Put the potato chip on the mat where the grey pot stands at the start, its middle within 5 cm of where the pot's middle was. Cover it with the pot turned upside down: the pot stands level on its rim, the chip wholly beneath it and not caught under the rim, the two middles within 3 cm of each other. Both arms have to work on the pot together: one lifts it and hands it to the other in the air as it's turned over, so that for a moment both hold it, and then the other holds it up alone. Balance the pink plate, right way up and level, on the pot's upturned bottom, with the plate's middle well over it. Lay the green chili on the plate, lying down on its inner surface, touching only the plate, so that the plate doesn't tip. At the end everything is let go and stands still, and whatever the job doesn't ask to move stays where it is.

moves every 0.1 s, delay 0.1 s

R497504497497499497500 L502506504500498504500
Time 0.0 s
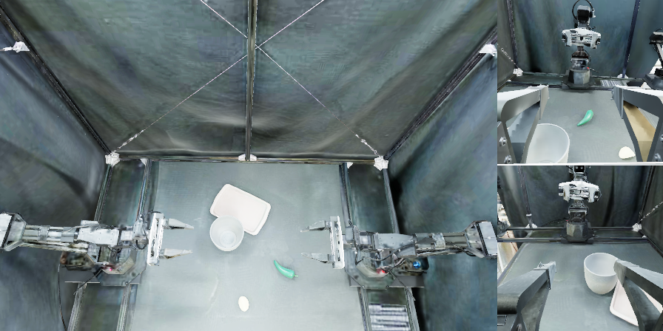C563 R546741306400501501501500600063 L467741310600500500500508600063

R494508495494499493500 L504511509500497507500
R490514490490498488500 L508518516500494512495
R486513485487497486500 L510520522500492515495
R484514483486497485500 L511522525500492518493
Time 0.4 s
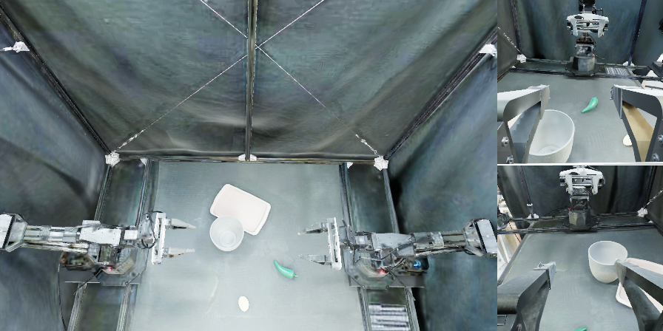C563 R543747304401515499500509600063 L469749313599515505494507600059

R484514484486498484500 L511521526499492518500
R484513483487499484500 L511521525499492518494
R484514483487500483500 L511521525498493518500
R484514483488501483500 L511520525498493518495
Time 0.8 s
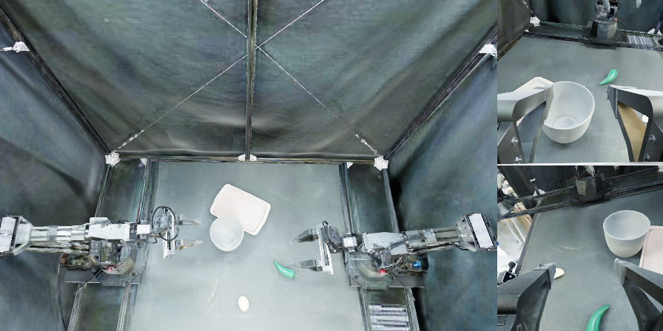C563 R538756299407535493503527596063 L472759321591539513484506598052

R484514483489502483500 L511520525497494518500
R483513483491503483500 L511519525497494518495
R483513483492503483500 L511519524495494517500
R483514483493504483495 L511519524495494517494
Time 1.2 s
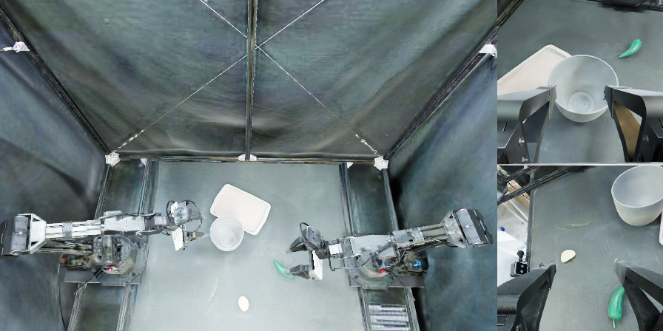C563 R533764294417555491516538591063 L475770329578561516476505597046

R483513484493505483495 L512518525494494517500
R483513482493506483500 L512519525494495516494
R482514483493508483500 L512519526493495516500
R482514482495509483500 L510514522494496512500
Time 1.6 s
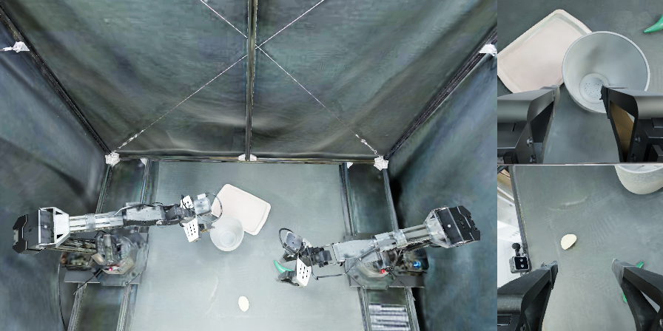C563 R529773289432573491533541585058 L479780337560579515468506595038

R482513482496509484500 L508509518494497509500
R482513482497510485500 L507500512497499504500
R481513482498511485500 L505493508
R480513481499512486500 L504490505
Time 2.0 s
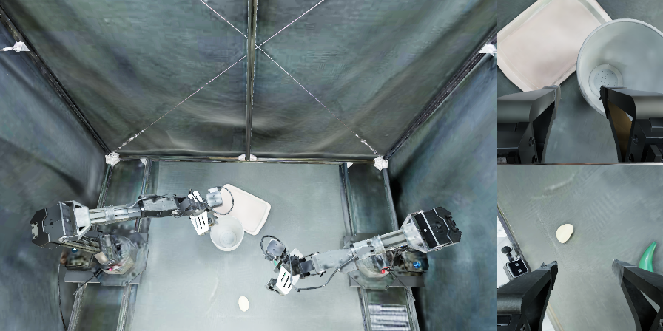C563 R524782283450586496554535576058 L480785340551586511466508594038

R481514481500513486500 L504490505501499497500
R481514481502514487495 L503490504501499497500
R480514481503515488495 L504489504501499497500
R480513481504515490500 L503490503501499497500
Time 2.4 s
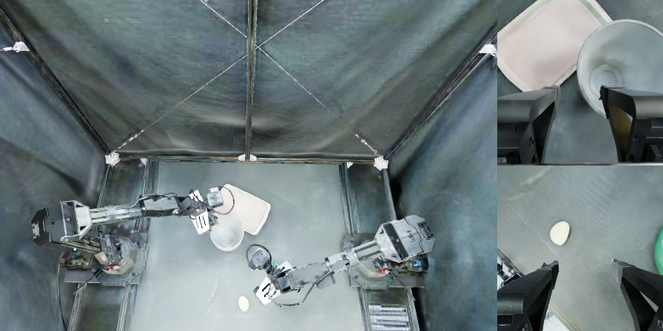C563 R518791278468595504574522564054 L481785341551585511466508594038

R480512481504516491500 L502492502
R479512480505517493500 L501495502
R480510482505516494500 L501497501
R486503487504510497500
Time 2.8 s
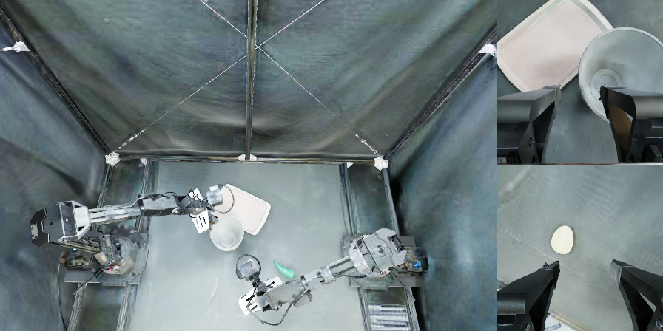C563 R513800272483597515588508547054 L481783341553584512466508594038

R487500488504509499500
R487498489504509500500
R488498490503509500500
R489496490503507501500
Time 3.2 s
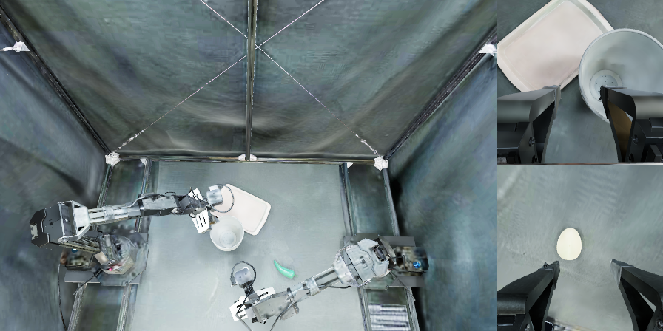C563 R510805270491597521593501537054 L481783341553584512466508594038

R491493493502505502500
R492492493502504502500
R491491494502504502500
R492492493502504502500
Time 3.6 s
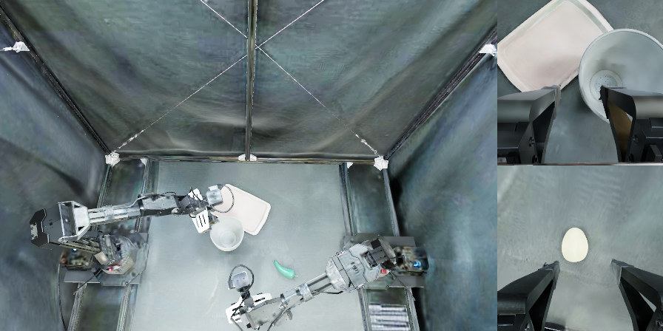C563 R509807268494597525595498530054 L481783341553584512466508593038

R491491493502505503500
R492491493501504503500
R494488495501502503500
R496486496500500503500
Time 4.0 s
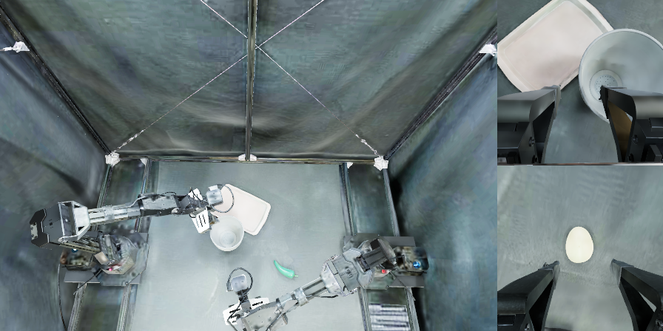C563 R508809267496596527597497525054 L481783341553584512465508593038

R496485497500500504500
R496485497500500504500
R496485496500499503500
R496486496499499503500
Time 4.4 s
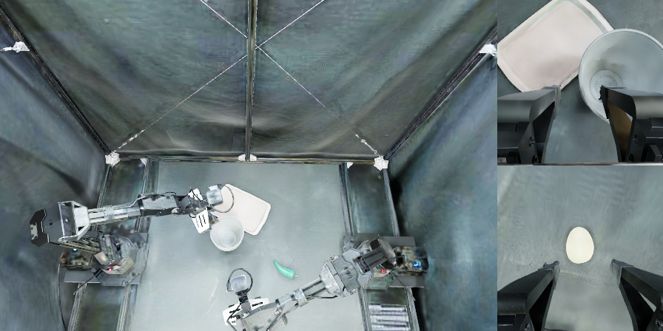C563 R507808267495596528597497525054 L481783341553584512465508593038

R497488499
R498491499
R498494500
R499498500
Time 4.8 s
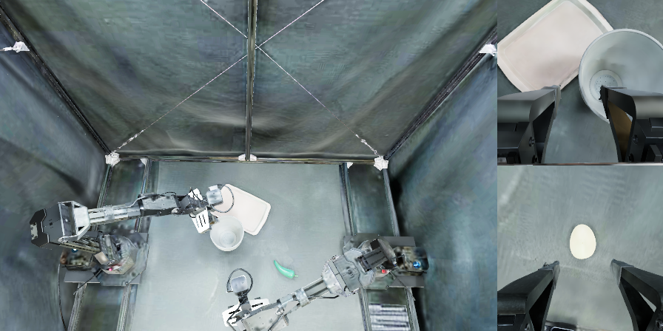C563 R507806266494596527597499526054 L481783341553584512465508593038

hold
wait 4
R499512505 L506512501
R497522510 L512524502
R498530512 L515529502
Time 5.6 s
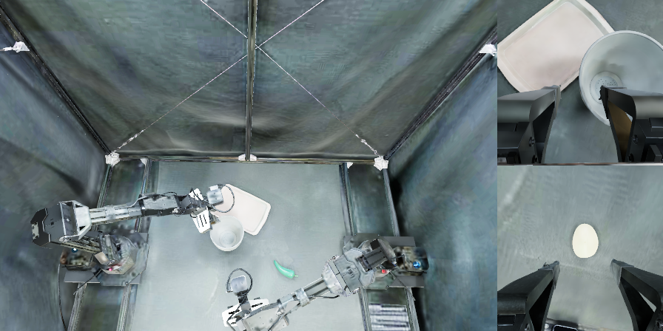C563 R505806266491596526596502527054 L483785342553584513464509593038

R500535515 L514529501
R503533514502502497500 L510522499
R504527513502502497500 L508515497
R505522510502501497500 L505509496
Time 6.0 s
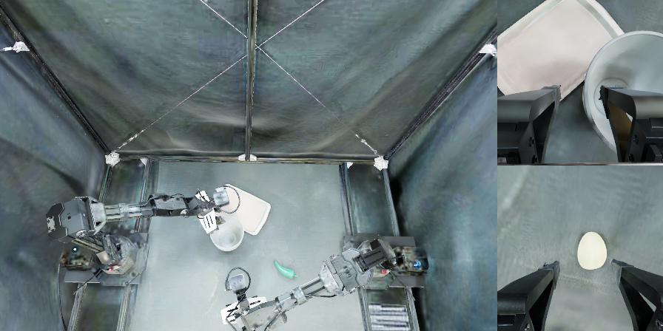C563 R504812268490596525596503527054 L486793344553584513464509593038

R505519509502501497500 L504505496
R505516509502502497500 L502503496
R505514508502502496500 L502501495
R505513508502502496500 L502501496
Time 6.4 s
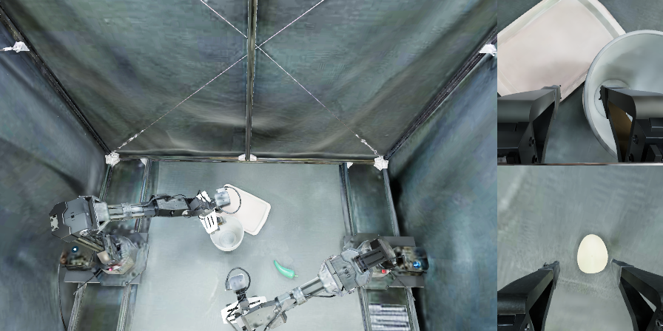C563 R504814268490596526596503527054 L487793344553584513464509593038

R504512508502502497500 L502501496
R503511507501501497489 L501501496500502501493
R503509506501501498489 L500500498500501501493
R503506504501501498473 L500500499499500501465
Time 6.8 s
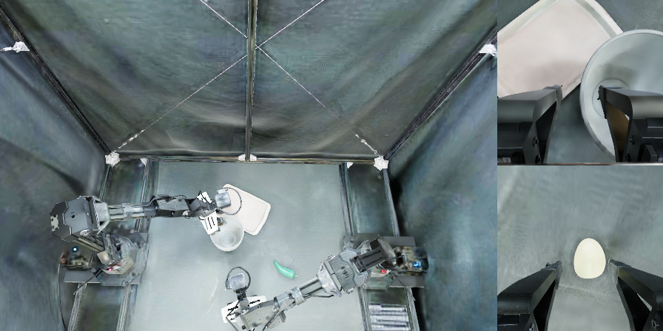C563 R505816270492596527597501526044 L487794343553584512465508593032

R502504501500500499478 L499500499499500501468
R502502500500500499489 L500500500500500500483
R502501499500500500491
R501501500500500500491
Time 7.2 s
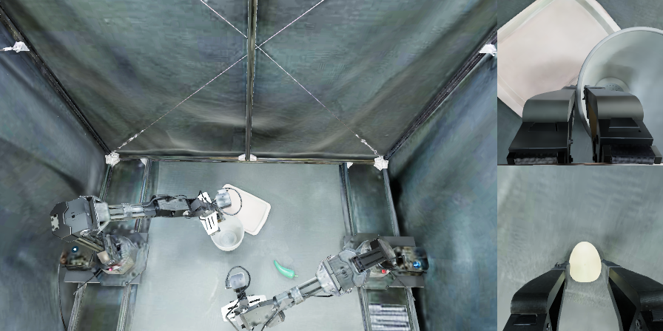C563 R505816270492596527597500526031 L487794343552584512465509593005

R502501501500500500491
R501491501 L500488500
R501481501 L499476500
R497469512 L500456500
R489456520 L501441500
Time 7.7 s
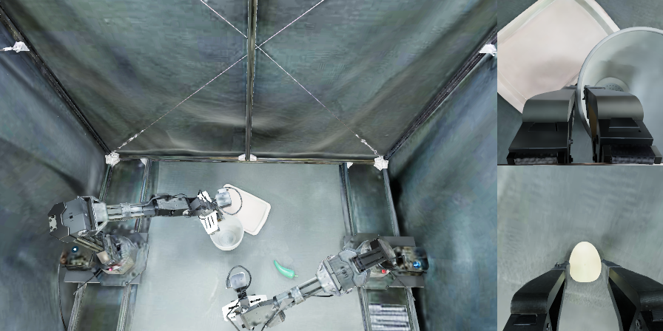C563 R507815271495596528597497526031 L487788343551585511465508593005

R484456525499501503490 L501444500
R483461524499501504490 L500453501
R488472512499500503490 L500471500
R491479503499499504490 L501483500
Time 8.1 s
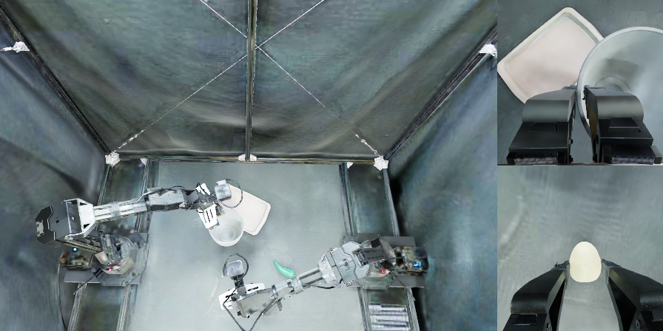C563 R504806280496596528597496525031 L487773343551585511466508594005

R493484498498499504490 L500491500
R494485497499499504490 L501493500
R494485496499499504490 L501493500
R495486496499499503490 L501493500
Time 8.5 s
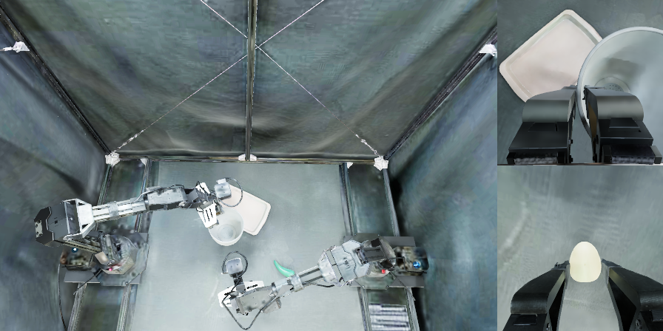C563 R503805280496596528597497525031 L487773343551585511466508594005

R495488498499500503490 L501494500
R497493498 L501496500
R498496499
R499499499
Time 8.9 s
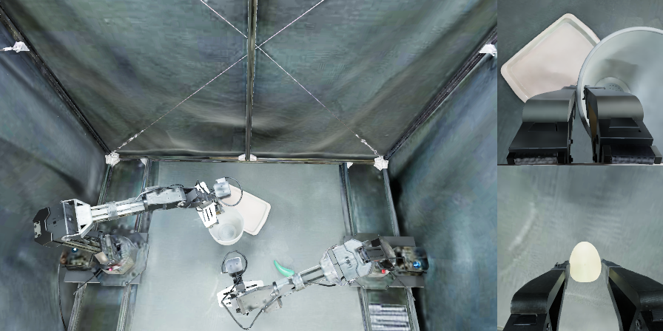C563 R502802280493596527597500525031 L487771343552584512465508593005

hold
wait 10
L494499503503499503496
L488497504506499507496
R497501507 L480493506511498511496
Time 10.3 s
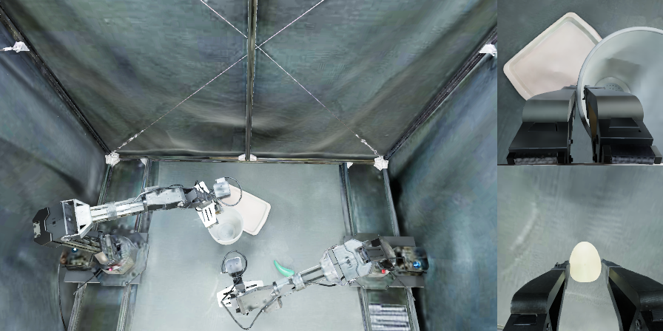C563 R502802280493596527597500525031 L485771344549586515464504593005

R495500513 L475490508515497513497
R491503526500500499490 L473490510519497514496
R487503536 L474489510520496514496
R486505542 L475489510521496512496
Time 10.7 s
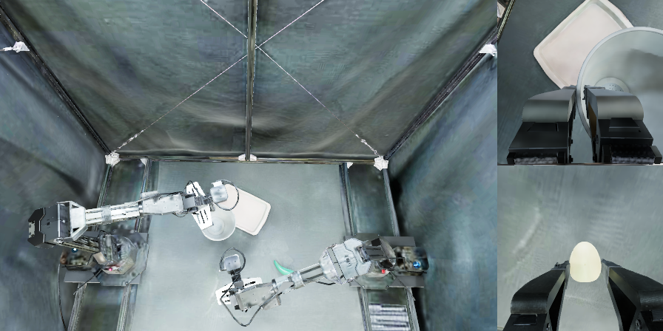C563 R499801285492596527596500527031 L477768346534588534460481590005

R486508542500502498490 L475490511522496511496
R487510540500502497490 L474492511523496510496
R487511539 L473494511523497511496
R488511540 L474495511524497510496
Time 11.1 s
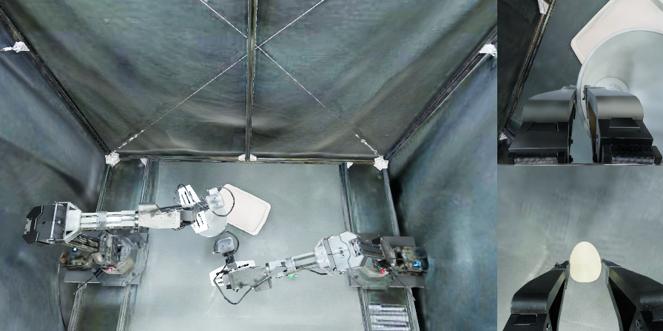C563 R494802298493596527597500526031 L469763348523579557459455579005

R488510540 L475495511524497509496
R488510539500501499490 L477494510525499507496
R488510540 L477494509525500506496
R489514538500501499490 L478494510525501505496
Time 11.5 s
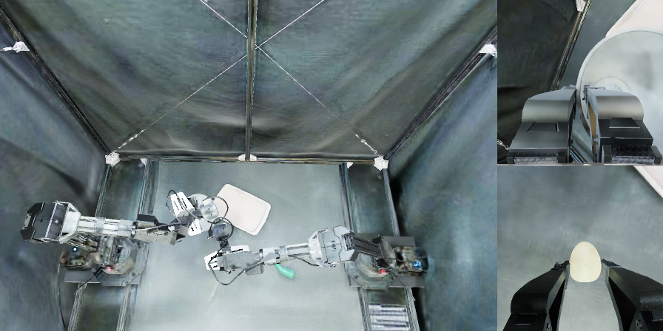C563 R489803311493596527597500526031 L462760350517562577461432563005

R490515533 L481495509523501505496
R493514524 L486496507518501504496
R496517516 L487496506516501504496
R499520510 L488497506515502503497
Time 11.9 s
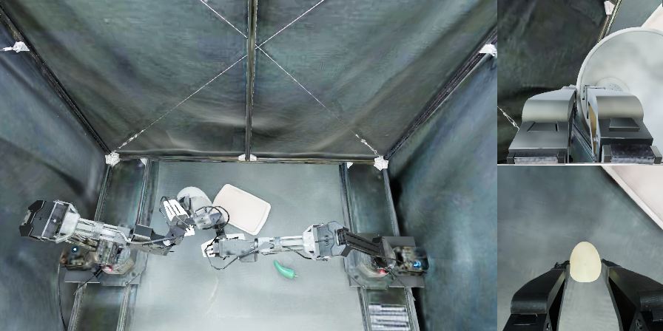C563 R486806319493596528597500526031 L457758352517544588464420547005

R499520508 L489497505514502503497
R501519508 L490498505512502503497
R502517508 L492499504510501503497
R503516507500501499490 L493499503509501502496
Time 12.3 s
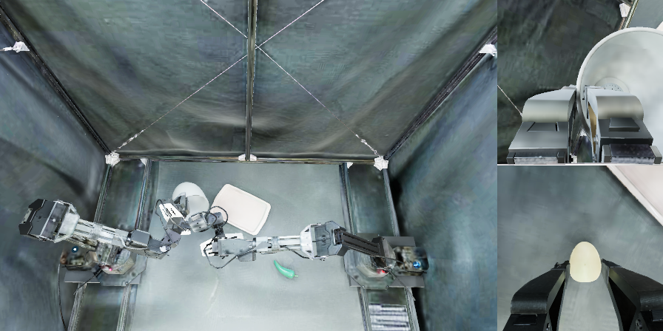C563 R485809320492596527597501526031 L454757352519534592465414538005

R504518506 L493499503509501502496
R505519507 L493499503509501502496
R506519506 L493499503509501502497
R506516506 L495499502507501502497
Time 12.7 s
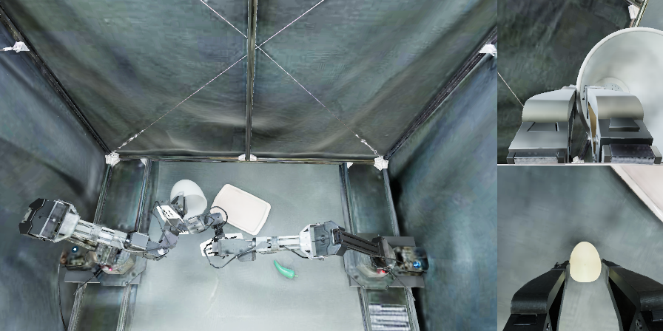C563 R484811320490596528596502527031 L453756353520527594465412532005

R506513506 L497500502504500503497
R506511506 L497501502503500502496
R506511506 L498501502503500502497
R504509504 L498501502503500502496
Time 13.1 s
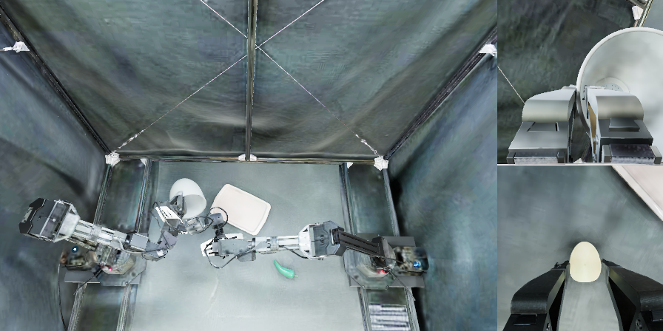C563 R485814321492596528597501526031 L452756353521525595466411530005

R502505502 L498501501
R502503501 L498501501
L499502501
hold
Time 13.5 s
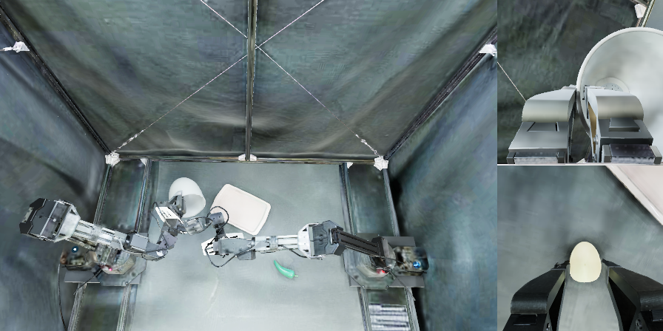C563 R486815322493596528597500525031 L452756353520523595467410529005

hold
hold
hold
R500499500500500500514
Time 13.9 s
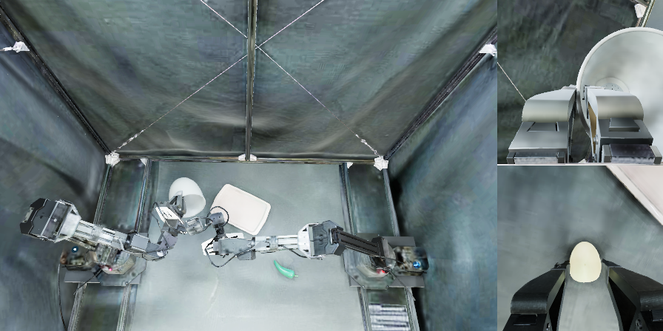C563 R486815322493596528597500525031 L452756353520523595468410529005

R500499500500500500513
R499499500500500500509
hold
R500488499
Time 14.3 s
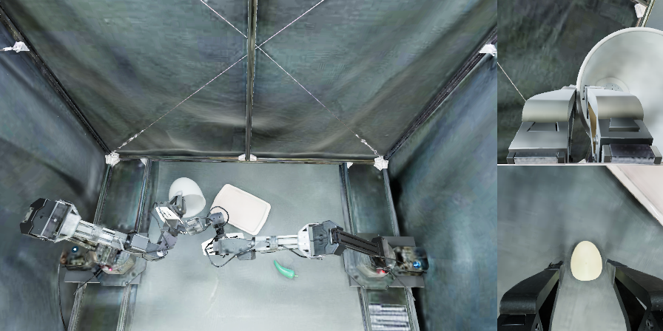C563 R486815322493596528597500525043 L452756353520523595468410529005

R499476498499499501500
R493465502495499507500
R486455507491499514500
R484457514489500518500
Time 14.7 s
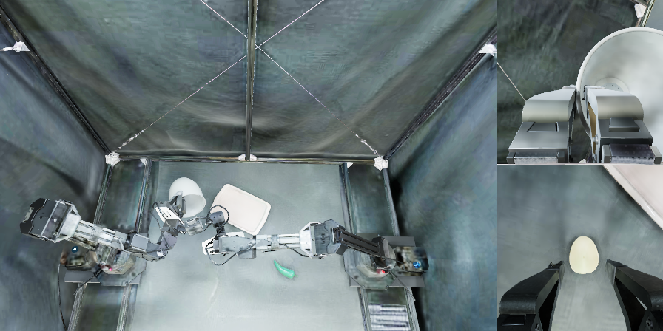C563 R485809322489597522596505526043 L452756353520523595468410529005

R485464516488501519500
R484468516489501519495
R484468514490501519495
R483466513491501520495
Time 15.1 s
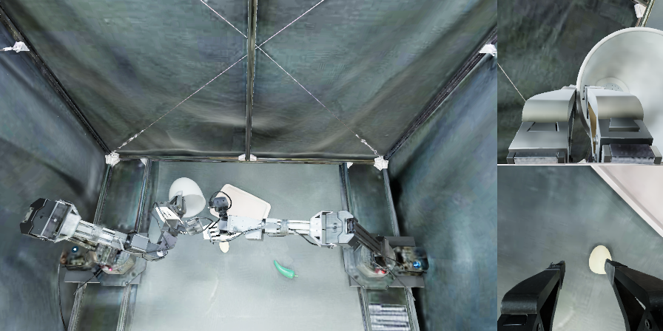C563 R479799328469595510593528522039 L452756353520523595468410529005

R484467514492502521500
R483466515493503521500
R483465515494504522500
R483465515495504522500
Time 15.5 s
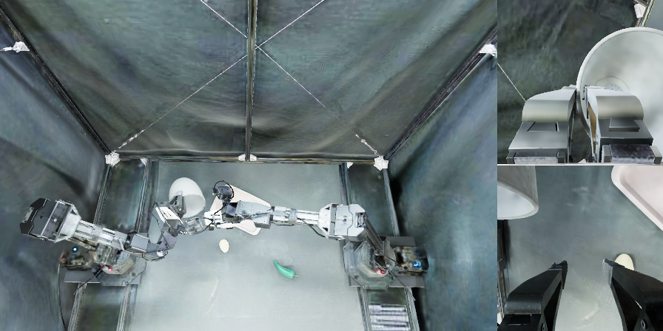C563 R473790333448585503585551515037 L452756353520523595468410529005

R483465516496504522500
R485468513497504518495
R488471511498504515495
R492479505499502510500
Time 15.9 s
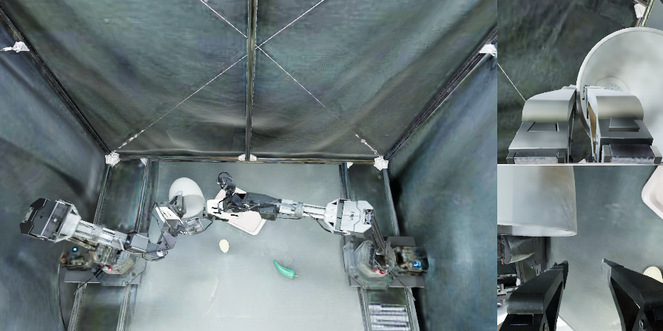C563 R468782339432573504573568508033 L452756353520523595468410529005

R496485502501501506500
R498489499501500503500
R499489499
R499490498
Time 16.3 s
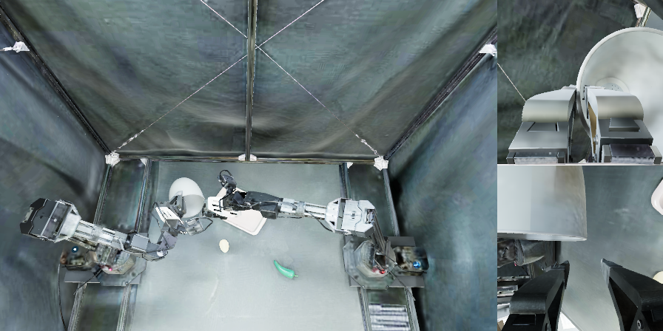C563 R467781340429571504571570507033 L452756353520523595468410529005

R499490498
R499492498
R499495498
R499498499
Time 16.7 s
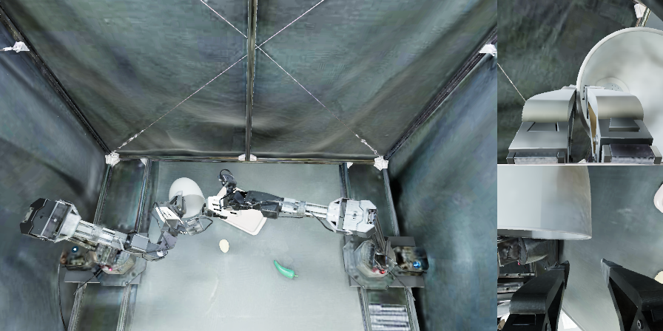C563 R467779340429570505570571507033 L452756353520523595468410529005

hold
hold
hold
R499498500
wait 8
R495505504
R490509508
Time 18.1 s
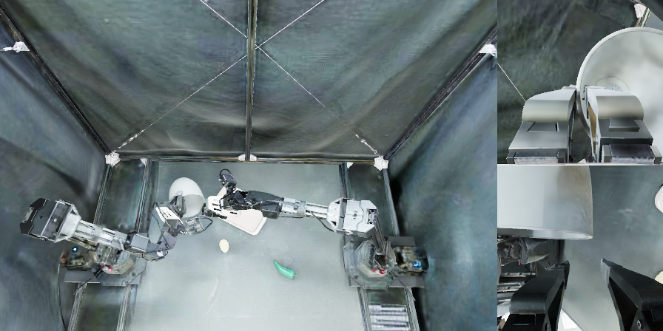C563 R467778340428569505569572508033 L452756353520523595468410529005

R489514512
R491517512
R493517513
R494515510
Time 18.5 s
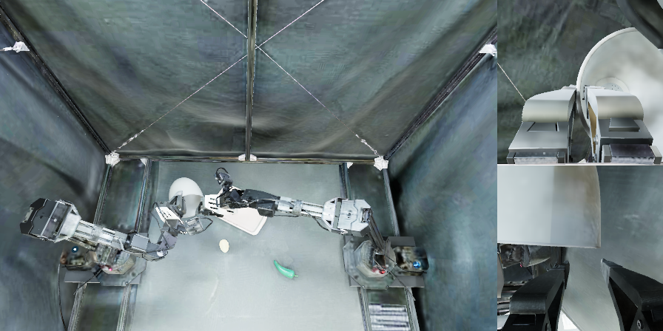C563 R463780342427569504569572509033 L452756353520523595468410529005

R495514509
R496513508
R497513507
R496512507
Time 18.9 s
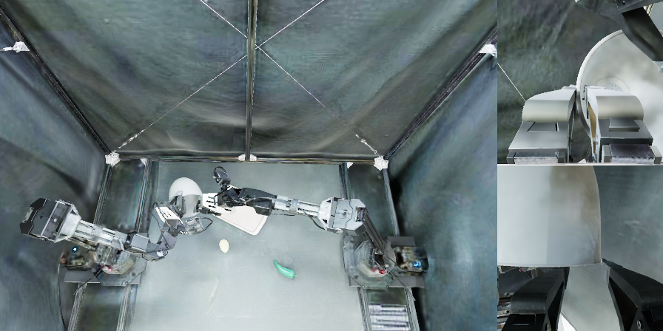C563 R461782343427569504569572509033 L452756353520523595468410529005

R497511508
R499510507
R500509505
R500509504
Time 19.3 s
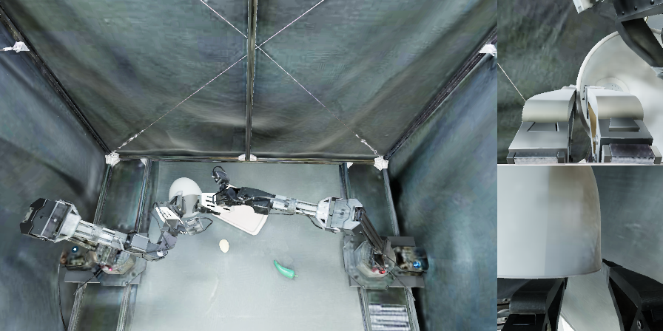C563 R461782344427569504569572509033 L452756353520523595468410529005

R500509503
R501508504
R500505503
R501503503
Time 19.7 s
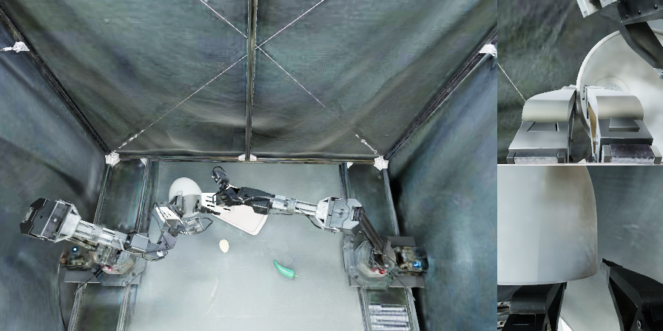C563 R461784345428569504569572508033 L452756353520523595468410529005

R500502501499500499467
R500501500499500499467
R500502500500500500482
R499497500500500501495
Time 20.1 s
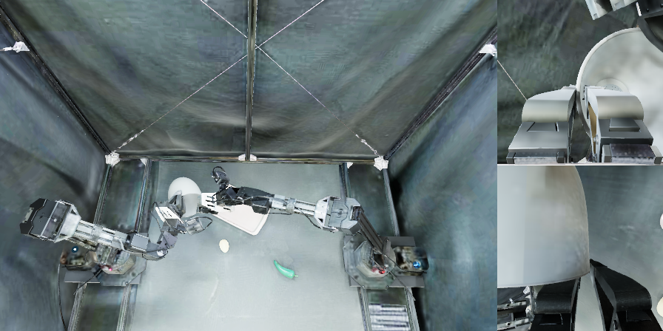C563 R461785345429570504570570508006 L451756354519523595468410528005

R499496500500501501495
R499497500500501501495
R499498500
R499498499
R499497499 L502500499
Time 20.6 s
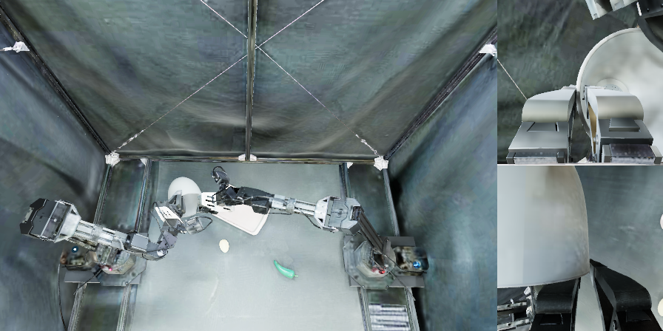C563 R461785345429570504570571508005 L451756354519523596468410528005

R499498499 L502500499
R500497500
R500498500
R500498499 L501501499
R500498499 L501501499
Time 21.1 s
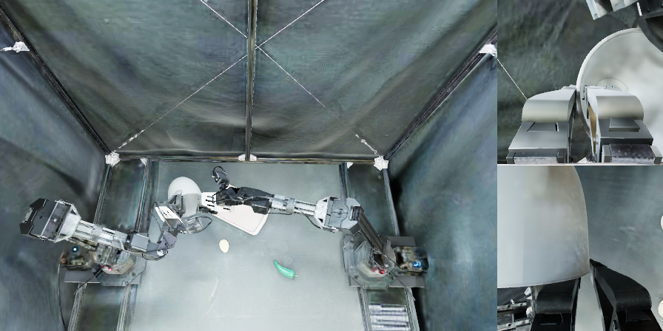C563 R461785345429570504570571508005 L451756354519523596468410528005

L501501499
R500498499
L501500498
R500498500
R500498501 L501500498500500500524
R500498500 L501500498500500500524
R501498500 L500500499500500500517
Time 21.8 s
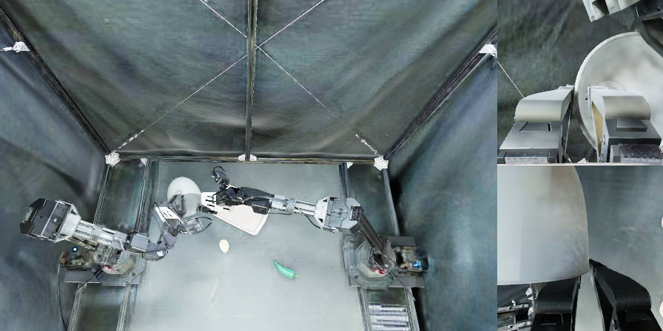C563 R461785346428569505570571507004 L453757352522523595468410529025

L497499503
L496497496
L497495489
L498493477
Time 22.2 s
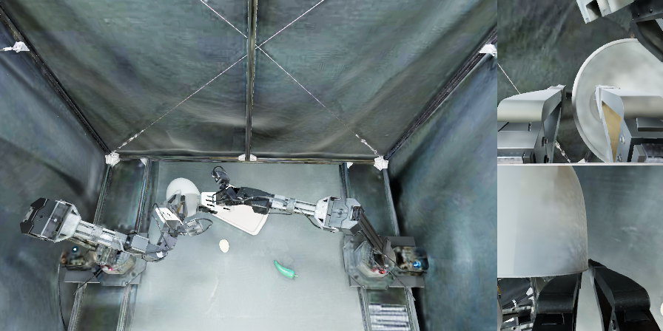C563 R461785346428570505570571507004 L452756351520523595467410529027

L499491468
R508499499503499496497 L503489466495501499500
R514498496506500493497 L507488467491501498500
R525497494510501488497 L512487476486502496500
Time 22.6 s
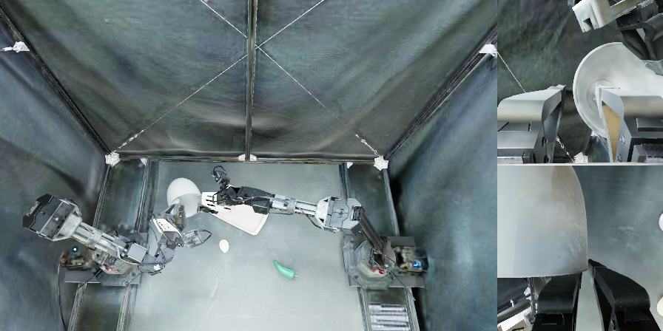C563 R463784346431572507572569509004 L454752340522527594466412533027

R531497490514501485497 L516486482483503494500
R533497487518501484497 L520487487481505493500
R533497487519502485497 L523486488480507493500
R533499490521503487497 L526485490481508493500
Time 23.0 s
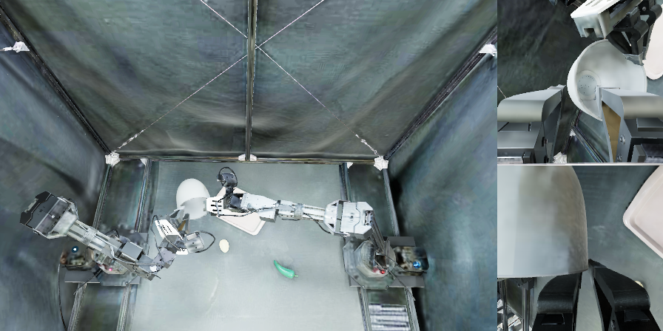C563 R474782343445580523583553517004 L460748333530544584464423553027

R531500492522503488497 L527485490482509493500
R528503494522503489497 L524485492485508493500
R525503495523503490497 L520486494488507494500
R521506496524503491497 L512491497493504497500
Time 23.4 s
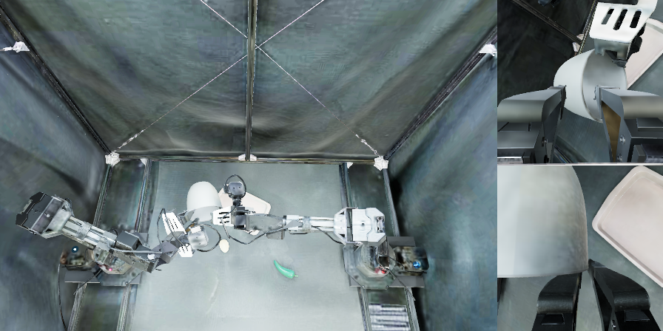C563 R485780342456578545590537523004 L469744330542557571465438570027

R519508496524502492497 L505494500497502498500
R516510496524501494497 L501497502
R515511497525500495497 L500497502
R512515498526498495497 L499497503
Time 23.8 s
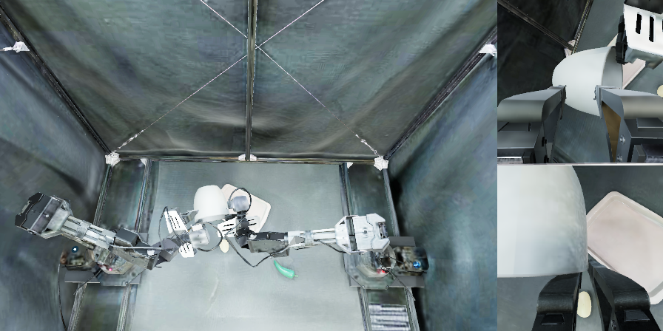C563 R491780341462564566592525529004 L471744329544558569466440572027

R510518498526498496497 L499497503
R507525498525496496497 L500498502
R506527498525495496497 L500498501
R504528498525493497497
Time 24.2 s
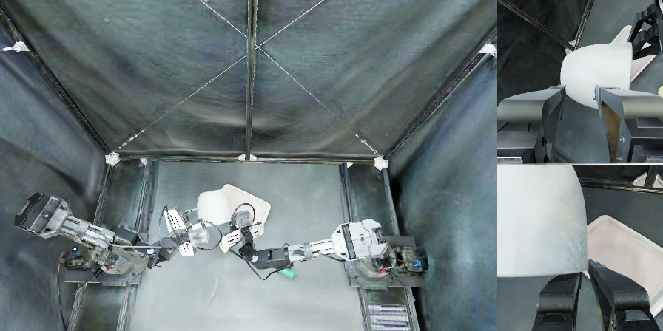C563 R493782341460544580592515537004 L470743330544558569466440572027

R503529498525492498497
R502529497524490499497
R502530496523489499497
R502533495521486500497
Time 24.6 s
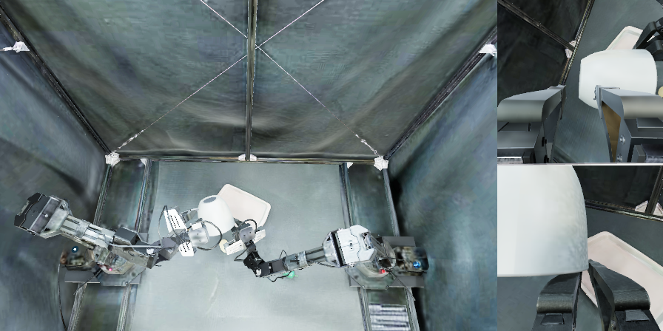C563 R493788340451521585587505549004 L470743330544558569465440572027

R502535495520484501497
R503529496514489499497
R503527498508494498497
R504527500504497499497
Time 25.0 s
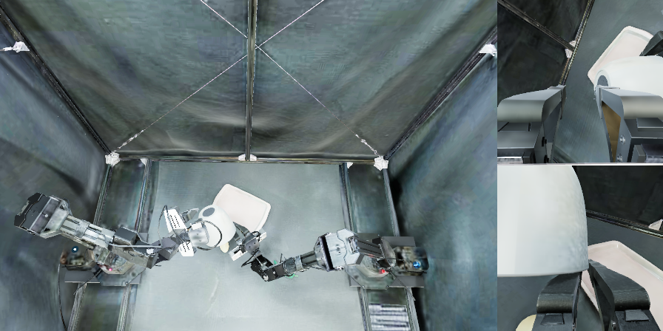C563 R492794338440506580580498560004 L470743330544558569465440572027

R505529502503498498497
R506527503503498498497
R506523504503499498497
R506522503
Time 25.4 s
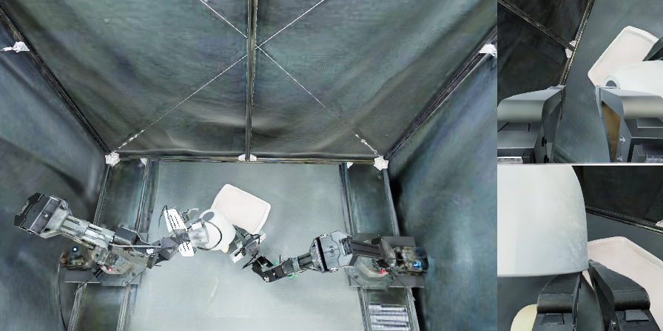C563 R492799337437504578578497563004 L470743330544558569465440572027

R506522503
R505521504
R505520503
R504517503
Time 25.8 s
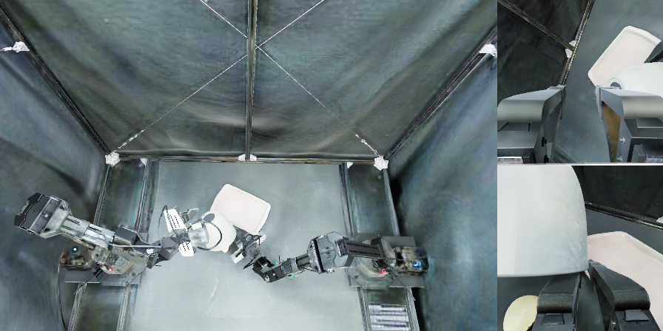C563 R492803337437505578578495563004 L470743330544558569465440572027

R503513503
R503511503
R503510503
R503510503
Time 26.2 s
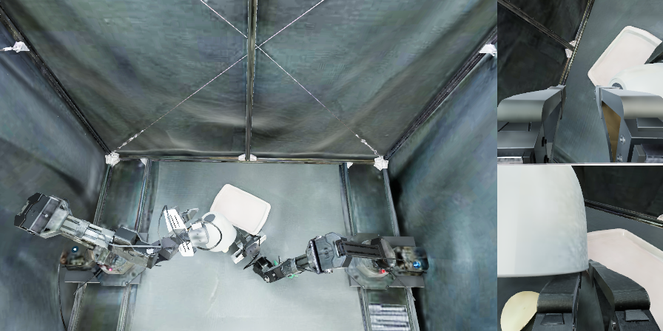C563 R492804337437505578578495563004 L470743330544558569465440572027

R503510503
R502507503
R502503502
R501502501
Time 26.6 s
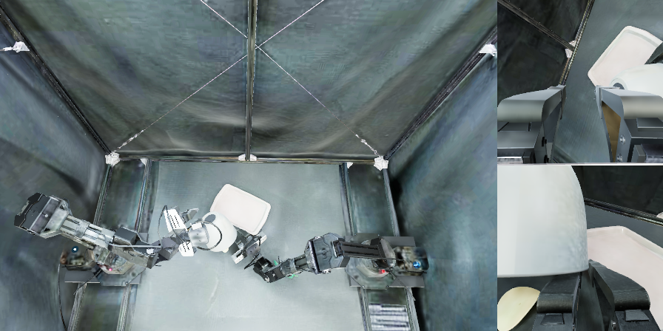C563 R493806338438504578578494562004 L470743330544558569465440572027

hold
hold
hold
hold
R500500499500500500517
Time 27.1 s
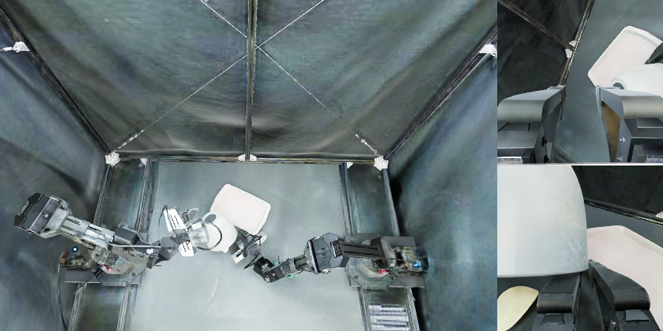C563 R493806338438504578578494562004 L470743330544558569465440572027

R500500499500500500517
R500500500499500500512
hold
hold
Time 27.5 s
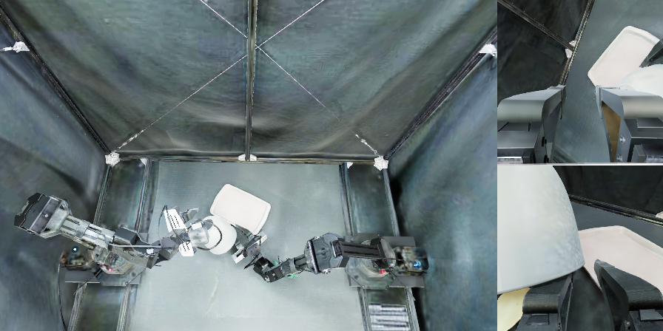C563 R493806338438504578578494562019 L470743330544558569465440572027

hold
R503502496498500498500
R507504492496500496500
R511505486493500494500
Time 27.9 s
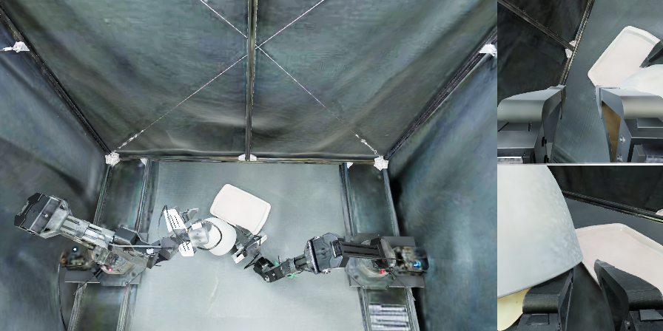C563 R494808338439507579579495562019 L470743330544558569465440572027

R514504480491499492500
R516505477490499492500
R517505477490499492500
R517504477491499492500
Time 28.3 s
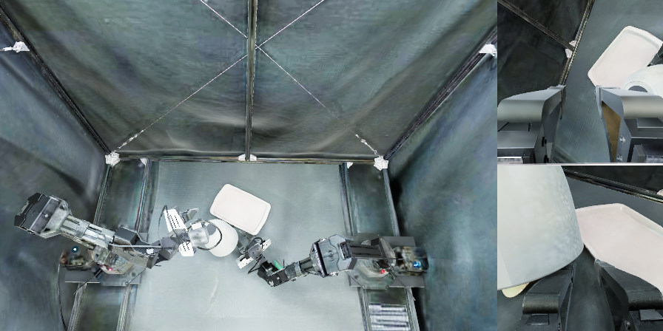C563 R499811332440522577578495562019 L470743330544558569465440572027

R517503477491499493500
R518502477492499494500 L504505495498502503500
R518501477493499494500 L508509490497504506500
R518500477493499494500 L516516481495507509500
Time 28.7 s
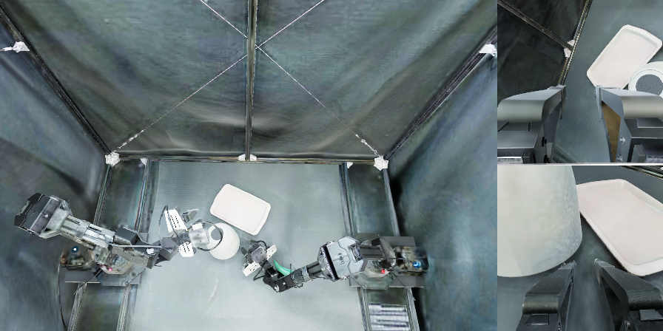C563 R504813324442534574577496563019 L471744328544560567469440574027

R519500478493499494500 L520520476494509511500
R516485484493500493500 L520520475494509511505
R514471488492501491500 L518517477495508509505
R511461492491502491500 L516515479495507508500
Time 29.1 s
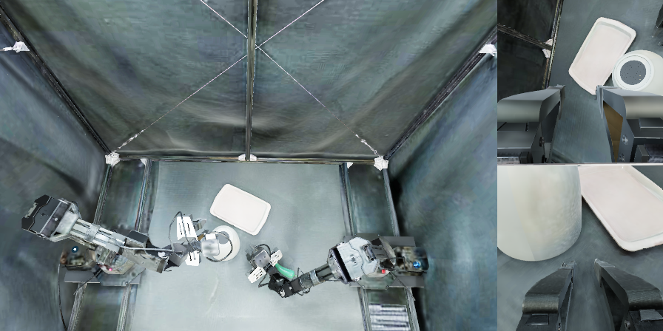C563 R509809319446545571577494563019 L478751321541570559485442580032

R512464505492505487500 L518517476494508509500
R511467517493508484500 L521520472493510510500
R506478516495508490500 L514514480495506506500
R505483522494509490500 L515514480494506506500
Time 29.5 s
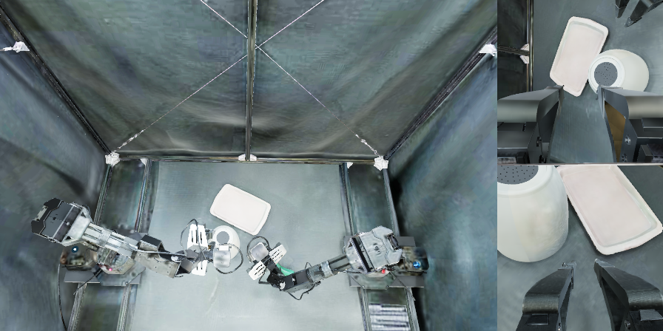C563 R513799322459559570579485559019 L484757314538578550499446584032

R505483525494509486500 L519517476493508508500
R505479531490509484500 L524522475491509509505
R506478534487509485500 L526523476490509508505
R505481532484507487500 L528523480490507507505
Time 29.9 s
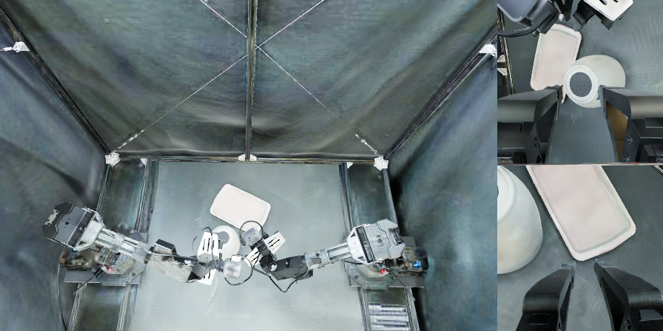C563 R517794331479572566579473555019 L491764306534585539514454588036

R505484530483505487500 L529522481490507507500
R504488528482502489500 L530522483489506506500
R503491527480501491500 L531522486489506505500
R502496526479499492505 L532522489489505504500
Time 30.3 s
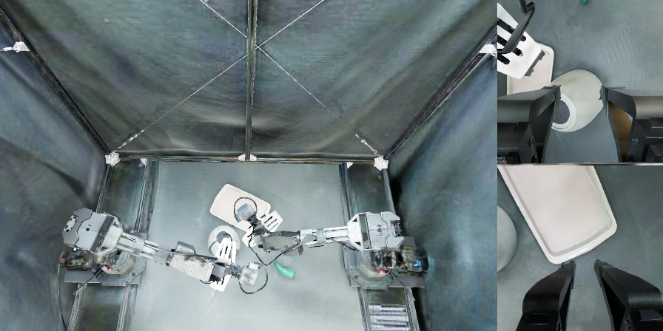C563 R520792340494587549576472559019 L502774300529592526525466591038

R502499527479498493505 L533521489489505503500
R502505525479496495500 L534520492488504501506
R501508523479495496500 L535520495488504500506
R501511524478495498500 L536519497489504499505
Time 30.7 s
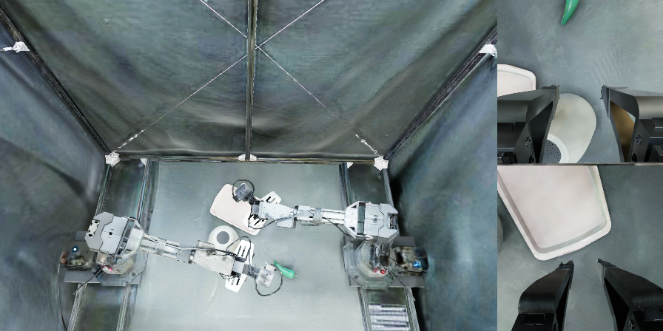C563 R521793348500597525570482569023 L513783298526596513533479592044

R501514523478494500500 L536518498489503499500
R501516524478494502500 L536516498489504497500
R500516523479493504500 L536516499489504497500
R499516522479493506500 L537515499489504495500
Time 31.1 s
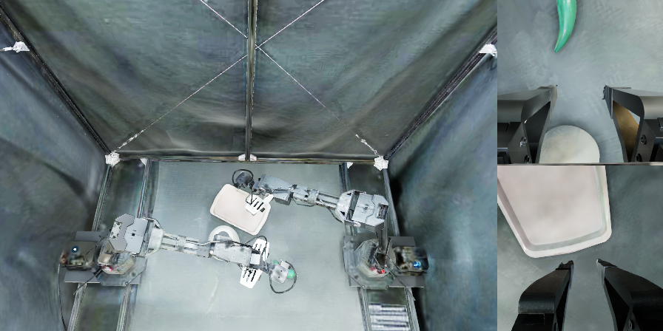C563 R523798355500600498562501578023 L525791298526597501538489592046

R499515521480493508500 L537514499489503495500
R499510515487497506500 L525506499492501496500
R498508513489497508500 L522504498493501496506
R496507511489496509500 L523503496493503495506
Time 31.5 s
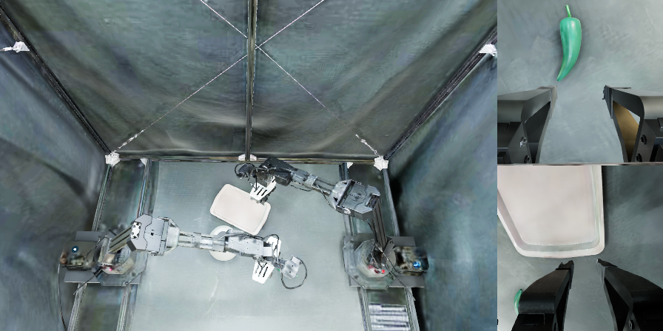C563 R524803360494598479556520580023 L534798299528595491540497591048

R497508512489496509500 L523504498494503494500
R499505512493498506500 L517498498495501495500
R498504512493498507500 L514497498496500496500
R497505510493497509500 L513496498496501496500
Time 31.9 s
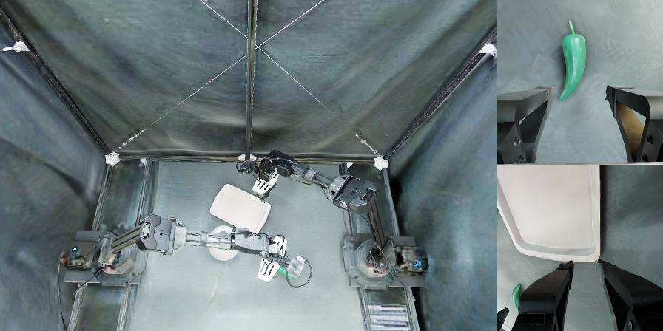C563 R524805363489594468551533580023 L540802298531594486543500590051

R498506511493498509500 L513495498496501496500
R499505512494499508500 L512495499497500496500
R498504509495499506500 L509493498498500496500
R497502507495498506500 L506492497498500497500
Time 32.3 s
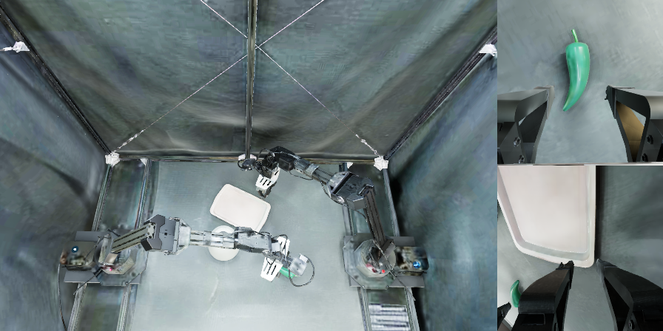C563 R525808366483590460546543578023 L542804299532593483543501590051

R497503507495498507500 L505491498498501497500
R498503509495499508500 L504490498498500498500
R498502509497500507500 L503490499
R497500507499500505500 L503490498
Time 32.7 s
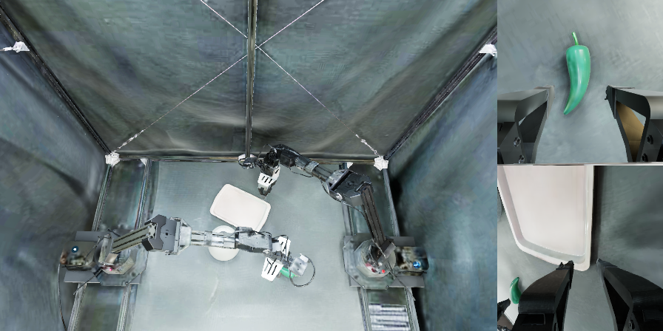C563 R525809367478587455541550576023 L543804298533593483544501590051

R497499503 L503491499
R496499502 L502492499
R496498502 L501493499
R496498502 L501493500
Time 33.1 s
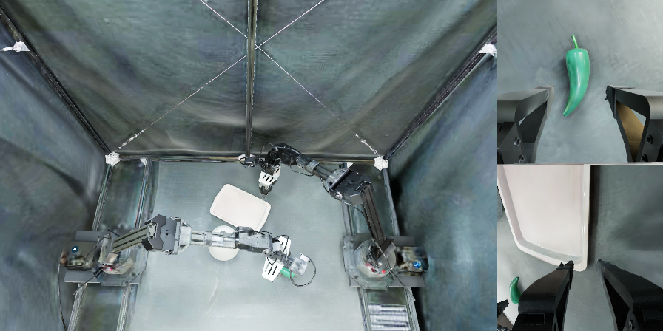C563 R524809367477586455540551576023 L543803298533593482544502590051

R498499502 L501494500
R498499501 L501495501
R499499502 L501496500
L501497500
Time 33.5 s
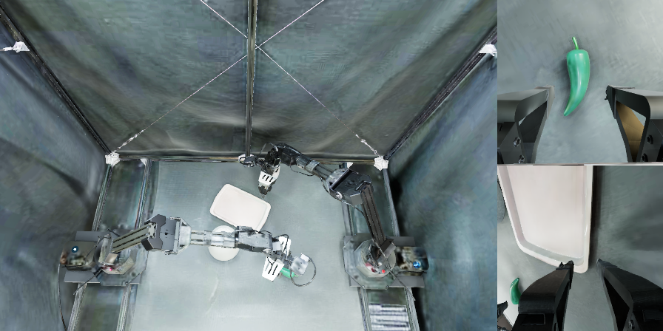C563 R524808368476586455539551576023 L544802298534592482544502590051

hold
hold
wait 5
R498508496 L506512496500503499500
R495517491 L511526495501505499500
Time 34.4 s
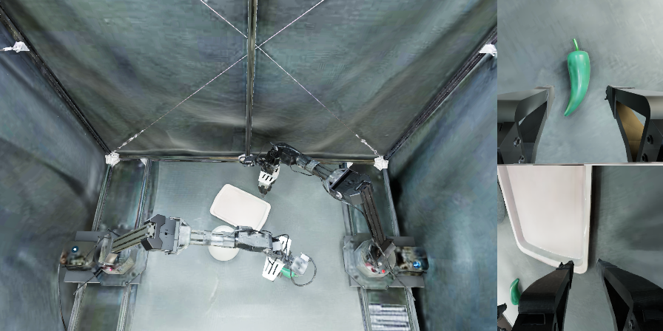C563 R523809368475586455539551577023 L545801298535592481544501590051

R496519488 L512535493500505500500
R497519485 L510540492500503502500
R497514486 L506531493
R498510488 L503526493
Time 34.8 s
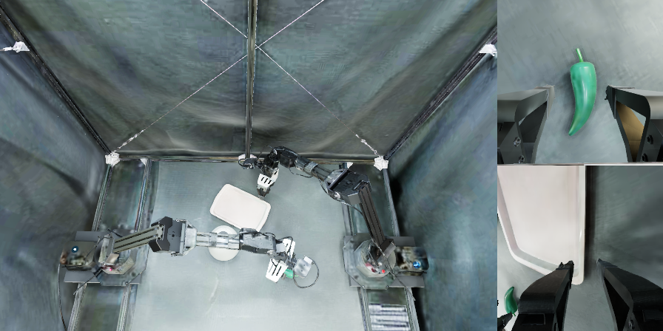C563 R522814367474586456540551576023 L549809297535591481546501589051

R499508489 L500519493
R500507489 L499516493
R500507490498499498496 L498514493
R500506490 L498514494
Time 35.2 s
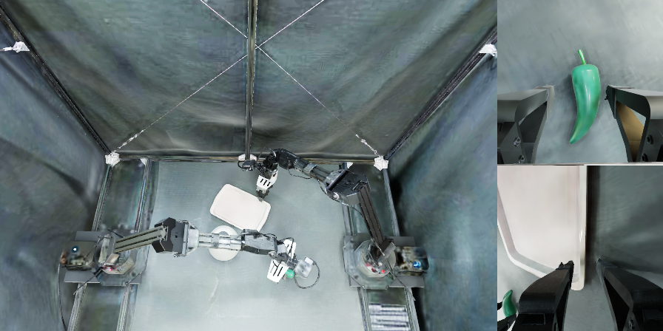C563 R522816366475586456540551576021 L550810297536591481546501589051

R500504491499499499495 L498513493
R499504491 L497513494
R499503491 L497509495500501501493
R500503491 L498506496500501501493
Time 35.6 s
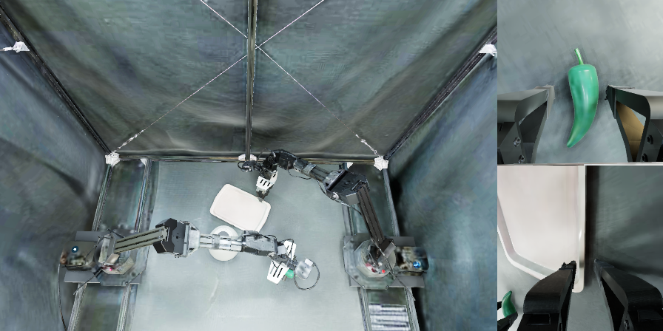C563 R521816366474586456540551576018 L550812296535592480547501588049

R500502492 L498505499500500501464
R500503492 L497503500500500501467
R500502493499498499482 L498502501500500501481
R501503492499498498482 L499501500500500500487
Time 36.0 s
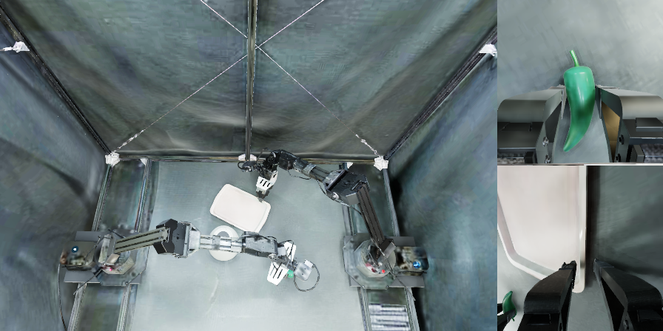C563 R521816365475586456540551576005 L549813296535592480547501588026

R499502495500499499495 L498502500500500501487
R501502498 L498502500500500501488
R500489498 L498490501
R500475499 L498479500
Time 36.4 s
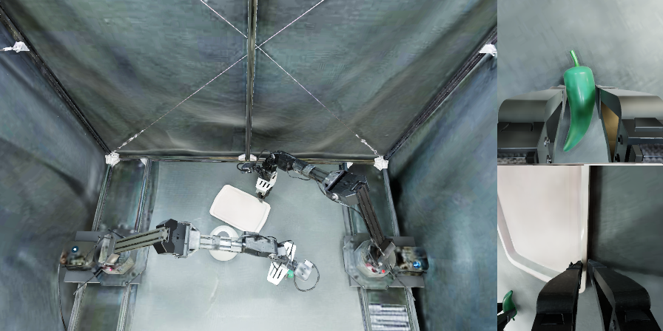C563 R521816364476586455540551576004 L549813296534592480547501588025

R499454497 L498461500
R496434499 L503440500
R491424498503501504496 L506425501500500496490
R490423492503501504496 L506421500500500496490
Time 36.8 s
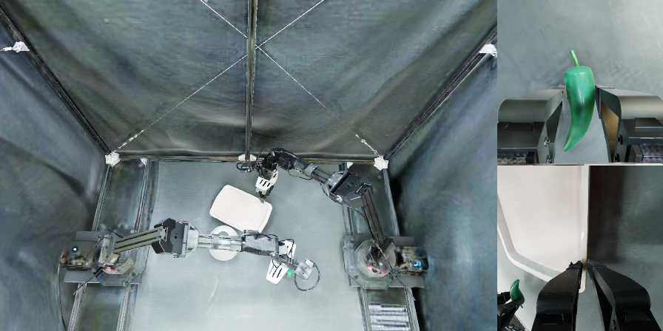C563 R522802360479586453541551575004 L547802295530593480548504588025

R490435491502501503496 L505423501500499496490
R490444492502500503496 L504422501500499496490
R494464498502500503496 L504437501501500495490
R496476503503501504496 L503459501501500496490
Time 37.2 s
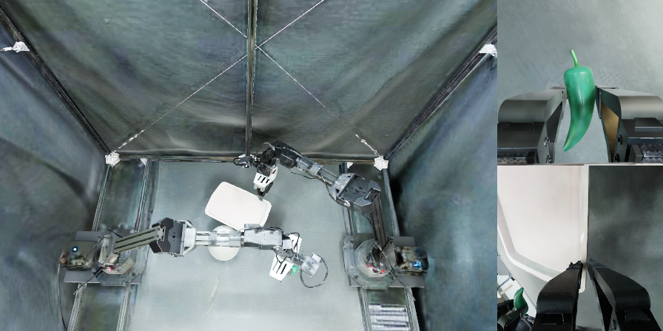C563 R519786355479586453541551576004 L548781296531593480548503588025

R498484507502502504496 L503474500500500496490
R499486507502502503496 L503480500500499497490
R498486507502501503496 L503483500
R498487507502501503496 L502482501
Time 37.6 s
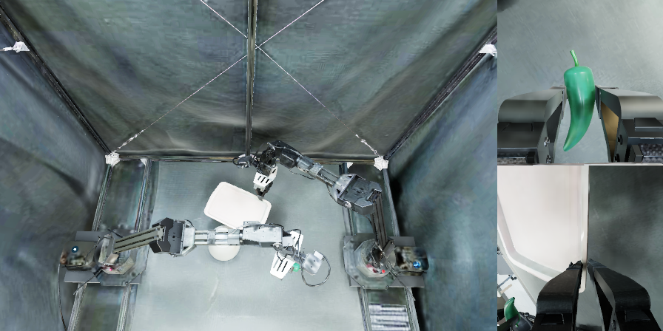C563 R519785355479586453540551576004 L548775296532593480548502588025

R499489506502501503496 L502487499
R500493504 L503490499
R500496504 L503492500
R500499504 L503493500
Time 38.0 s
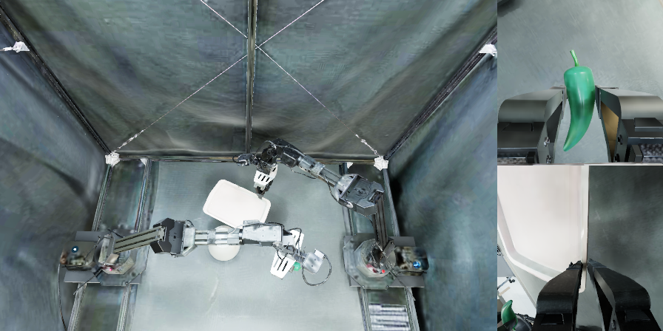C563 R518782356477586455539551576004 L548773296532593480548502588025

R500500502 L503493500
L503494500
L503494500
L502496500
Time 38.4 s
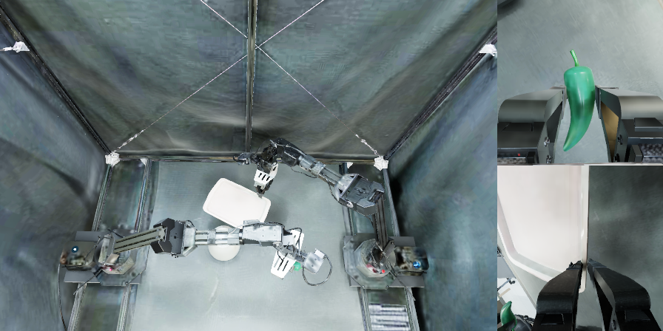C563 R518782357476586455539551576004 L549772296533592480548502588025

L501497500
hold
L501498500
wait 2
R496500495500498500496
R492501489500496500496
R485501479500493500496
R480502470500490499496
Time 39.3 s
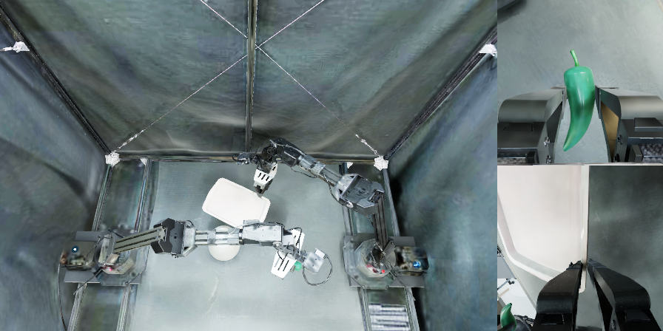C563 R517781355476586455537551578004 L549772296534592481547501588025

R477504465499488499496
R478507464499488498496
R479507468499489498496
R481507470499490498496
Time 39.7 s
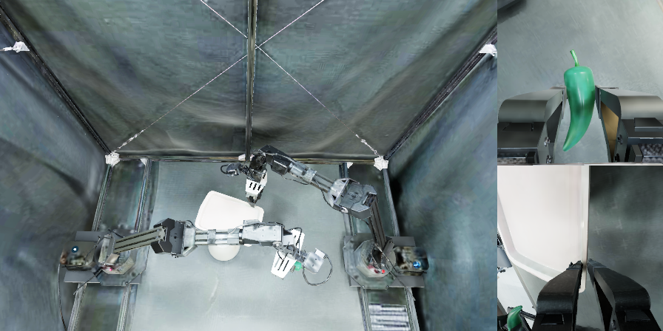C563 R509780344482586452526551582004 L549772296534592481547501588025

R486506477499492498496
R489511482500494498496
R492514486500496498496
R493516488500497498496
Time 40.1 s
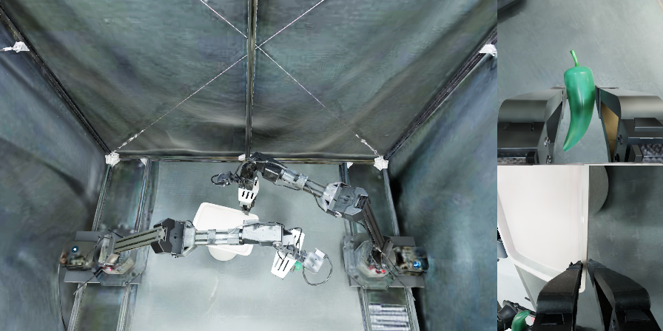C563 R505781338486586451520551584004 L549772296534592481547501588025

R494516489500498498496
R495513491
R497513493
R498515494
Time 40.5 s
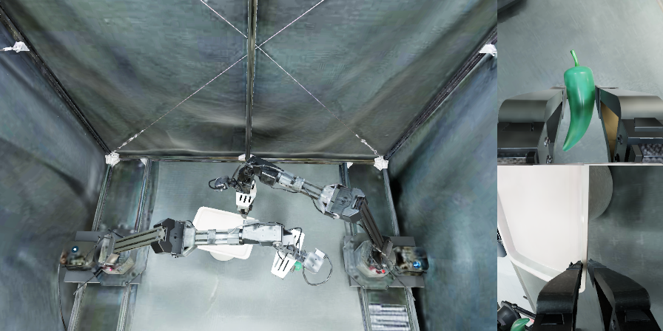C563 R504783336486586451519551584004 L549772296534592481547501588025

R498516494
R499517493
R500516493499498498496
R502514493499498498496
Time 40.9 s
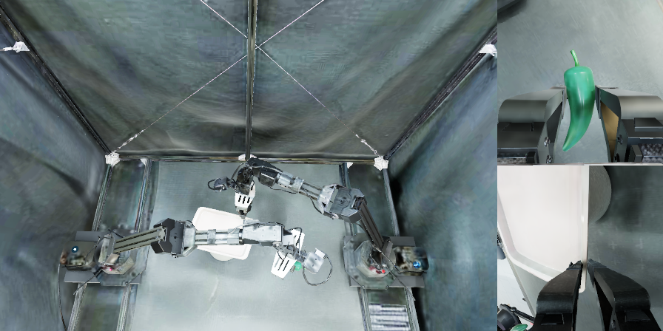C563 R503785336486586452519550584004 L549772296534592481547501588025

R502511493499498498496
R502510494499498497496
R502509494499498497496
R501509494499499497496
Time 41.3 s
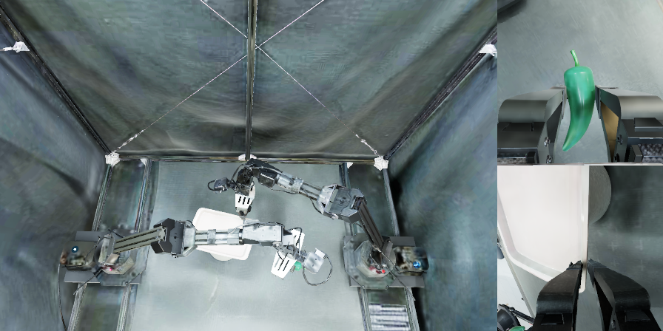C563 R503786336487586451519551584004 L549772296534592481547501588025

R500507495
R501504498
R501502499
R501502500
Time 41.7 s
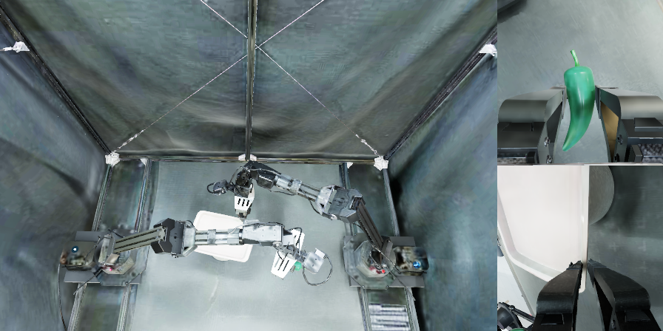C563 R503788335488586451519551584004 L549772296534592481547501588025

R501502500
hold
hold
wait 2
R500499500500500500520 L493500503
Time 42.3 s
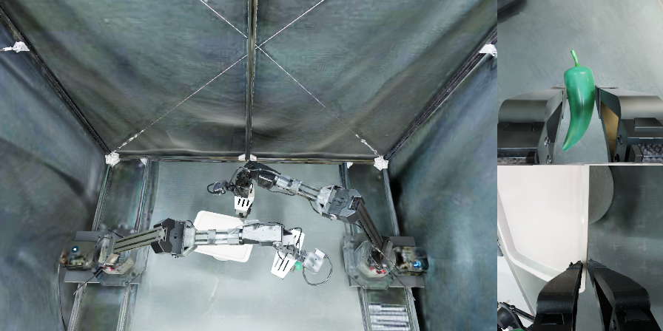C563 R503788335488586451519551584004 L549772296534592481547501588025

R500499500500500500520 L486501506
R499499500500500501515 L475496512
L468493516
R501494505 L464495521
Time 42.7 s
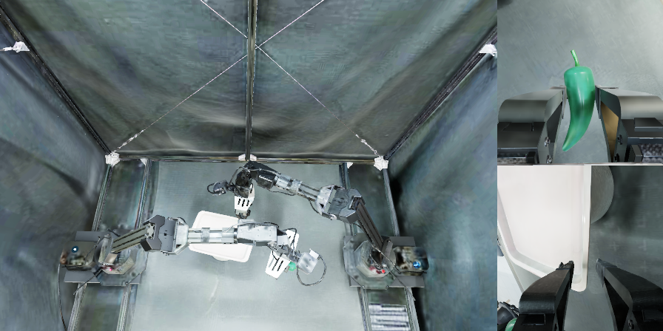C563 R503788334488586450519551584023 L542774297533592480548502588025

R502489510 L463497523
R506477516 L462498522
R509470522501502502500 L463499521
R516464522502505504500 L466500518
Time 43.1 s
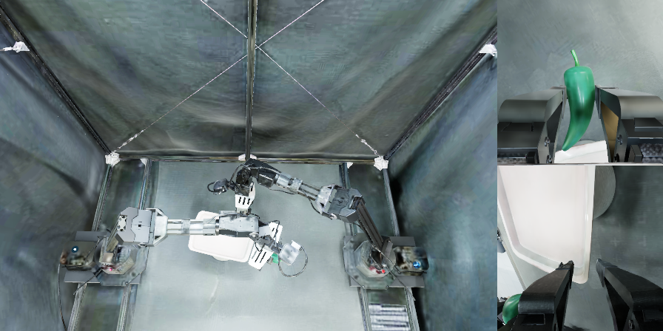C563 R505784337490586449519552584023 L529773303533592480548501588025

R520459518504507507500 L469500517
R521459512505508508500 L473501515
R519464508505507508500 L471501516
R519468506504506507500 L466503518
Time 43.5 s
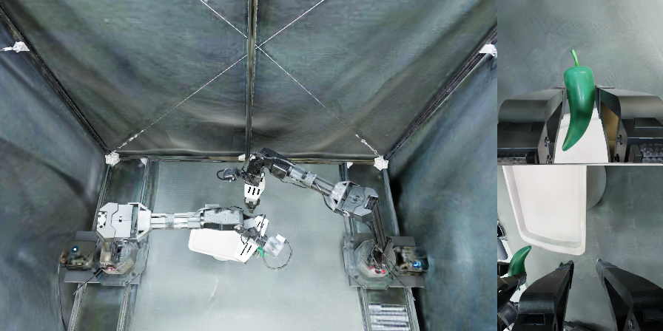C563 R511772341480587454522549584023 L519773308534592480548501588025

R512478506503504505500 L463503519
R507488505502502503500 L462503520
R503494504 L462505519
R502495504 L461505520
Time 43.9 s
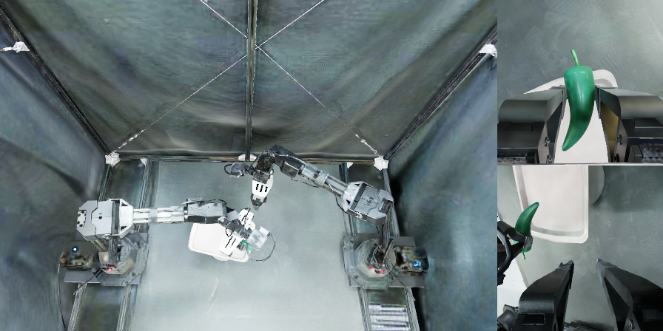C563 R514768341476587456523549584023 L507773313534592480548501588025

R502495504 L463508518
R502495504 L467508516
R501496503 L474509512
R501498503 L482514508
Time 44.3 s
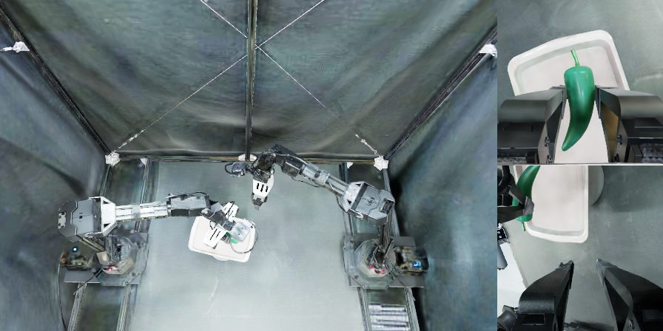C563 R514767342475587457522548585023 L496773319535592480548501588025

L488518506
L491519506
L492517505
L494513504
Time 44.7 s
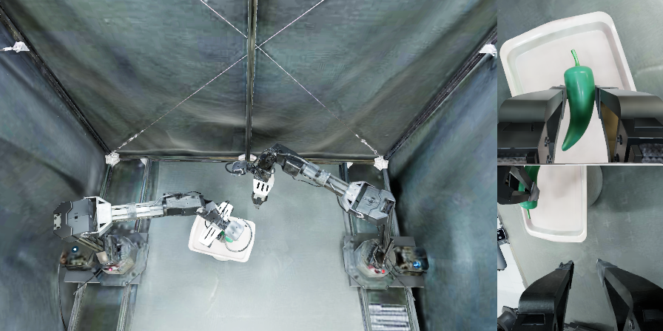C563 R514767342475587457523548585023 L493778320535592480548501588025

L494513504
L495513503
L495513504
L495514503
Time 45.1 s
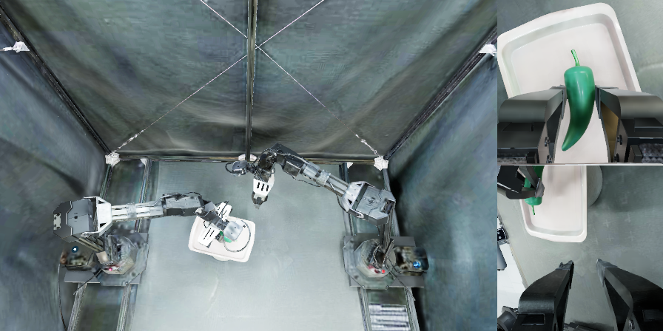C563 R514767342475587457522548585023 L492780320535592480548500588025

L496514502
L496511503
L496509503
L496509503
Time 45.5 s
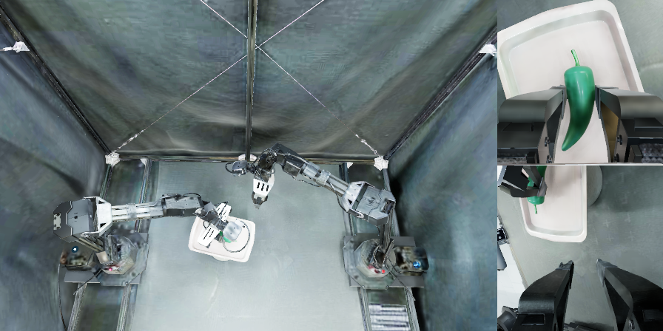C563 R514767342475587457522548585023 L492781320536591481548500588025

L496509502
L496509502
L497508502
L499506501
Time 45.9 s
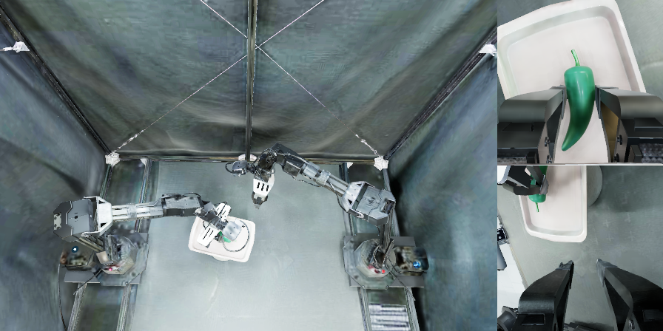C563 R514767342475587457522548585023 L491782321535592480548501588025

L499504501
hold
hold
hold
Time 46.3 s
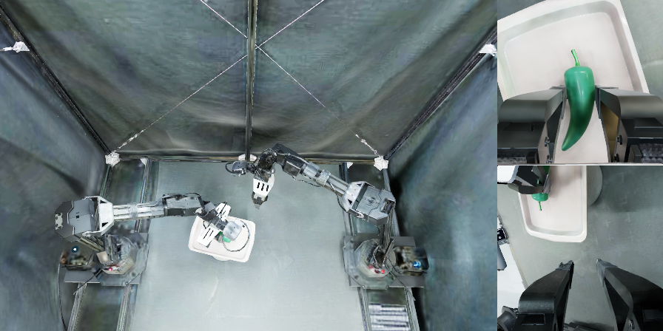C563 R514767342475587457522548585023 L491783321534592480548502588025

L500500500500500500520
L500500500500500500520
L500499499500500499513
hold
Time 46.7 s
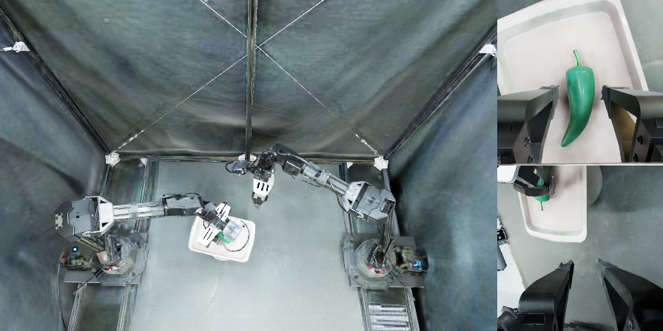C563 R514767342475587457522548585023 L491783321534592480547502588043

L498488502
L495475502
L487458504502499494500
L481448505504497489500
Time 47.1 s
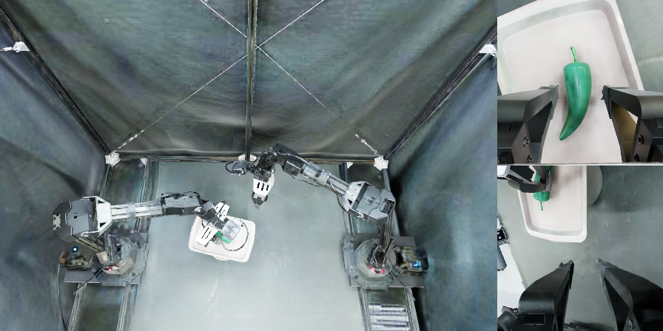C563 R514767342475587457522548585023 L489778321534592480548501588043

L474449505505495485500
L469455503506495483500
L472467502505495484500
L479475502505496487500
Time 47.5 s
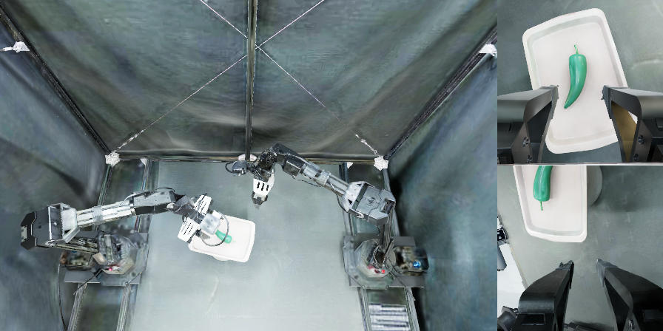C563 R514767342475587457522548585023 L479761322553584488542487590043

L489487501503498493500
L496495500501499497500
hold
hold
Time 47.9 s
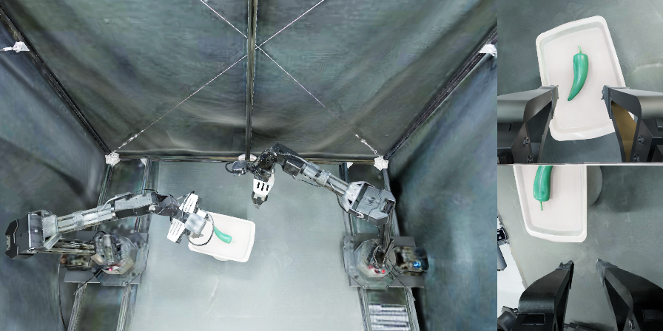C563 R514767342475587457522548585023 L476758322558581491539482590043

hold
hold
hold
hold
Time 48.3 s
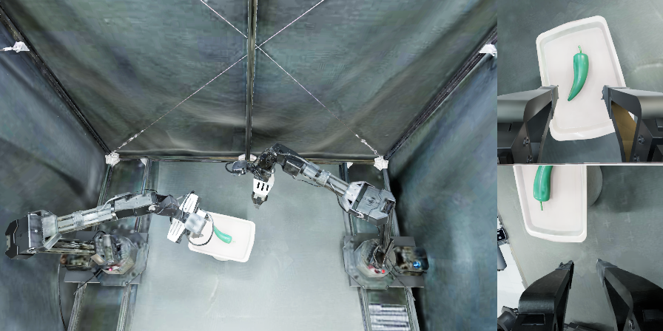C563 R514767342475587457522548585023 L476758322558581491539482590043

hold
hold
hold
hold
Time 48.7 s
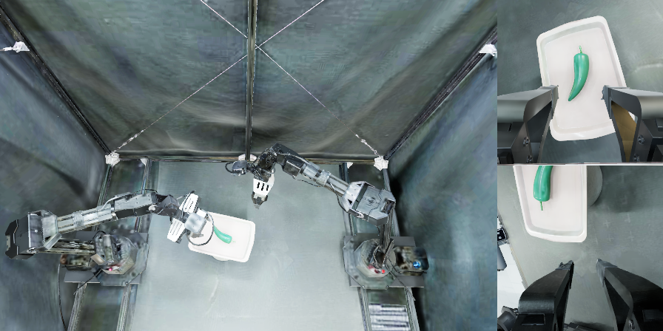C563 R514767342475587457522548585023 L476758322558581491539482590043

hold
hold
hold
hold
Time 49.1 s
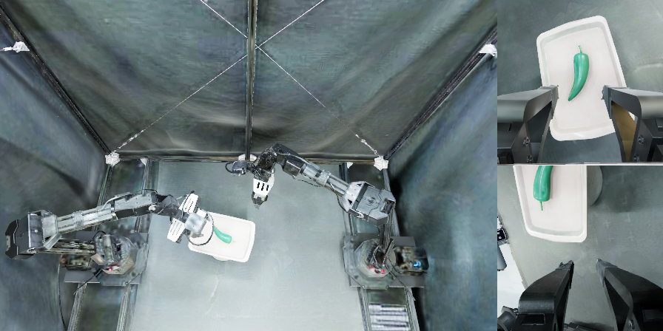C563 R514767342475587457522548585023 L476758322558581491539482590043

done
